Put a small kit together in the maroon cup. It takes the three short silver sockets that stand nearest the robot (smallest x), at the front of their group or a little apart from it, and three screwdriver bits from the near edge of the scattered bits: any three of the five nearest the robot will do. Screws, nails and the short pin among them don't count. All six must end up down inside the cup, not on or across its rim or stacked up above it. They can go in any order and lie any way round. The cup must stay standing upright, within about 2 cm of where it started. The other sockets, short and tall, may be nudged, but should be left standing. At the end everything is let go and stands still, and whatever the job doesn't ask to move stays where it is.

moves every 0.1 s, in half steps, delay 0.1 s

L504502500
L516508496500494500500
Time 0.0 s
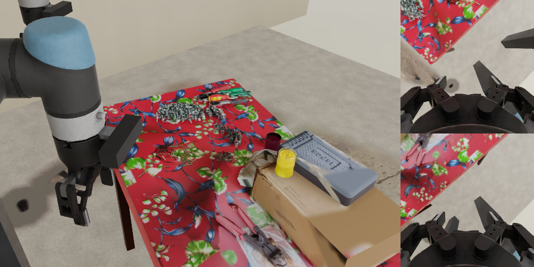C537 R460621358500600501476501403085 L396622491499600499471499404085

L536518491500486500500
L555528485500478500500
L571540482501474502500
L584550476501468502500
L595560470501462502500
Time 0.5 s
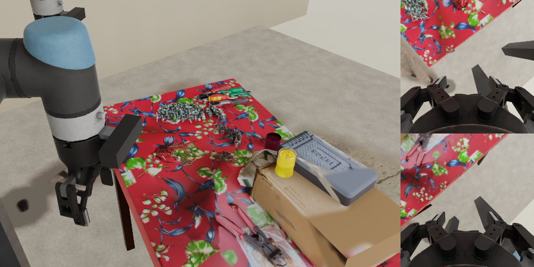C537 R460621358500600501476501403085 L409628488499600499487499401085

L602570462500458500500
L604580458500456500500
L605590451500454500500
L601600447501452502500
L596606442501450502500
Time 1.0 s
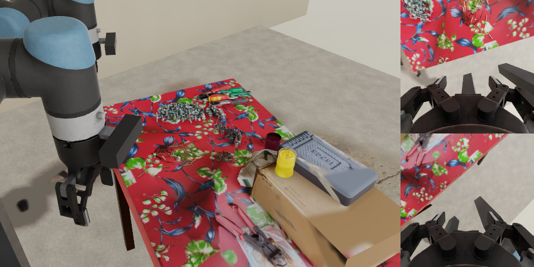C537 R460621358500600501476501403085 L432646478500600499522499402085

L588612440501450502500
L581614439500452500500
L570614440502454499500
L561610443503456501500
L549606446501458502500
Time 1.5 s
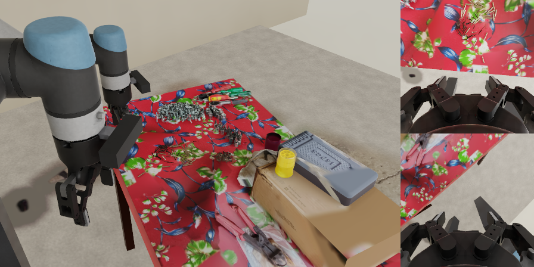C537 R460621358500600501476501403085 L451671465500600500556500417085

L538598452501464502500
L528588457500468500500
L520574463501474502500
L513556473501480502500
L505536484501490502500
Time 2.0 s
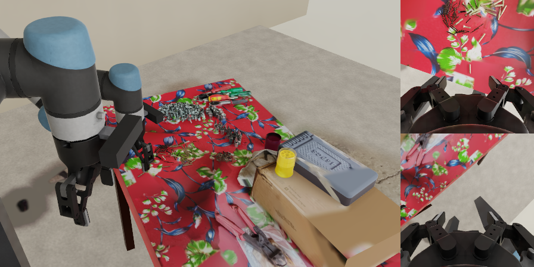C537 R460621358500600501476501403085 L458688455500600500575500433085

L501518493
L497508499
L496506500
L496506500
L496506500
L496504502
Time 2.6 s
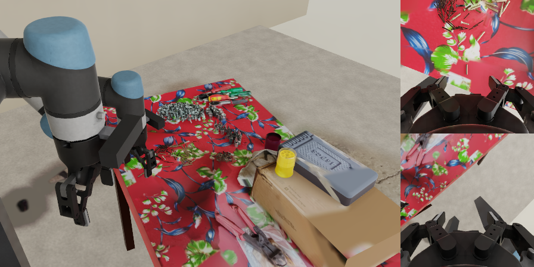C537 R460621358500600501476501403085 L458690455500600500576500435085

L498502501
hold
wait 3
L502504504500500500460
L504506507500500500460
L506508508500500500460
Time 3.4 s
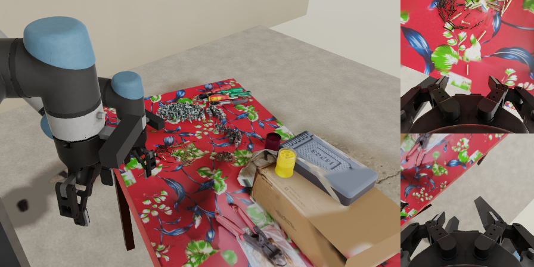C537 R460621358500600501476501403085 L458691455500600500576500435068

L508504507500500500460
L508504507499498498461
L507500505499498498469
L507502505499500498480
L506502504
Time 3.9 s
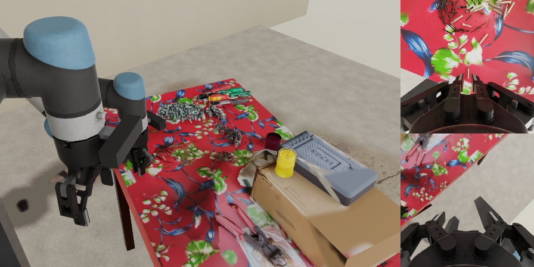C537 R460621358500600501476501403085 L459692456500600500576500435013

L505504506
L506502504
L506502504
L506502504
L506502504
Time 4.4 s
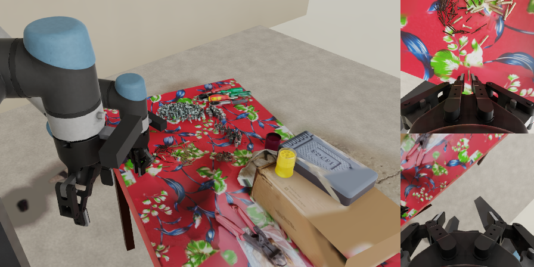C537 R460621358500600501476501403085 L459693457500600500576500435013

L505502502
L506502499
L504502500
L504504500
L504504500
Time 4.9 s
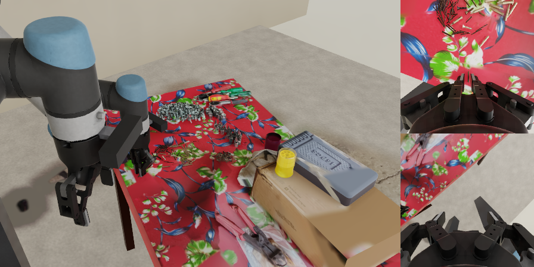C537 R460621358500600501476501403085 L460695457500600500576500435013

L503504501
L503504501
hold
hold
hold
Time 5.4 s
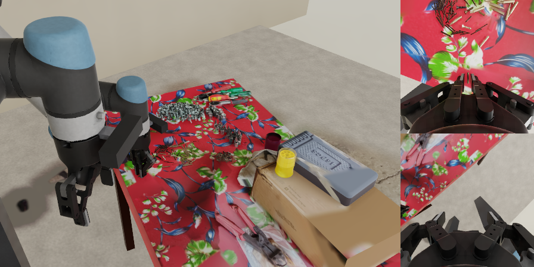C537 R460621358500600501476501403085 L460695457500600500576500435013

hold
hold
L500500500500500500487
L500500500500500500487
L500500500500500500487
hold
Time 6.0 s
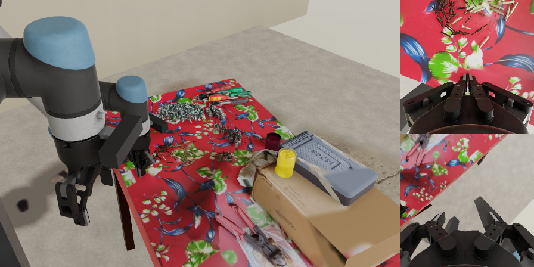C537 R460621358500600501476501403085 L460695458500600500576500435003

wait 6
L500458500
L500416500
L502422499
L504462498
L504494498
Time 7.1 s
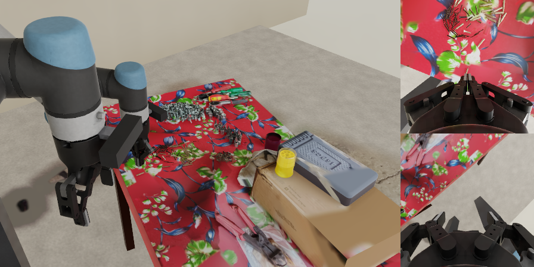C537 R460621358500600501476501403085 L460685458500600500576500435001

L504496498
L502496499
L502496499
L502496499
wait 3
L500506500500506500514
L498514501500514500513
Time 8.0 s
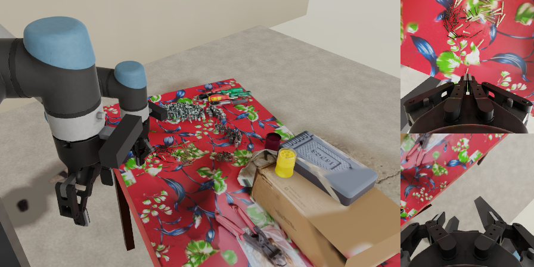C537 R460621358500600501476501403085 L460685458500600500575500434001

L498522501500518500512
L496524502501516502500
L495524503501514502500
L495518503501510502500
L495518503501510502500
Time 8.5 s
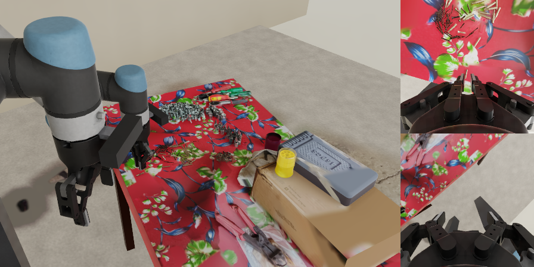C537 R460621358500600501476501403085 L460688458501600500568500426014

L496518502501508502500
L495520503501510502500
L495518503501508502500
L495518503499508503500
L495518503499508503500
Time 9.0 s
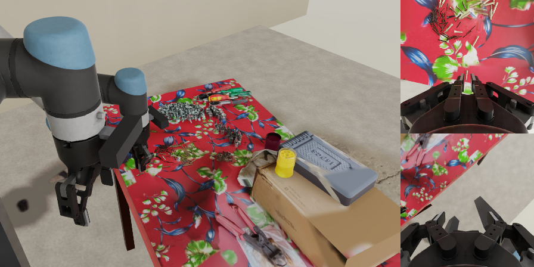C537 R460621358500600501476501403085 L460690458500600500562500422014

L495518503501508502500
L496516502501506502500
L496516502501506502500
L495514503
L495514503500504500500
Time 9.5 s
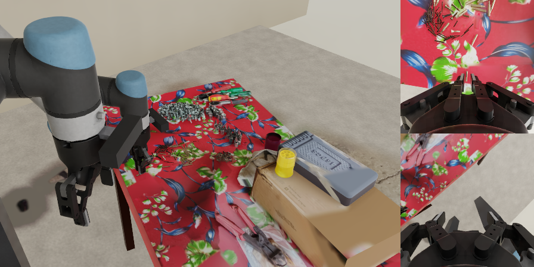C537 R460621358500600501476501403085 L460692458500600500558500419014

L495512503
L496514502
L496512502
L495514503
L495514503
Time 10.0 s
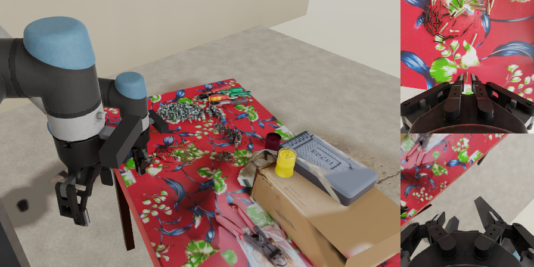C537 R460621358500600501476501403085 L460693458501600500557499418014

L495514503
L496514502
L495514503
L495514503
L495510503
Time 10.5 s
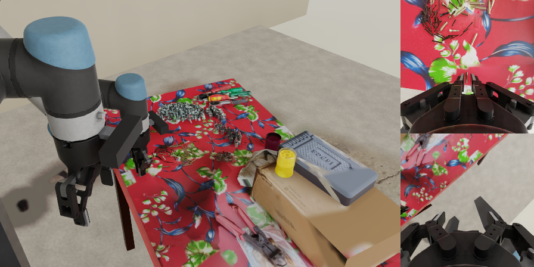C537 R460621358500600501476501403085 L460694458501600499557499418014

L495508503
L495508503
L496506502
L498504501
hold
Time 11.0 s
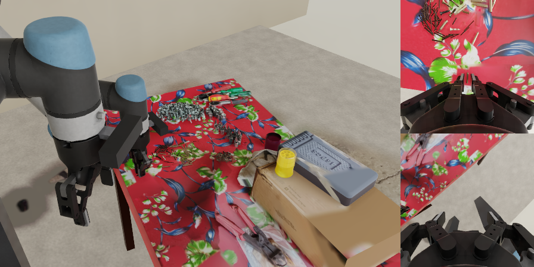C537 R460621358500600501476501403085 L459695458500600500557500418014

hold
hold
L500502500500502500486
L500500500500502500486
L500500500500502500487
hold
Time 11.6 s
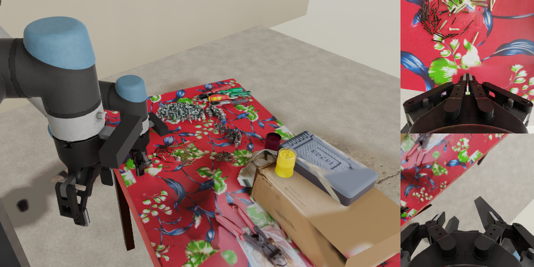C537 R460621358500600501476501403085 L459695458500600500557500418003

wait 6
L500458500
L500416500
L502424499
L504462500
L504494500
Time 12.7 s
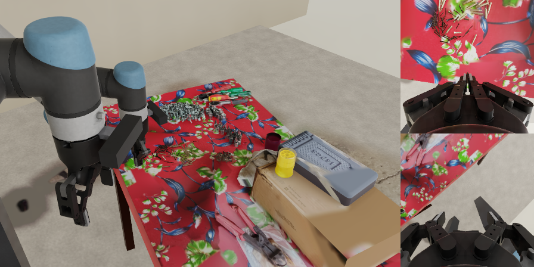C537 R460621358500600501476501403085 L459685458499600500557500418003

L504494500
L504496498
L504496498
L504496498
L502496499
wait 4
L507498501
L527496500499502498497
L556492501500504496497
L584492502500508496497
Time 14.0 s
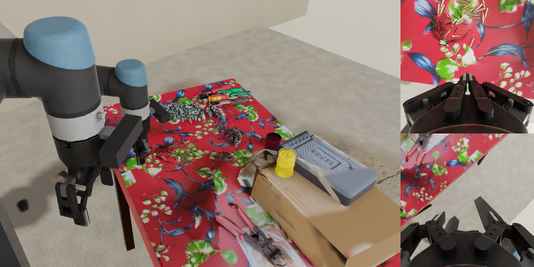C537 R460621358500600501476501403085 L464684458502600499556499417003

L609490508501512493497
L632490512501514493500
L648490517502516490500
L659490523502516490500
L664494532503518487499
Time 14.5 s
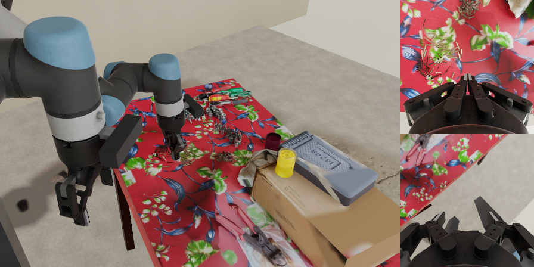C537 R460621358500600501476501403085 L494680460509600499546495411001

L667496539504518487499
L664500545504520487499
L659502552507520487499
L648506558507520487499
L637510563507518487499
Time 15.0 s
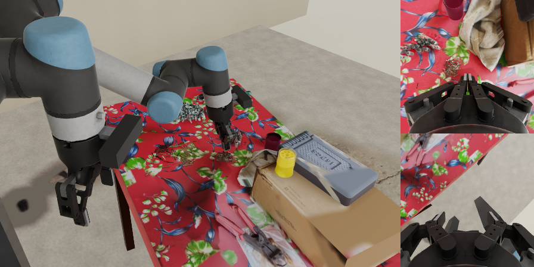C537 R460621358500600501476501403085 L527677469520598501533494406001

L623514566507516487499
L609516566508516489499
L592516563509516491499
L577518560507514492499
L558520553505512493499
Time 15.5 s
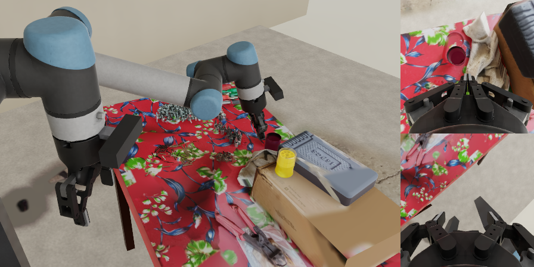C537 R460621358500600501476501403085 L555677484531595503519497402001

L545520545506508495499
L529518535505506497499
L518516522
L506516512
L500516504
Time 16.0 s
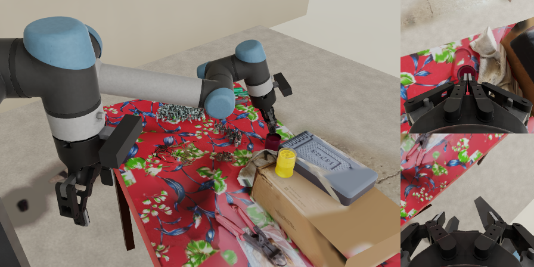C537 R460621358500600501476501403085 L562678490534594505514500401001

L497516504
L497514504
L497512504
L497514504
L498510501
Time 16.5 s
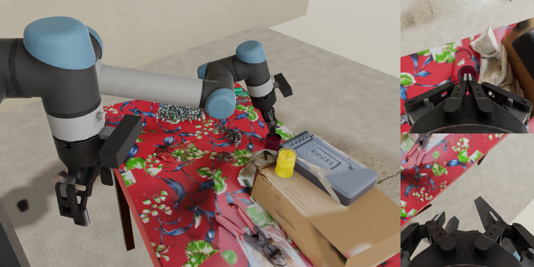C537 R460621358500600501476501403085 L562679490534594505514500401001

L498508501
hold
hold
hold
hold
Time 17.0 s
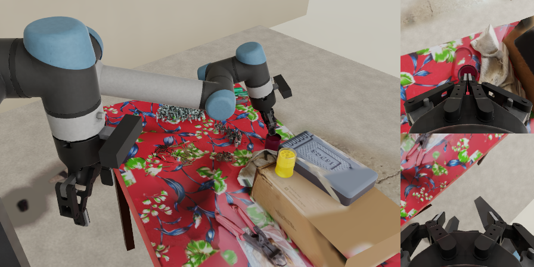C537 R460621358500600501476501403085 L562680491533594505514500401001

L498500496
L489502488498498501499
L478502475496492504499
L464496460494486505499
L449492447492482506499
L431492439490478507499
L415492433488476508499
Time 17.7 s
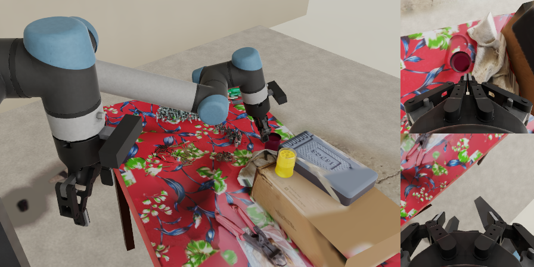C537 R460621358500600501476501403085 L554683484528596504523497403001

L400492430488472511499
L383494429488470513499
L370496429490468512499
L355498434491468513499
L343500438493468513499
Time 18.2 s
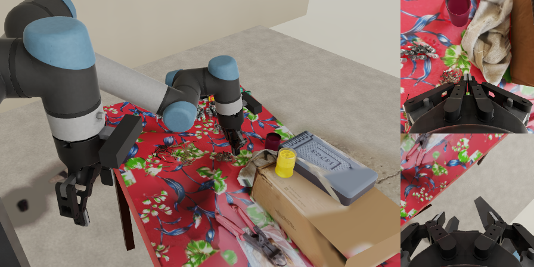C537 R460621358500600501476501403085 L525685467517599501547493412001

L336502446493466513499
L333506454495468512499
L336506464495468512499
L340508471497472513499
L352508478498474510499
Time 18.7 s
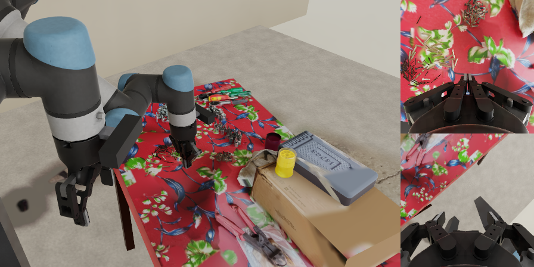C537 R460621358500600501476501403085 L491688459506600500567495426001

L369506485500478509499
L392504490501480506499
L418502492500486504499
L451498496498492501499
L480494496
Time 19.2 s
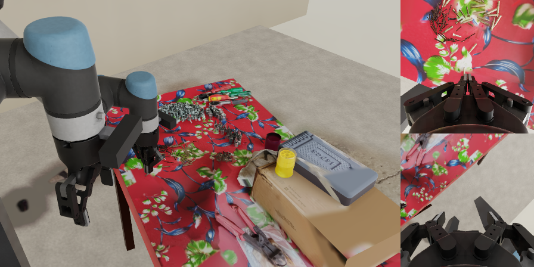C537 R460621358500600501476501403085 L464692456499600500578501437001

L496492497
L501492497
L502492499
L502492499
L502492499
L502494499
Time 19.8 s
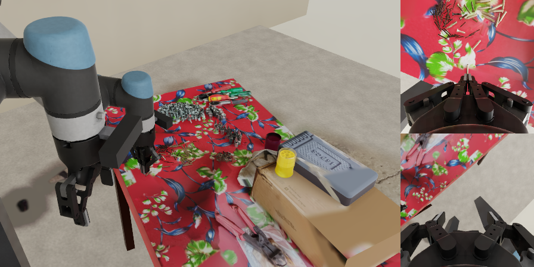C537 R460621358500600501476501403085 L464691456500600499578500437001

hold
hold
hold
L502502504502502499514
L504506507502502499513
L506508508500504500512
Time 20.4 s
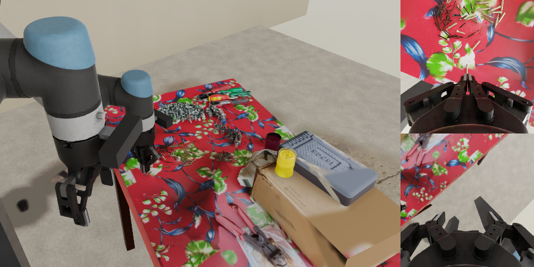C537 R460621358500600501476501403085 L464691456500600500578500437007

L505510509
L506510508
L504508507
L503508505501502502500
L503510505
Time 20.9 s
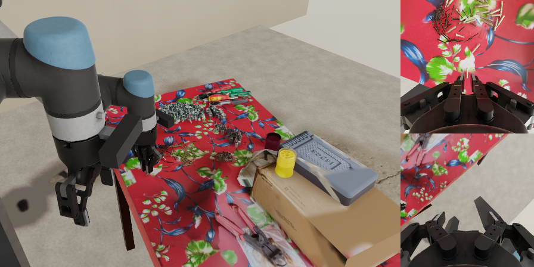C537 R460621358500600501476501403085 L465691458500600499577499436014

L504512507501504502500
L504510507
L504508507
L504510504
L503510505
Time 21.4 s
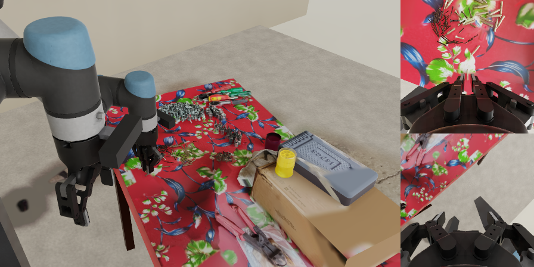C537 R460621358500600501476501403085 L465692458500600500576500435014

L502510504
L502510504
L501512502
L501512502
L501512502
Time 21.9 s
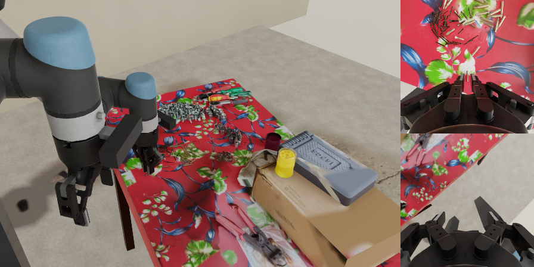C537 R460621358500600501476501403085 L466693459500600500576500435014

L499512503
L499512503
L499510503
L499510503
L497508504
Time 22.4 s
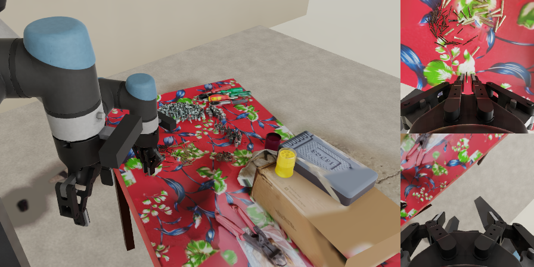C537 R460621358500600501476501403085 L466694458500600500576500435014

L499508503
L499506503
hold
hold
hold
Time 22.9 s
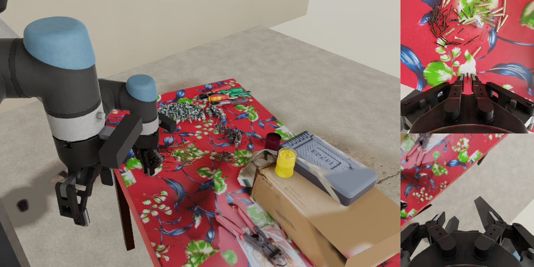C537 R460621358500600501476501403085 L466695459500600500576500435014

hold
L500500500500502500486
L500500500500502500486
L500500500500502500487
hold
hold
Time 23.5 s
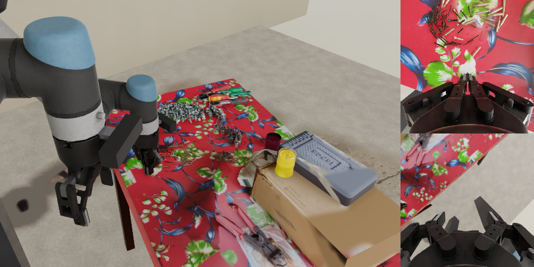C537 R460621358500600501476501403085 L466695459500600500575500434003

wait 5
L500458500
L500416500
L502422499
L502462499
L502494499
L502496499
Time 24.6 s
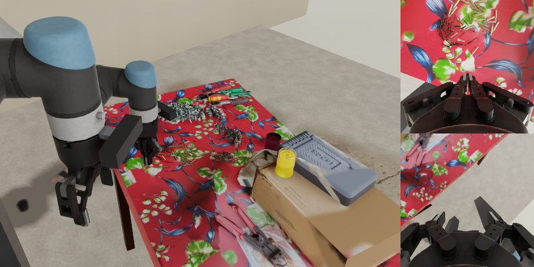C537 R460621358500600501476501403085 L466685459499600500575500434003

L502496499
L502496499
L502496499
L502496499
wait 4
L507498501
L527496500501504497497
L555492503500508496497
L586492506501514493497
L613492510500518491497
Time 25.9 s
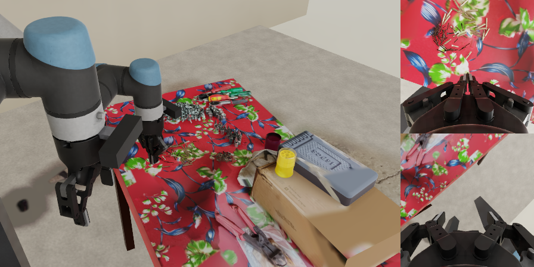C537 R460621358500600501476501403085 L474683459503600500572498431003

L632492514502522490497
L647492520502524490497
L655494527504528489497
L663496534503530487497
L663500543504530487497
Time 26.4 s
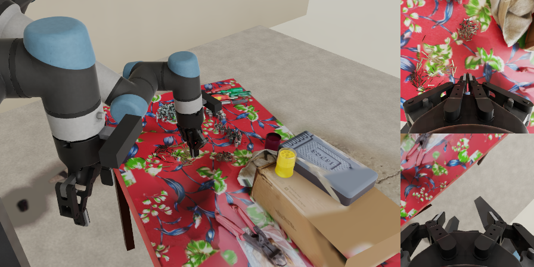C537 R460621358500600501476501403085 L508679464512599500556493418003

L659502549506530486497
L651506556509530487497
L640508559510532488497
L626512564510530488497
L610516563510528488497
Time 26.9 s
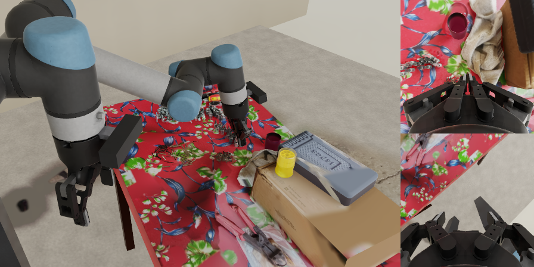C537 R460621358500600501476501403085 L542677476524597501534493406003

L594516562510524488497
L579518559512522492497
L563520553510520493497
L548520545509516495497
L533518535507512496497
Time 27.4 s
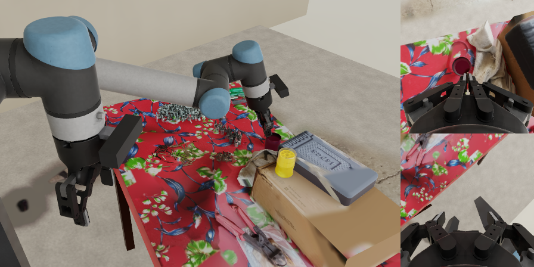C537 R460621358500600501476501403085 L560678488533594504517498401003

L518518522504506498497
L505518511
L500516504
L498516501
L496518502
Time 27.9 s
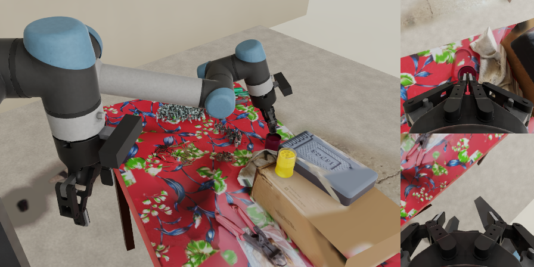C537 R460621358500600501476501403085 L563678490535594504514499401003

L496518502
L498514501
L498508501
L498506501
L498504501
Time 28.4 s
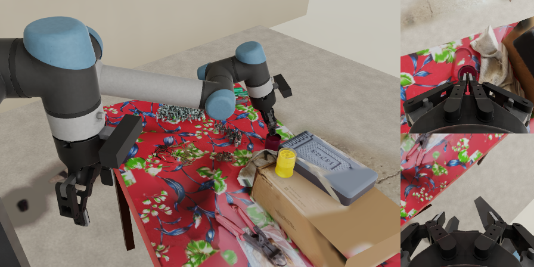C537 R460621358500600501476501403085 L562680491534594504514500401003

hold
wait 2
L505512502
L514532502501500497497
L519540502
L512528501
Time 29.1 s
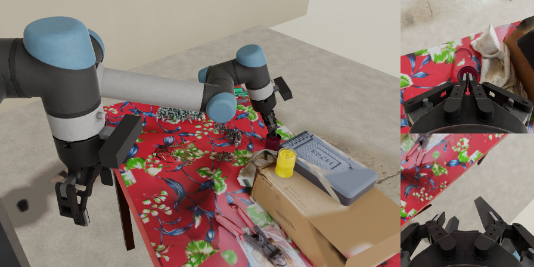C537 R460621358500600501476501403085 L564684491535594505514500401003

L504510500
hold
hold
hold
L500500500502502499514
hold
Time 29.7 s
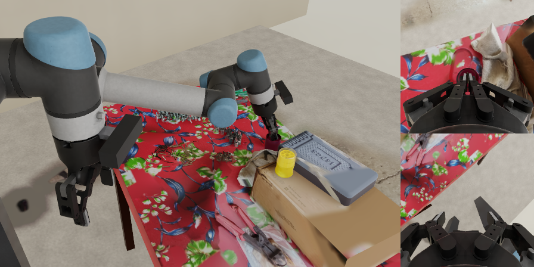C537 R460621358500600501476501403085 L564685491535594505514500401003

hold
L501496497500500500494
L501496497500500500490
L499498498500500500490
hold
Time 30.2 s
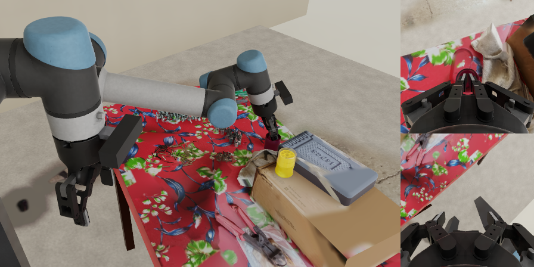C537 R460621358500600501476501403085 L564685491535593505514500401007

hold
L502494499
L502494499
L502494499
hold
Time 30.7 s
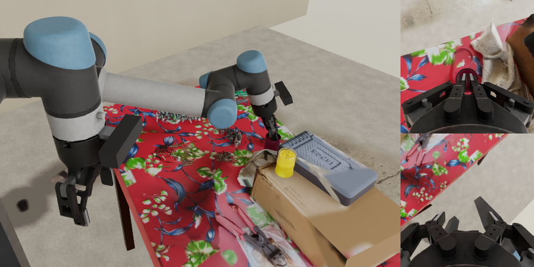C537 R460621358500600501476501403085 L564685491535594505514500401007

hold
L491474500
L481450498
L483454497
L495478498
hold
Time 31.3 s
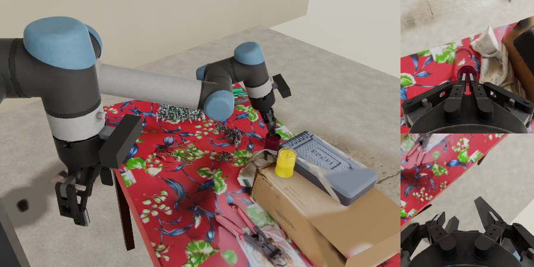C537 R460621358500600501476501403085 L562679491535593505514500401007

hold
L498506501
L498506501
L498506501
hold
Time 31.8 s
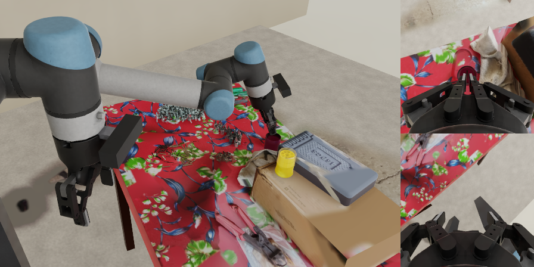C537 R460621358500600501476501403085 L562679491535593505514500401007

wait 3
L497502499
L488504495499500503500
L475502486498502505500
L460500478499502507500
L445498472499504507500
L430498468498504510500
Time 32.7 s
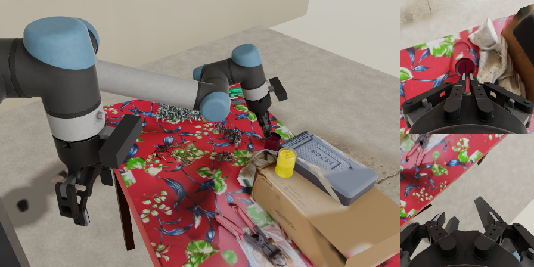C537 R460621358500600501476501403085 L555681488531595504513500401007

L415496465498506510500
L400498461497506513500
L384500460498506514500
L371502462498506514500
L357504465498506514500
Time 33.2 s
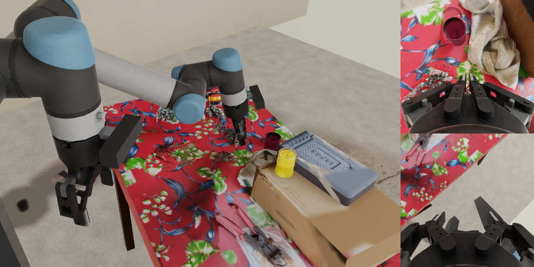C537 R460621358500600501476501403085 L532684480520598502509500400007

L347506467498506514500
L341506468498506514500
L339508474498506514500
L341510477500506513500
L346510484499504512500
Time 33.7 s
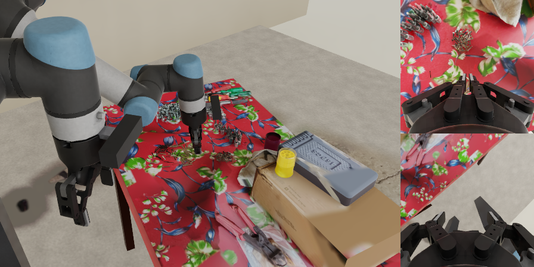C537 R460621358500600501476501403085 L495688474508600501504500400007

L359510486498504510500
L374510490498504510500
L397508491499504507500
L421504495500502504500
L453500497
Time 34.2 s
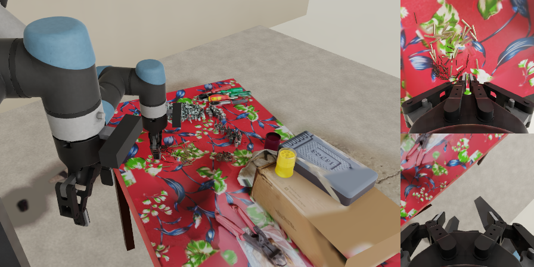C537 R460621358500600501476501403085 L469691472501600500502500400007

L480496496
L498494496
L501494497
L502494499
L502494499
L504494498
L502496499
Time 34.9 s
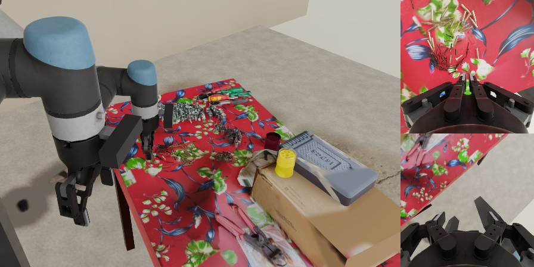C537 R460621358500600501476501403085 L465691472500600500502500400007

hold
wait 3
L504502500501502502507
L509504500501502502507
L511508499500502500507
L509510500
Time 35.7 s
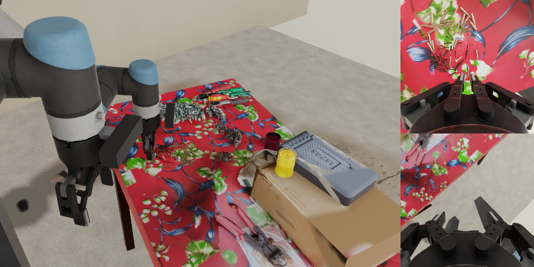C537 R460621358500600501476501403085 L467691472500600500501500400013

L509510500
L504510500
L503510501
L503512501
L503514501
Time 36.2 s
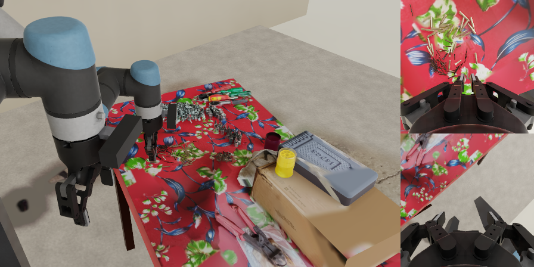C537 R460621358500600501476501403085 L468691471501600500501500400014

L503514501
L503512501
L504510500
L504510500
L503510501
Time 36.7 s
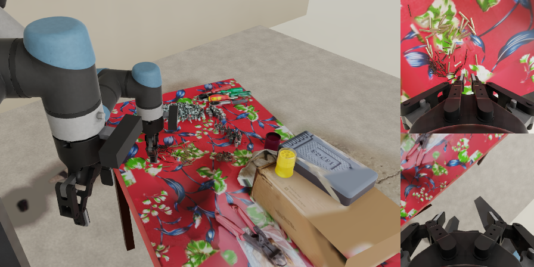C537 R460621358500600501476501403085 L469692471501600500501500400014

L501512502
L501512502
L499514503
L498514501
L498514501
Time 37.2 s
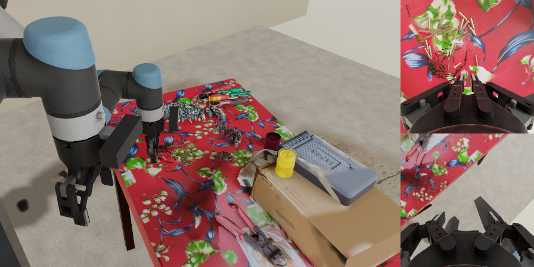C537 R460621358500600501476501403085 L469694471501600500501500400014

L498514501
L496512502
L496510502
L496510502
L498508501
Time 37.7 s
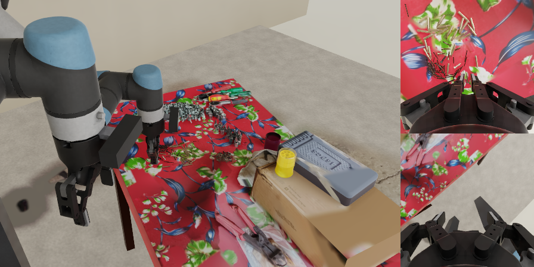C537 R460621358500600501476501403085 L469694471501600500501500400014

L498506501
L498504501
hold
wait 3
L500500500501502502486
L500500500501502502486
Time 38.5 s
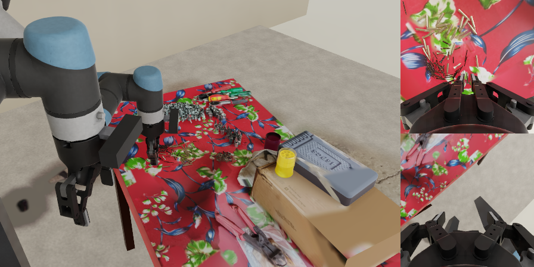C537 R460621358500600501476501403085 L469695471500600500500500400013

L500500500500500500487
hold
hold
hold
hold
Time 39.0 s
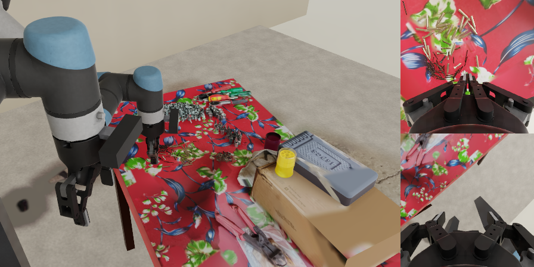C537 R460621358500600501476501403085 L469695472500600500501500400003

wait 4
L500458500
L500416500
L502422499
L502462499
L504494500
L504494500
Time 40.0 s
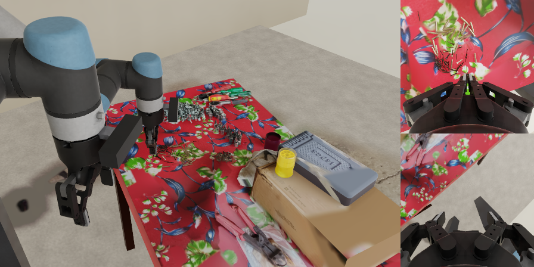C537 R460621358500600501476501403085 L469685472500600500500500400003

L504494500
L502496499
L502496499
L502496499
L502496499
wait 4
L509498500
L532496502
L564492503500498496496
L598492507500498491496
L623492509501496488496
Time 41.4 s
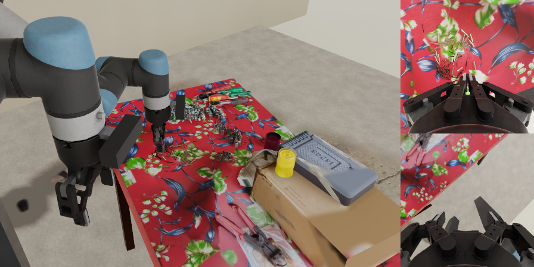C537 R460621358500600501476501403085 L479683472503600500501500400003

L646492514501496488496
L662492519501494488496
L669496524502494486496
L672498530501492484496
L667502534501492484496
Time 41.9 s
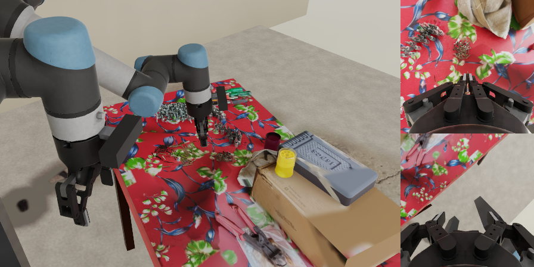C537 R460621358500600501476501403085 L515679475515599501505500400003

L661504540501492484496
L649508541504492485496
L632512543504492485496
L616514542502494486496
L598516543501494488496
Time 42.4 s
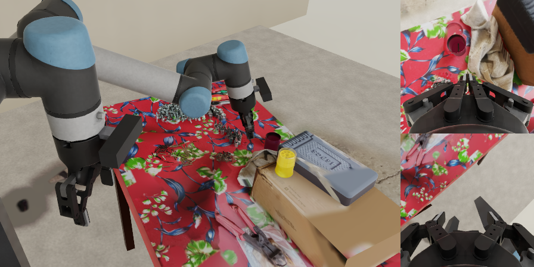C537 R460621358500600501476501403085 L549677484529596503511500401003

L580518538502494490496
L559518533501494493496
L540520527501496493496
L523518520
L509518509
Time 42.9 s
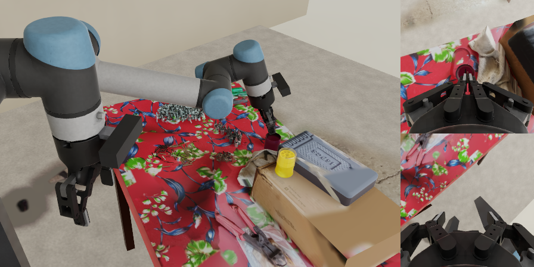C537 R460621358500600501476501403085 L562678490536593505514500401003

L500516504
L497516504
L497516504
L499512503
L499508503
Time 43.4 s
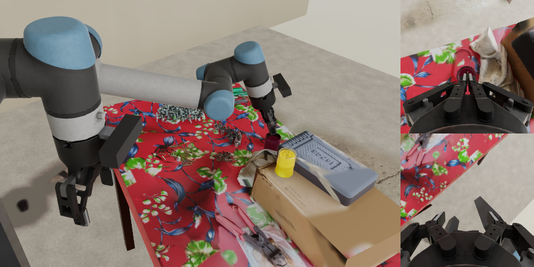C537 R460621358500600501476501403085 L562679490536593505514500401003

L498504501
hold
hold
hold
hold
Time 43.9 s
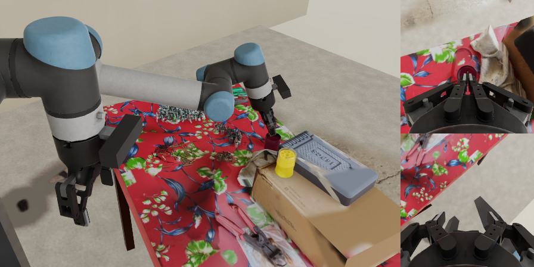C537 R460621358500600501476501403085 L562680491535593505514500401003

L505508502
L513530504499500503496
L516542505
L508530503
L501512502
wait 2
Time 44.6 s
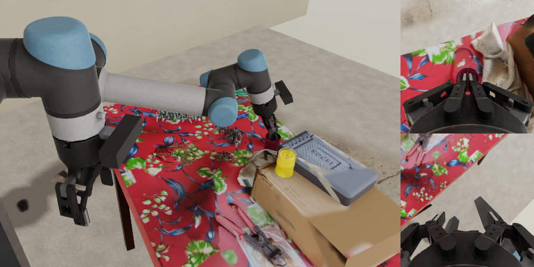C537 R460621358500600501476501403085 L564685491534594505514500401003

hold
hold
L500502500501500502514
hold
hold
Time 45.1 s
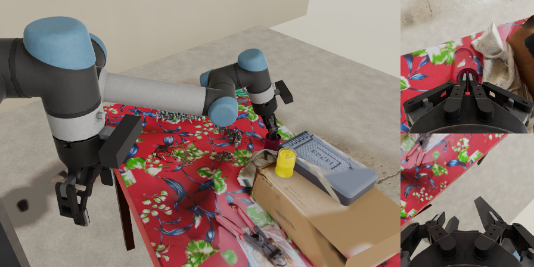C537 R460621358500600501476501403085 L564685491534594505514500401009

L499502498500500500493
L499502498500500500490
L499500498500500500490
L502496499
hold
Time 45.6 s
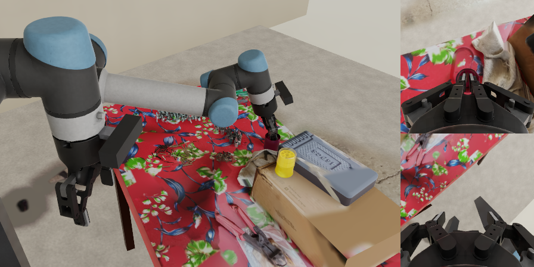C537 R460621358500600501476501403085 L564686492533594505514500401007

hold
hold
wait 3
L490476498
L483452497
L485456496
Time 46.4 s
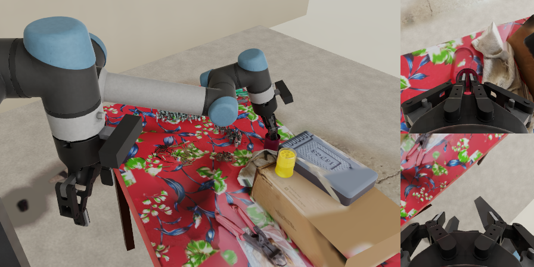C537 R460621358500600501476501403085 L563682491533594505514500401007

L495474498
L500494500
L500494500
L500494500
L500496500
L500496500
L500496500
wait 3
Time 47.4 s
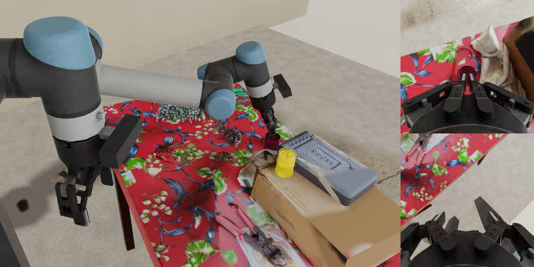C537 R460621358500600501476501403085 L562679491534594505514500401007

hold
L497500499
L488502490499500503500
L472504480498500505500
L457506468497500508500
L438508462496500511500
L423510454496500513500
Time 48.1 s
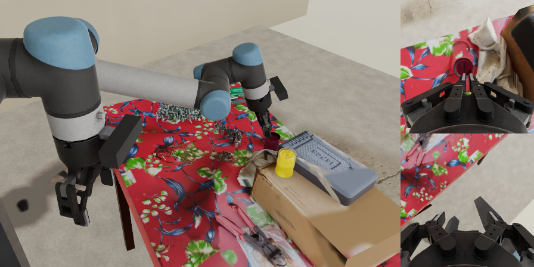C537 R460621358500600501476501403085 L555680486529595504514500401007

L404512452496500513500
L389512449496498515500
L371516449496498515500
L358516449497498517500
L347520454497500517500
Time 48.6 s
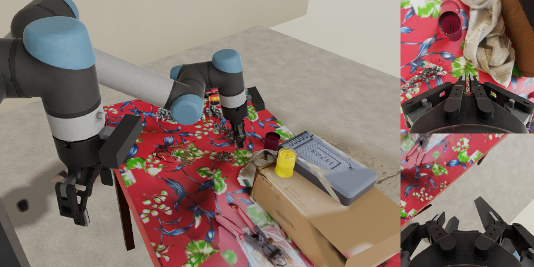C537 R460621358500600501476501403085 L529684475518598501515499401007

L341518459497500517500
L337522466497498517500
L340520471498498514500
L350520477498498514500
L364518484499500512500
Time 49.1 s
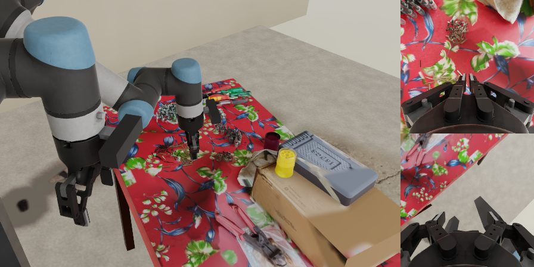C537 R460621358500600501476501403085 L493688468505600500517499401007

L386516488498498510500
L413512492499498507500
L446508496
L476504497
L495502498
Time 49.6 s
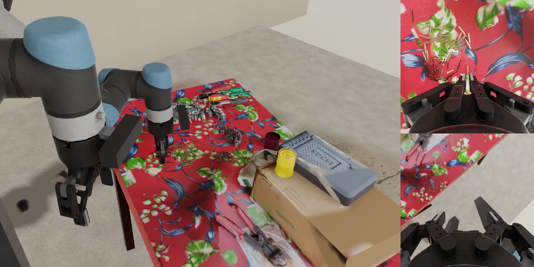C537 R460621358500600501476501403085 L475690466500600500518500402007

hold
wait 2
L504506500500500500506
L508508503500500500506
L510510502501500502506
L511508504
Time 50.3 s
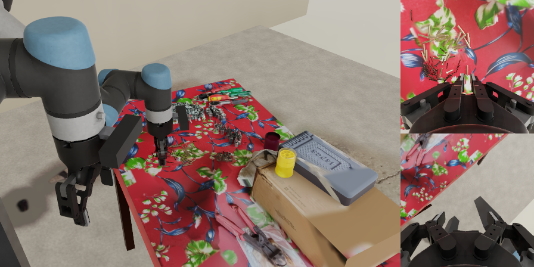C537 R460621358500600501476501403085 L476691466500600500518500402013

L510510502
L506508504
L504510503
L504510503
L505510502
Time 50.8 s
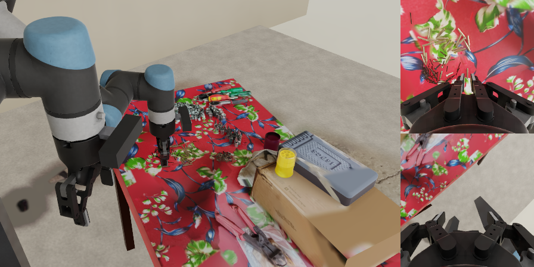C537 R460621358500600501476501403085 L477692466500600500518500402013

L505510502
L506510504
L506510504
L506508504
L504510503
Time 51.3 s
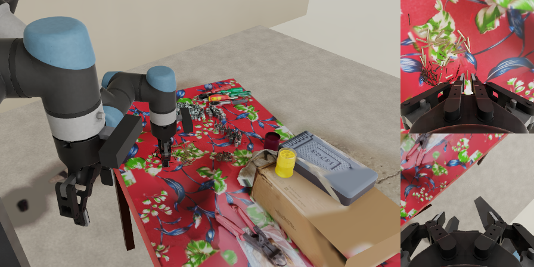C537 R460621358500600501476501403085 L478693466500600500518500402013

L501510502
L499512503
L499512503
L499514503
L499514503
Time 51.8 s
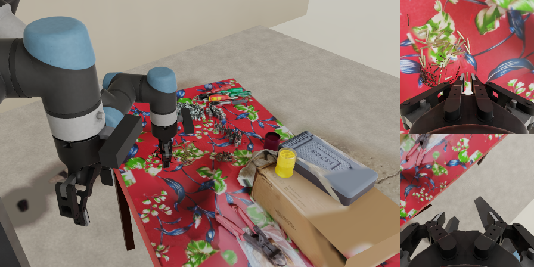C537 R460621358500600501476501403085 L478694466500600500518500402013

L499514503
L498510501
L496508502
L496508502
L497508504
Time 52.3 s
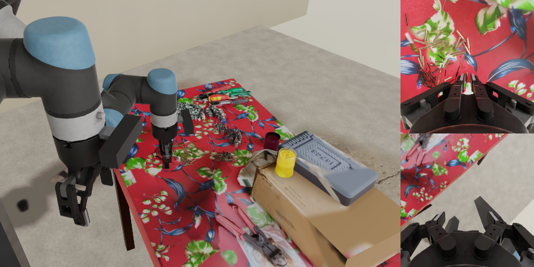C537 R460621358500600501476501403085 L478695466500600500518500402013

L499506503
hold
hold
hold
L500500500500500500487
L500500500500500500487
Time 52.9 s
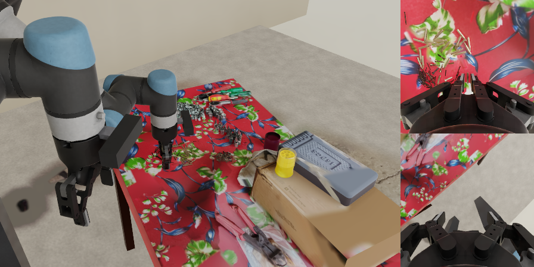C537 R460621358500600501476501403085 L478695467499600500518500402013

L500500500500500500487
hold
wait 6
L500458500
L500416500
L502422499
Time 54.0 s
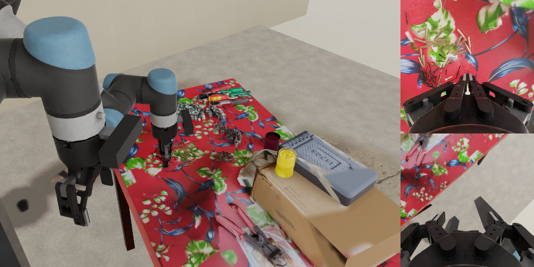C537 R460621358500600501476501403085 L478690467499600500518500402003

L502462499
L502494499
L502494499
L502494499
L502494499
L502494499
L502496499
L502496499
hold
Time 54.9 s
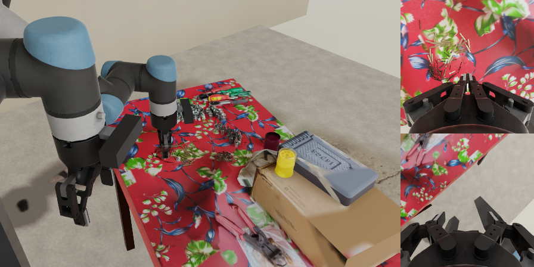C537 R460621358500600501476501403085 L478685467499600500518500402003

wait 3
L509498500
L530496503500502496497
L565494505499502494497
L598494511500502491497
L627492517502500490497
L643494522503502487497
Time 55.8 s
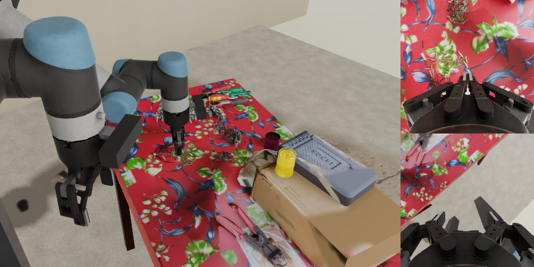C537 R460621358500600501476501403085 L491682468504600500517499401003

L656496529502502486497
L661498535501502484497
L663500543501500484497
L657504549504502485497
L645506552504502485497
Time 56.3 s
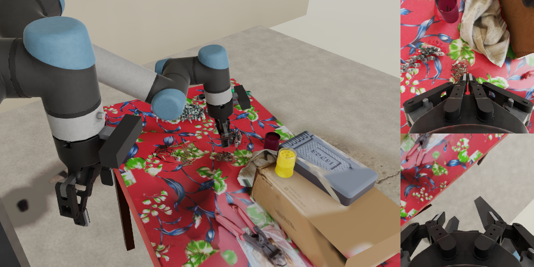C537 R460621358500600501476501403085 L531678475519598501515498401003

L630510553504502485497
L615512554504500485497
L597516554504500487497
L577516551504500489497
L560516544503500492497
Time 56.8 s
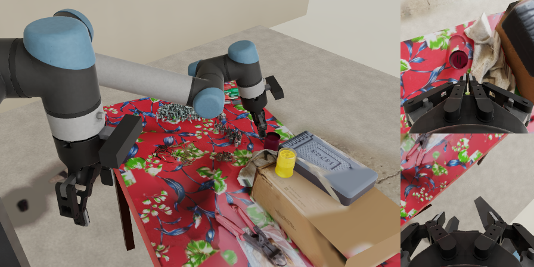C537 R460621358500600501476501403085 L557677486531595504514499401003

L541516533502500495497
L522518522
L506518512
L501518506
L497516504
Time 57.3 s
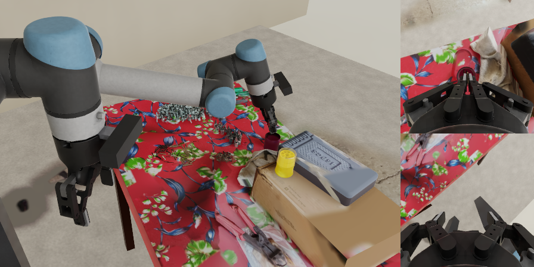C537 R460621358500600501476501403085 L562677491534594504514499401003

L497516504
L496516502
L499512503
L499510503
L498508501
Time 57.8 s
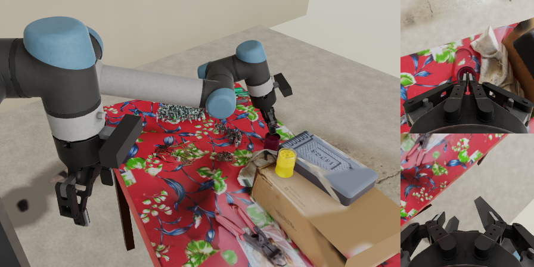C537 R460621358500600501476501403085 L562679491534594504514500401003

L498506501
hold
hold
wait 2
L504512500
L510532502
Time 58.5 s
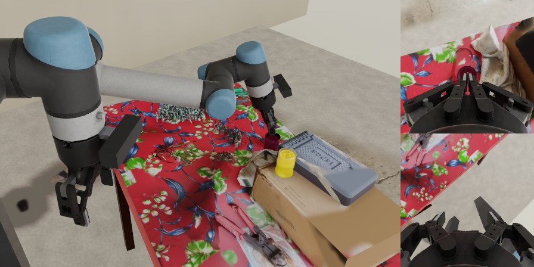C537 R460621358500600501476501403085 L562680491533594504514500401003

L513542503
L508528503
L504510503
hold
hold
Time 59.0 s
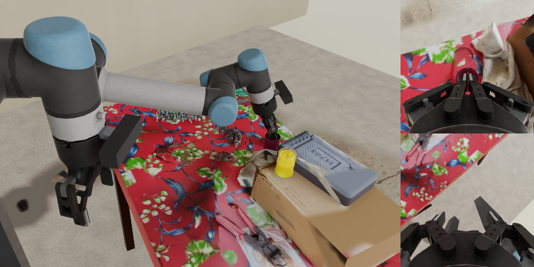C537 R460621358500600501476501403085 L564685491533594504514500401003

hold
hold
L500500500502500499514
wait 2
L502494499500500500493
L499496498500500500490
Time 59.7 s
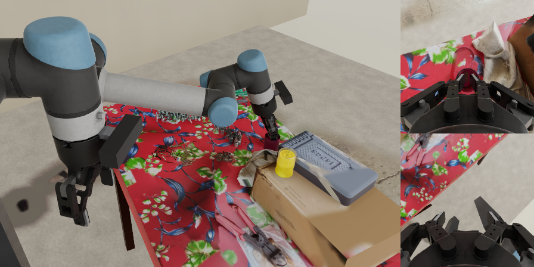C537 R460621358500600501476501403085 L564685492534594505514500401017

L499498498500500500490
hold
L502496499
hold
hold
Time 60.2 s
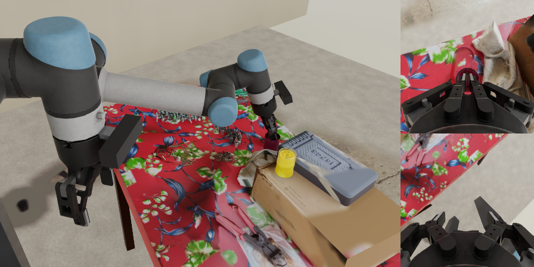C537 R460621358500600501476501403085 L564685492534594505514500401007

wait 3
L491476500
L483452497
L485456496
L495478498
hold
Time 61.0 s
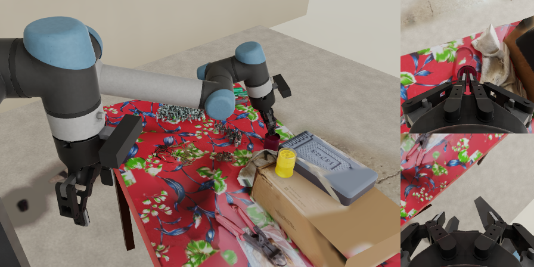C537 R460621358500600501476501403085 L562679491534594505514500401007

hold
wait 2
L496500504498498501500
L490502512496492502500
L479504524494480505500
L468504539490468507500
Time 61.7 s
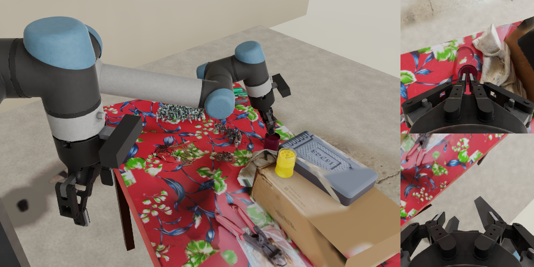C537 R460621358500600501476501403085 L560680493532595505519498402007

L455504549487458509500
L448506557485450510500
L439506565485444510500
L431508568484438513500
L423508570484434513500
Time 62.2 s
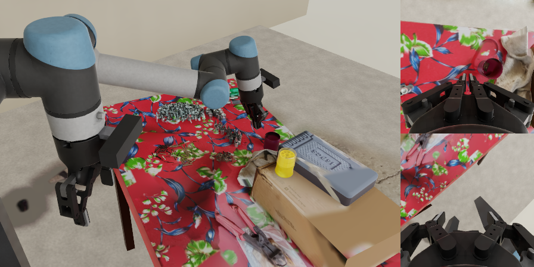C537 R460621358500600501476501403085 L548682505523597505555491417007

L421506569485432514500
L417506567487430513500
L415504563487432513500
L415504558488432513500
L418504555490438512500
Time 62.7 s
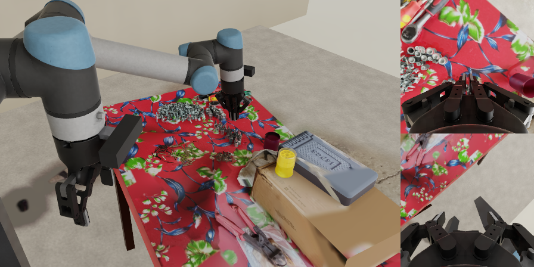C537 R460621358500600501476501403085 L530685520509600503591493458007

L425502547493442513500
L433502541494450510500
L445500532496458509500
L456500524496470506500
L473498514498480505500
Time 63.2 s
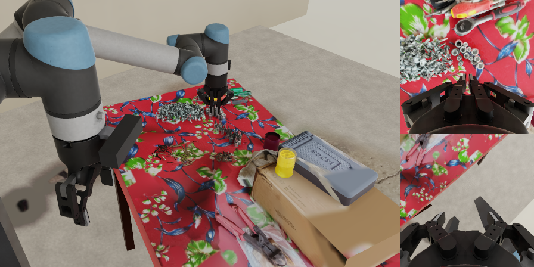C537 R460621358500600501476501403085 L517686528501600501600499492007

L488496506499492503500
L496496504
L499496503
L499496503
L501496502
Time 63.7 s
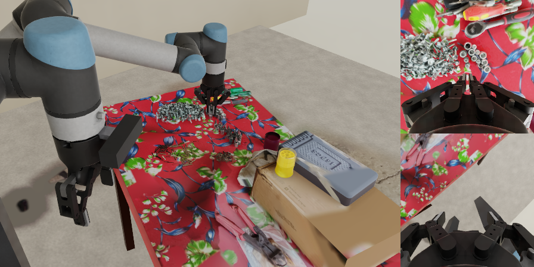C537 R460621358500600501476501403085 L515686529499600500600501498007

hold
hold
hold
hold
L498502505499500498512
L498506510499500498512
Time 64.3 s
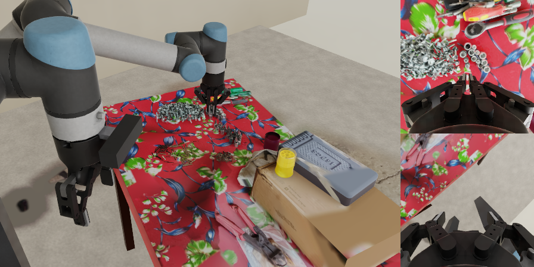C537 R460621358500600501476501403085 L515686529500600500600500498007

L500508513500500500512
L502508513
L500510509
L497512508
L499514507
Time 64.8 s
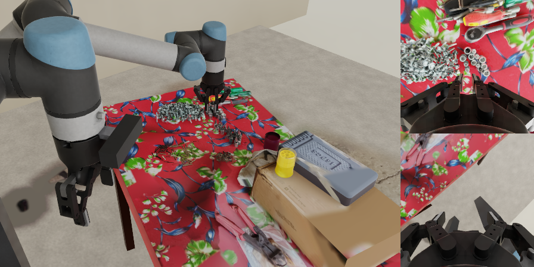C537 R460621358500600501476501403085 L515686531500600500600500498019

L499516507
L501518506
L498516505
L499516503
L499516503
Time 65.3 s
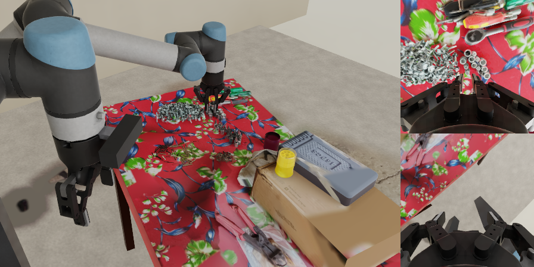C537 R460621358500600501476501403085 L514687533500600500600500498019

L500516500
L500516500
L500516500
L500518500
L499520498
L497520499
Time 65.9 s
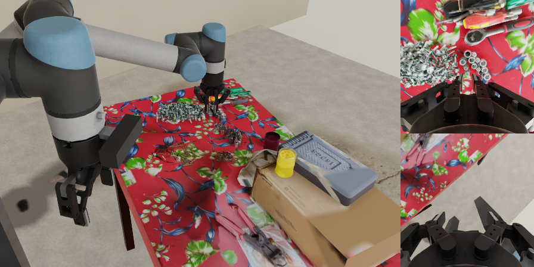C537 R460621358500600501476501403085 L515688533500600500600500498019

L497520499
L499520498
L499520498
L497520499
L499518498
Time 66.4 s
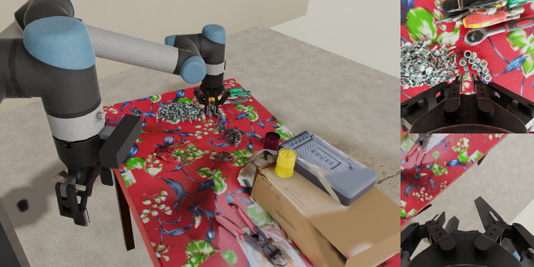C537 R460621358500600501476501403085 L515689533500600500600500498019

L499516498
L499514498
L497514499
L499514498
L499510498
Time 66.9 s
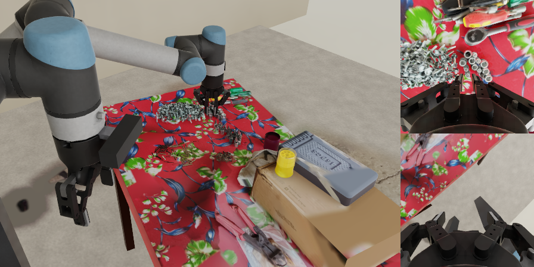C537 R460621358500600501476501403085 L514690533500600500600500498019

L500504500
hold
hold
L500502500500500500481
L500502500500500500481
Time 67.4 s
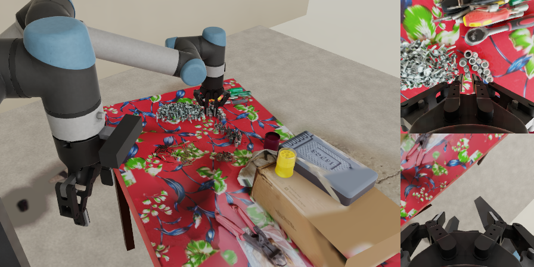C537 R460621358500600501476501403085 L514691533500600500600500498018

L500500500500500500482
L500500500500500500490
L500500500500500500490
L500500500500500500490
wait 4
L500480500
L500460500
L500426500
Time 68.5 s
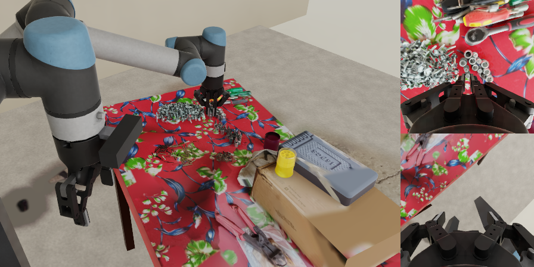C537 R460621358500600501476501403085 L514689533499600500600501498010

L502404499
L503424501
L503458501
L503484501
L503486501
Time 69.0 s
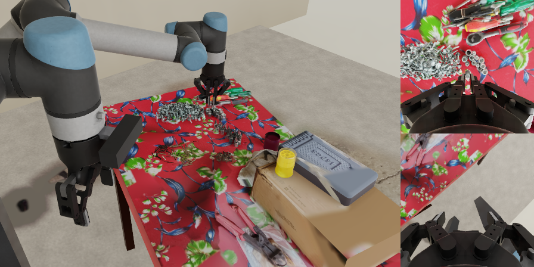C537 R460621358500600501476501403085 L514679533499600500600501498010

L503486501
L503486501
L503488501
L501492502
L500494500
hold
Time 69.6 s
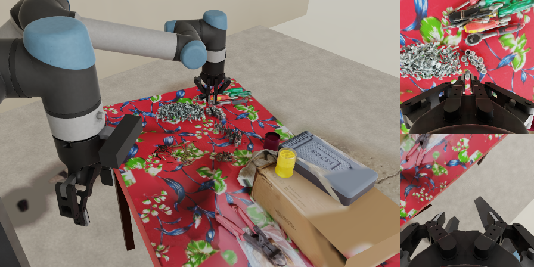C537 R460621358500600501476501403085 L514677533500600500600500498010

hold
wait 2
L504502498500502500490
L515502490501510497490
L531502482502524495490
L547506469503536492490
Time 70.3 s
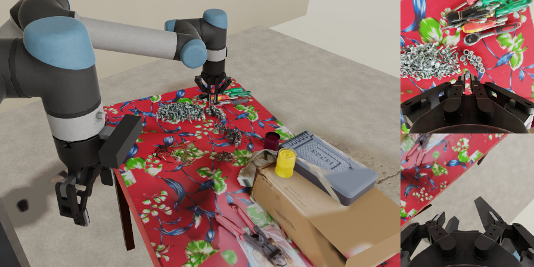C537 R460621358500600501476501403085 L517676531502600501600498493010

L562510460504548491490
L573512450508556489490
L582514441510564488490
L587512433511568486490
L589512428512572487490
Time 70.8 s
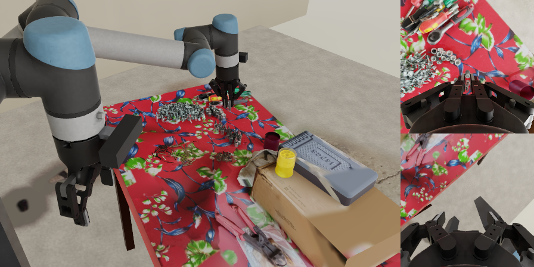C537 R460621358500600501476501403085 L533676520512599503586491451010

L587512425515574486490
L584512422516574487490
L578512420518570487490
L574512420517566489490
L565512425517560489490
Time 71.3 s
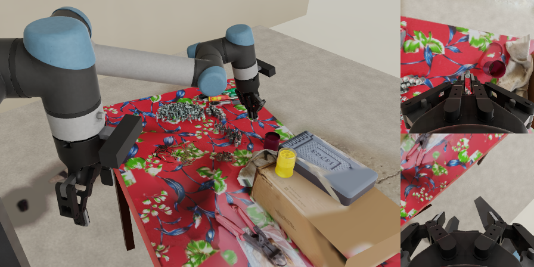C537 R460621358500600501476501403085 L550676505525597505550492414010

L556512434515552490490
L544512444513544491490
L532514457511532495490
L520514472505520497490
L509514487503508501490
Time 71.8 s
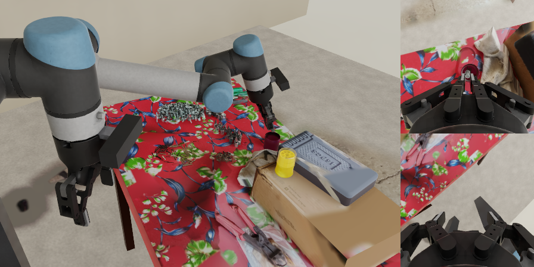C537 R460621358500600501476501403085 L561675492534594505516500401010

L502514495
L501514497
L501514497
L501514497
L499514498
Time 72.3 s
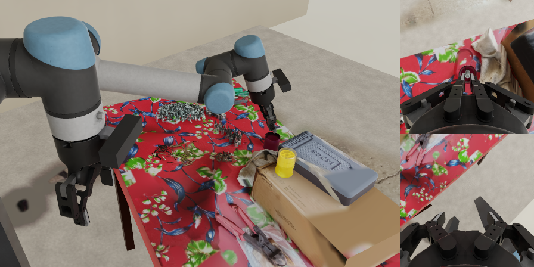C537 R460621358500600501476501403085 L561675491534594505515500401010

L499512498
L499506498
L500504500
hold
hold
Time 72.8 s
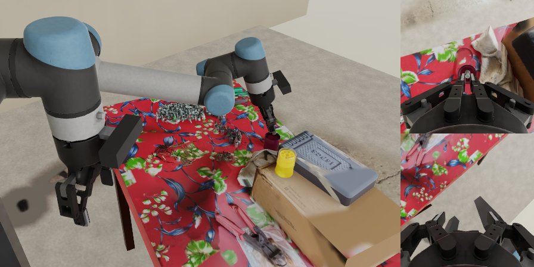C537 R460621358500600501476501403085 L561677491533594505514500401010

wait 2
L504514500
L513538503
L515548504
L511530504
L504508503
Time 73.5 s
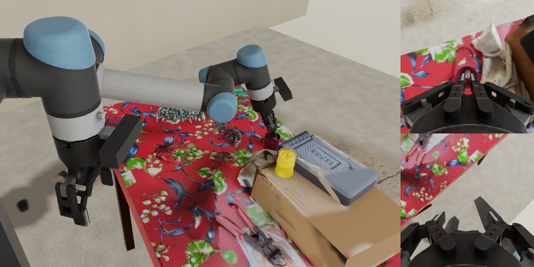C537 R460621358500600501476501403085 L563683491533594505514500401010

L502498504
L502498504
L501498502
hold
hold
hold
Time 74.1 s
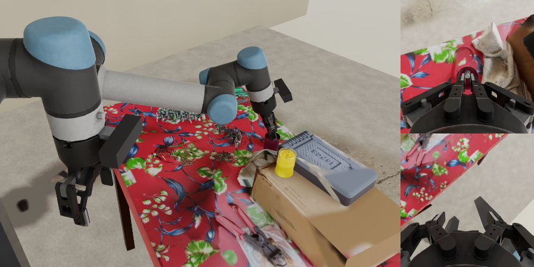C537 R460621358500600501476501403085 L563684492533594505514500401010

hold
L501496502499500498514
L501496502499500498509
L500496500500500500509
L500496500
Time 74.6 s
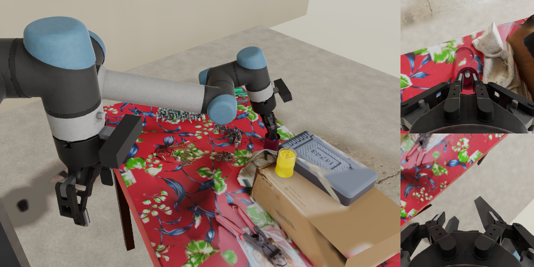C537 R460621358500600501476501403085 L563684492533594505514500401019

L502496499
hold
hold
L499504498
L499504498
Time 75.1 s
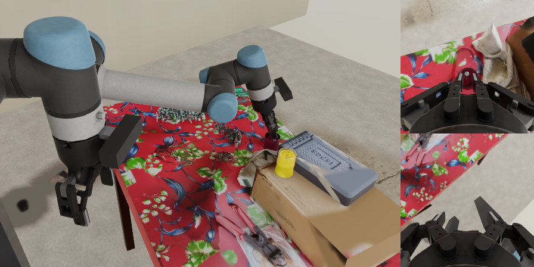C537 R460621358500600501476501403085 L563683492533594505514500401019

L499504498
hold
L493486499
L487470497
L488470499
L497480499
L500490500
L500492500
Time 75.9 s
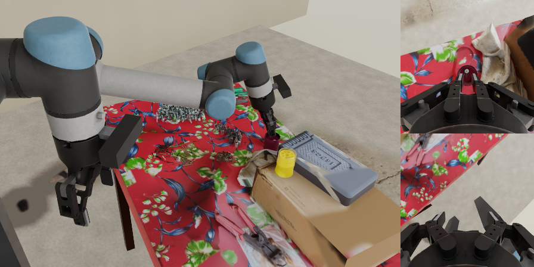C537 R460621358500600501476501403085 L562680492533594505514500401019

L500494500
L500492500
L500492500
L500496500
L502494499
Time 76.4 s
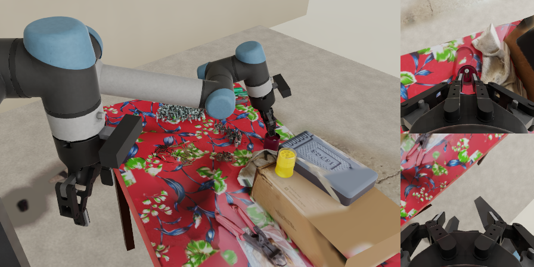C537 R460621358500600501476501403085 L562679492533594505514500401019

hold
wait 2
L495500507500496500500
L480504526495484503500
L457508553490468507500
L434512578485452514500
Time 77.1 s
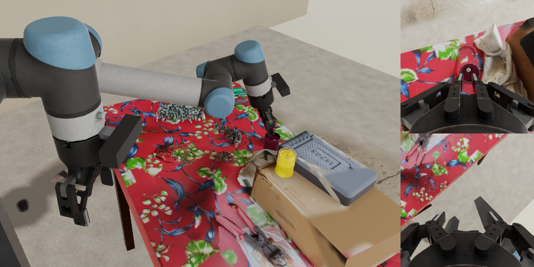C537 R460621358500600501476501403085 L559680495531595505523498403019

L412516596482440518500
L394518605481430521500
L379518610481424521500
L372516605484422522500
L370516597486424521500
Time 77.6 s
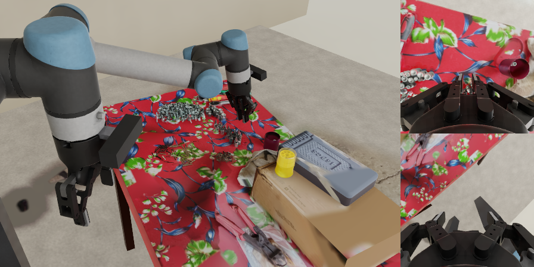C537 R460621358500600501476501403085 L535683518514599504570493429019

L376514583488428520500
L388512568491438518500
L412508551494452514500
L442504532496470509500
L474502515497486504500
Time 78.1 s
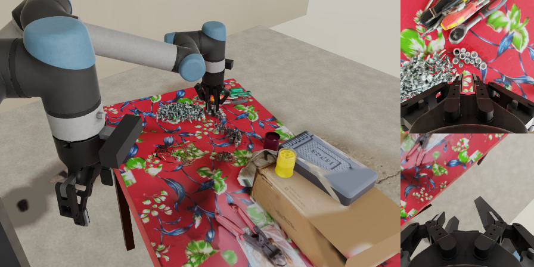C537 R460621358500600501476501403085 L513685532500600500594500466019

L491502505
L496502502
L496502502
L496502502
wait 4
L500502500
L501504502
L502504504
L502506504
L502508504
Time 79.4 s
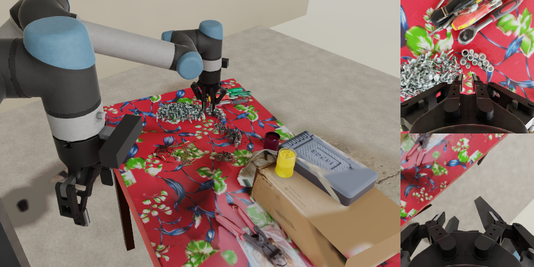C537 R460621358500600501476501403085 L512685533500600500595500468019

L502512504
L502512504
L504514503
L504514503
L503514505
L503514505
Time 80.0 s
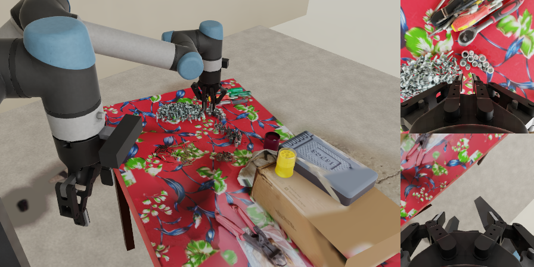C537 R460621358500600501476501403085 L512686534500600500595500468019

L503514505
L504514503
L504514503
L504514503
L504516503
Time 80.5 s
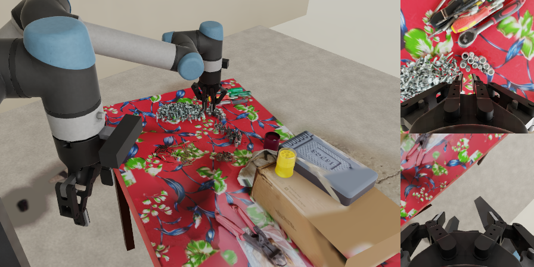C537 R460621358500600501476501403085 L512687534500600500595500468019

L503516501
L503516501
L501516502
L501516502
L501516502
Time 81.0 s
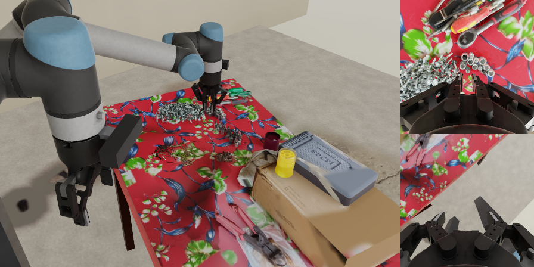C537 R460621358500600501476501403085 L513688535500600500595500468019

L501518502
L501516502
L502516504
L502514504
L502516504
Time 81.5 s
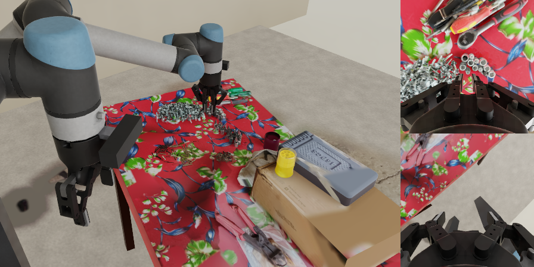C537 R460621358500600501476501403085 L513689535500600500595500468019

L502516504
L502514504
L504512503
L503510501
L502510499
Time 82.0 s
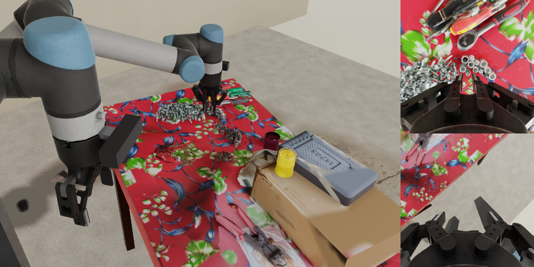C537 R460621358500600501476501403085 L513690536500600500595500468019

L500510500
L500510500
L500508500
L500504500
hold
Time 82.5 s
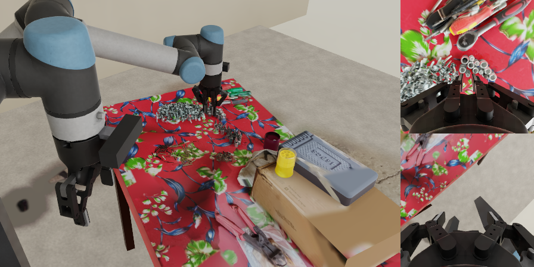C537 R460621358500600501476501403085 L513691536500600500595500468019

hold
hold
L500500500500500500481
L500500500500500500481
L500500500500500500482
L500500500500500500491
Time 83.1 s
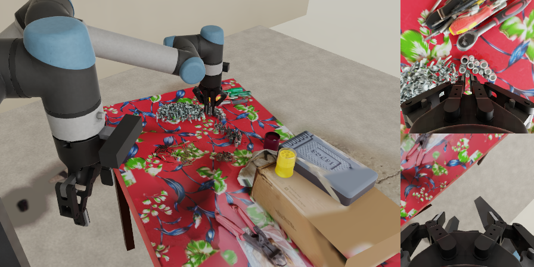C537 R460621358500600501476501403085 L513691536500600500595500468009

L500500500500500500491
L500500500500500500491
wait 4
L500480500
L500460500
L500428500
L502406499
L502424499
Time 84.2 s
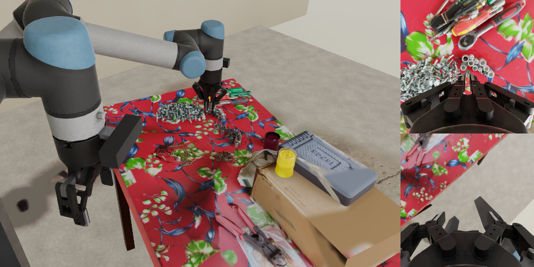C537 R460621358500600501476501403085 L513682536499600500595501468009

L503458501
L503486501
L502486499
L502488499
L500488500
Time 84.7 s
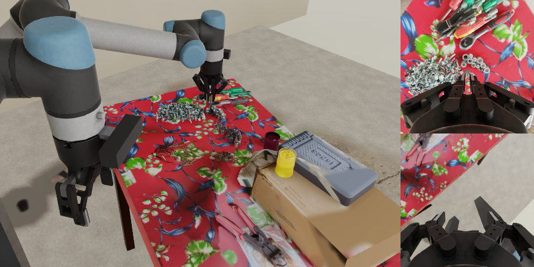C537 R460621358500600501476501403085 L513678536500600500595500468009

L500492500
L500494500
hold
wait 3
L509500495500504500491
L529502481502516495491
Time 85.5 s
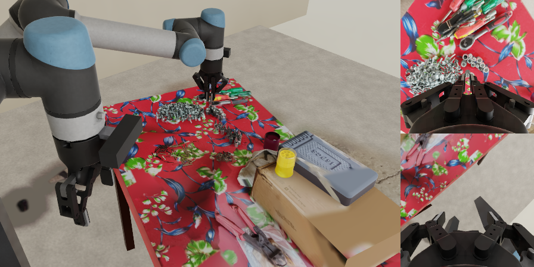C537 R460621358500600501476501403085 L513677536500600500595500468009

L557504462504534491491
L585508442506552486491
L607512424510564484491
L619514407513572482491
L623514393517576480491
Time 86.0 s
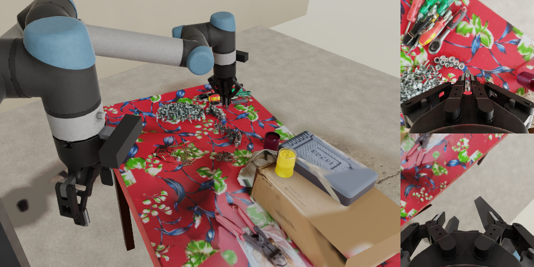C537 R460621358500600501476501403085 L529676525511599503579493438009

L619512386517578480491
L611512383517576480491
L597512391518570482491
L580512401517560485491
L560510423514544488491
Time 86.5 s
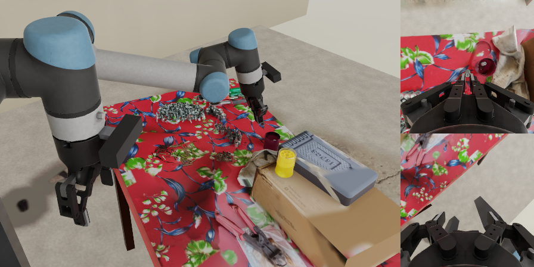C537 R460621358500600501476501403085 L556676498530595505526496404009

L536512448510528493491
L517514476505512497491
L505516493
L500516500
L499516498
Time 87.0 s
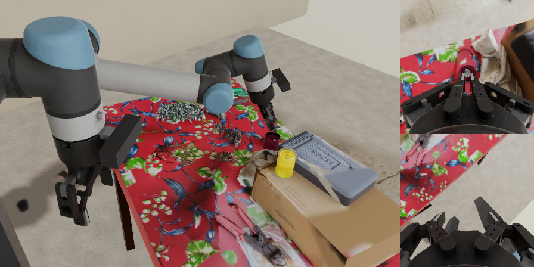C537 R460621358500600501476501403085 L561675492534594505515500401009

L499516498
L500514500
L500510500
L500506500
hold
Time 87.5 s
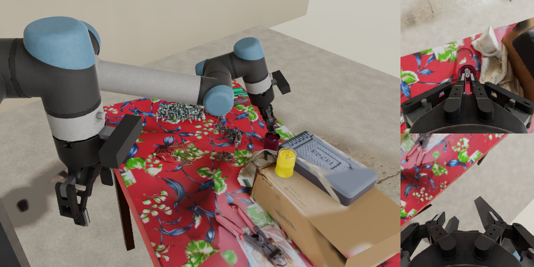C537 R460621358500600501476501403085 L561677491534594505515500401009

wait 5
L504512500
L513536503
L515546504
L511530504
L504508503
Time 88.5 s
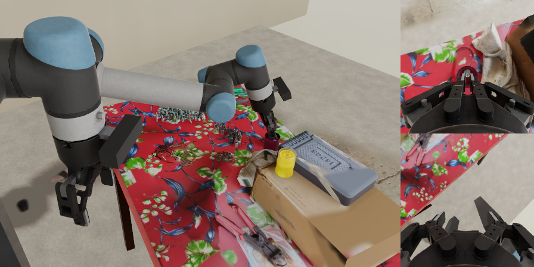C537 R460621358500600501476501403085 L563683492533594505514500401009

hold
hold
hold
L500498500500500500514
L500500500500500500510
L500500500500500500510
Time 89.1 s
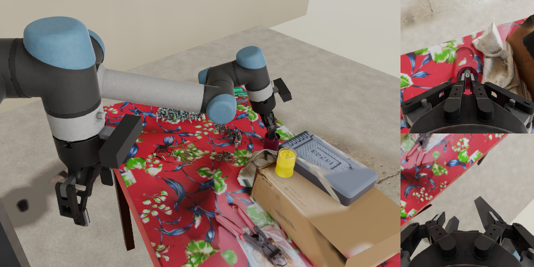C537 R460621358500600501476501403085 L563683492534594505514500401018

hold
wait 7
L495482498
L487466497
L490468498
L495480498
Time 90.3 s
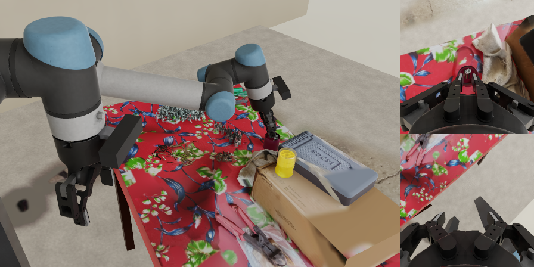C537 R460621358500600501476501403085 L561680492533594505514500401019

L501490497
L499494498
L501492497
L499494498
L500494500
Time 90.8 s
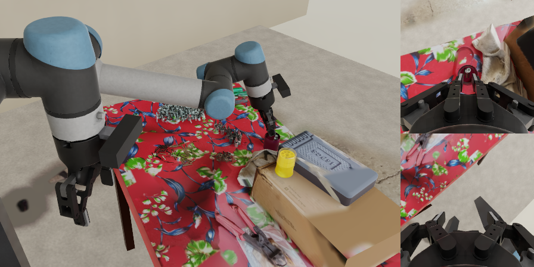C537 R460621358500600501476501403085 L561680492533594505514500401019

L500496500
L500496500
hold
hold
hold
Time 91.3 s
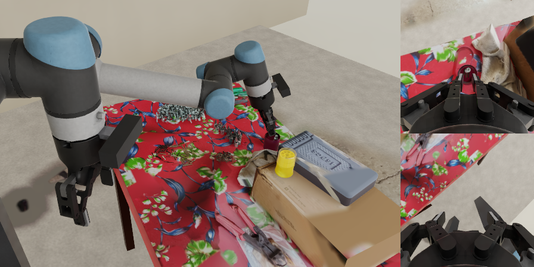C537 R460621358500600501476501403085 L561679492534594505514500401019

hold
L482502527500496504500
L431512591496484515500
L360524667490470530500
L293530716487456540500
L350518647491470527500
L338516631491470527500
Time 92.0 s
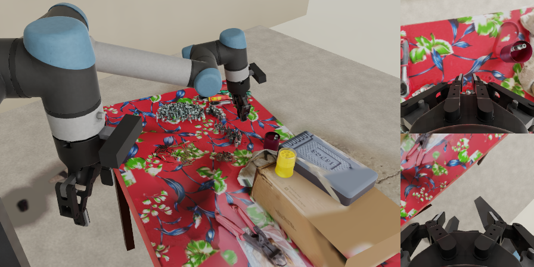C537 R460621358500600501476501403085 L532684524513599504536499407019

L339514611490472525500
L329514613488470526500
L418504550495484512500
L478502514
hold
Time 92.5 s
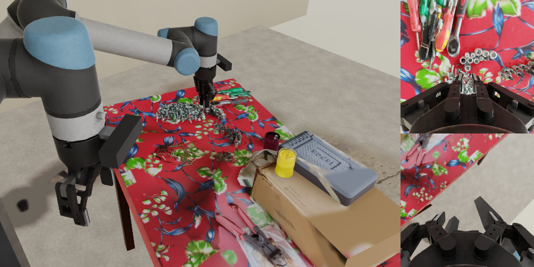C537 R460621358500600501476501403085 L508685539500600500549500413019

hold
hold
L504504503500500500505
L507508505500500500505
L510510506500500500505
L509512504
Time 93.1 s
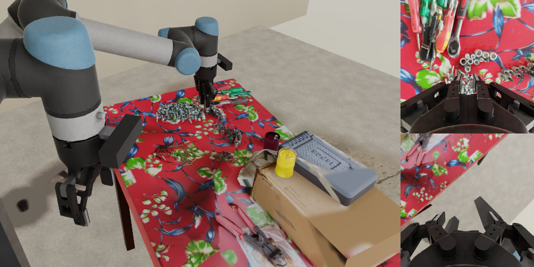C537 R460621358500600501476501403085 L509685540500600500549500413024

L506512504
L506514504
L504516503
L504518503
L504518503
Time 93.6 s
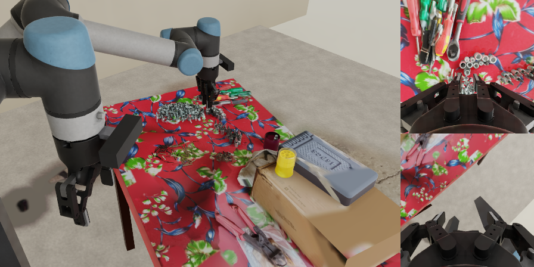C537 R460621358500600501476501403085 L511686540500600500549500413024

L504516504
L502516504
L499516503
L498516501
L498518501
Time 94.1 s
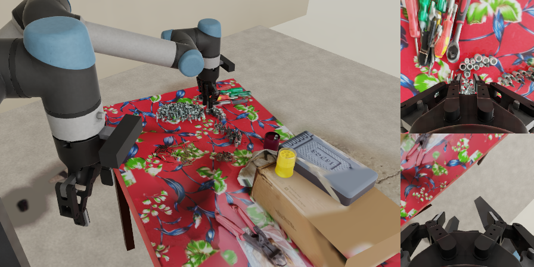C537 R460621358500600501476501403085 L511687541501600500549500413024

L498518501
L498520501
L498520501
L498522501
L497520499
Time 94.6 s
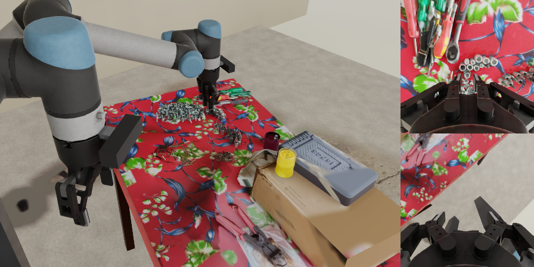C537 R460621358500600501476501403085 L512688541501600500549500413024

L497520499
L497520499
L498518501
L497516499
L497514499
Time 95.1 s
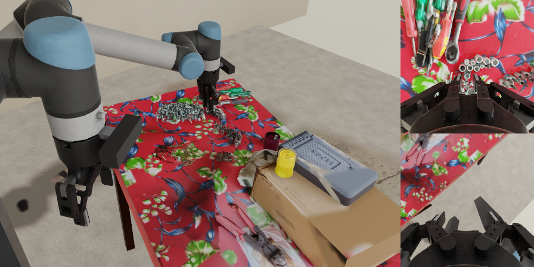C537 R460621358500600501476501403085 L512689541501600500549500413024

L497514499
L498512501
L498508501
L500506500
hold
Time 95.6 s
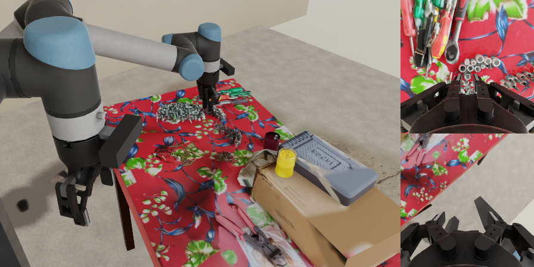C537 R460621358500600501476501403085 L511691541500600500549500413024

hold
hold
hold
L500498500500500500476
L500498500500500500476
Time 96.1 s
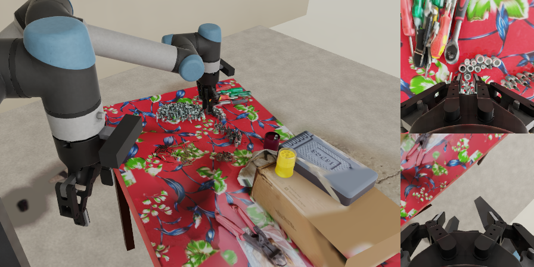C537 R460621358500600501476501403085 L511691541500600500549500413023

L500500500500500500477
L500500500500500500485
L500500500500500500485
L500500500500500500485
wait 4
L500480500
L500460500
L500426500
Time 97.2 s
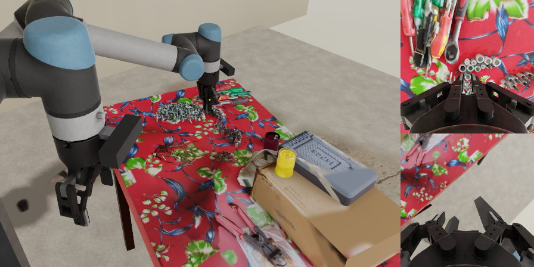C537 R460621358500600501476501403085 L511689541499600500549500413014

L500404500
L503424501
L503460501
L503486501
L500490500
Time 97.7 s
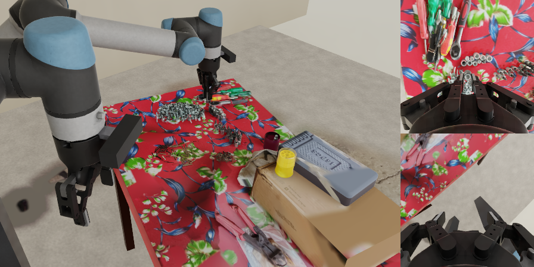C537 R460621358500600501476501403085 L511678541499600500549500413014

L500490500
L500490500
L500492500
L500494500
hold
hold
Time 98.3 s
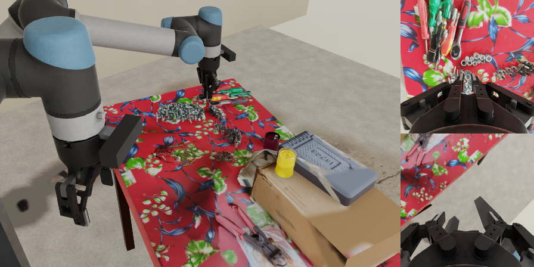C537 R460621358500600501476501403085 L511677541500600500549500413014

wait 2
L531502478502506495490
L609504418508522480490
L696506334513542464490
L655508363511534472490
L657508331512536470490
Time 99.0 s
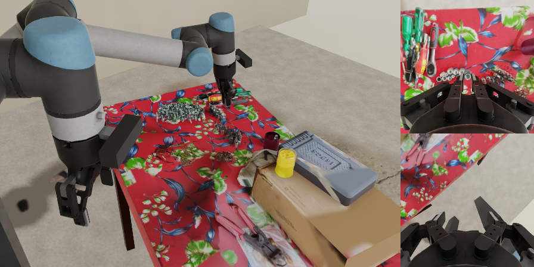C537 R460621358500600501476501403085 L537676519517598504532499405014

L645506321511534468490
L624506341509530473490
L568508400504518485490
L522510464503506496490
L520510472501506497490
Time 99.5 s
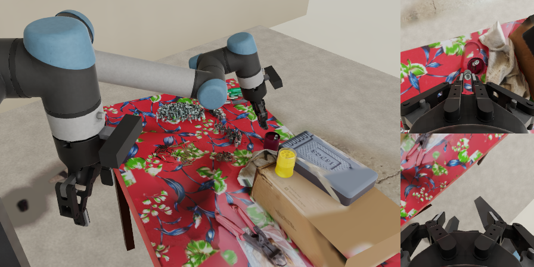C537 R460621358500600501476501403085 L556675495533594505516500401014

L501514497
L501514497
L499514498
L500514500
L500510500
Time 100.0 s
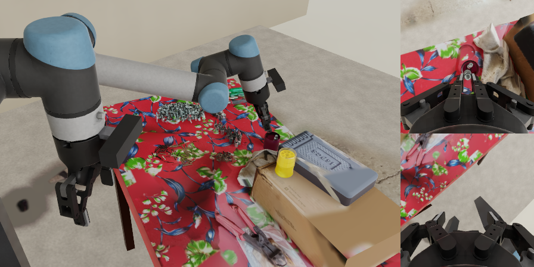C537 R460621358500600501476501403085 L557676493534594505514500401014

L500506500
hold
hold
L503512501
L509528500
L512534501
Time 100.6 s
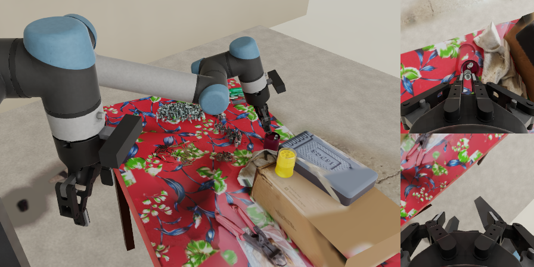C537 R460621358500600501476501403085 L558679493533594505514500401014

L508522503
L503506501
hold
hold
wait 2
L501498502500500500514
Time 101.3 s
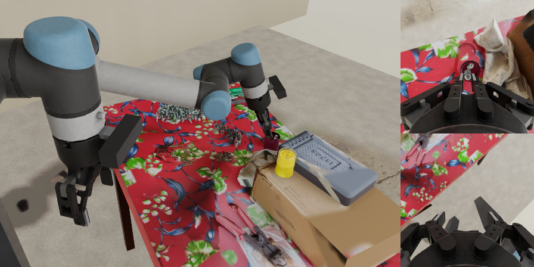C537 R460621358500600501476501403085 L559682493533594505514500401014

L501498502500500500505
L500498500500500500505
hold
hold
hold
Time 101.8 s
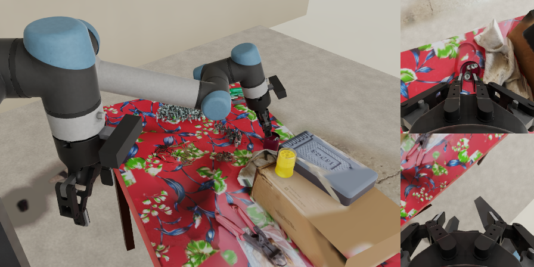C537 R460621358500600501476501403085 L559682493533594505514500401020

hold
hold
hold
hold
hold
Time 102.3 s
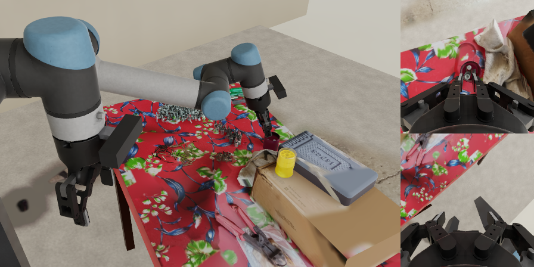C537 R460621358500600501476501403085 L559681493533594505514500401020

L497488499
L495480498
L496482500
L497490499
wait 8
L488466499
L476434497
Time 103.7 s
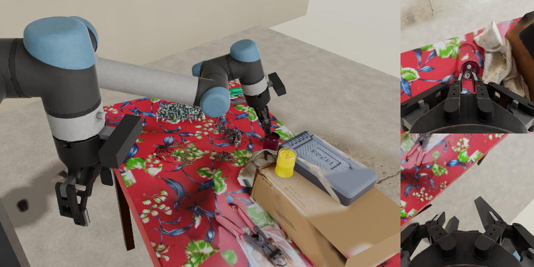C537 R460621358500600501476501403085 L558679493533594505514500401020

L466408495
L468408494
L480442496
L490476498
hold
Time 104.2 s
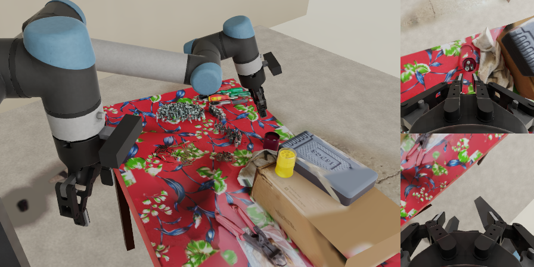C537 R460621358500600501476501403085 L552662492533594504514500401020

hold
hold
hold
hold
hold
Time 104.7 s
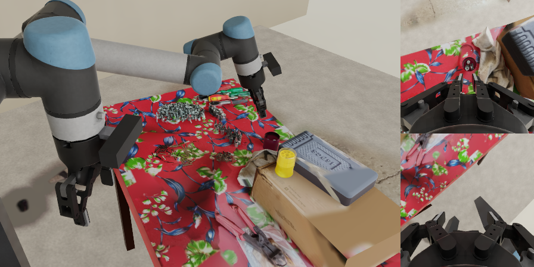C537 R460621358500600501476501403085 L552662492533594505514500401020

hold
hold
hold
hold
hold
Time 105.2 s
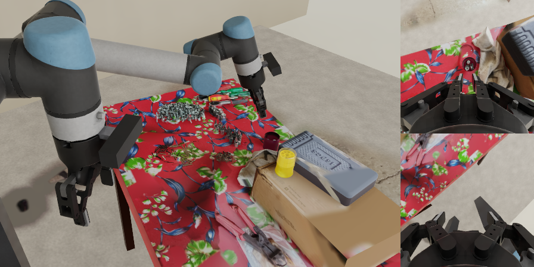C537 R460621358500600501476501403085 L552662492533594505514500401020

hold
hold
hold
hold
hold
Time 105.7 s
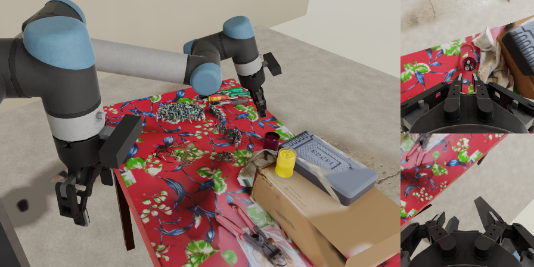C537 R460621358500600501476501403085 L552662492533594505514500401020

done
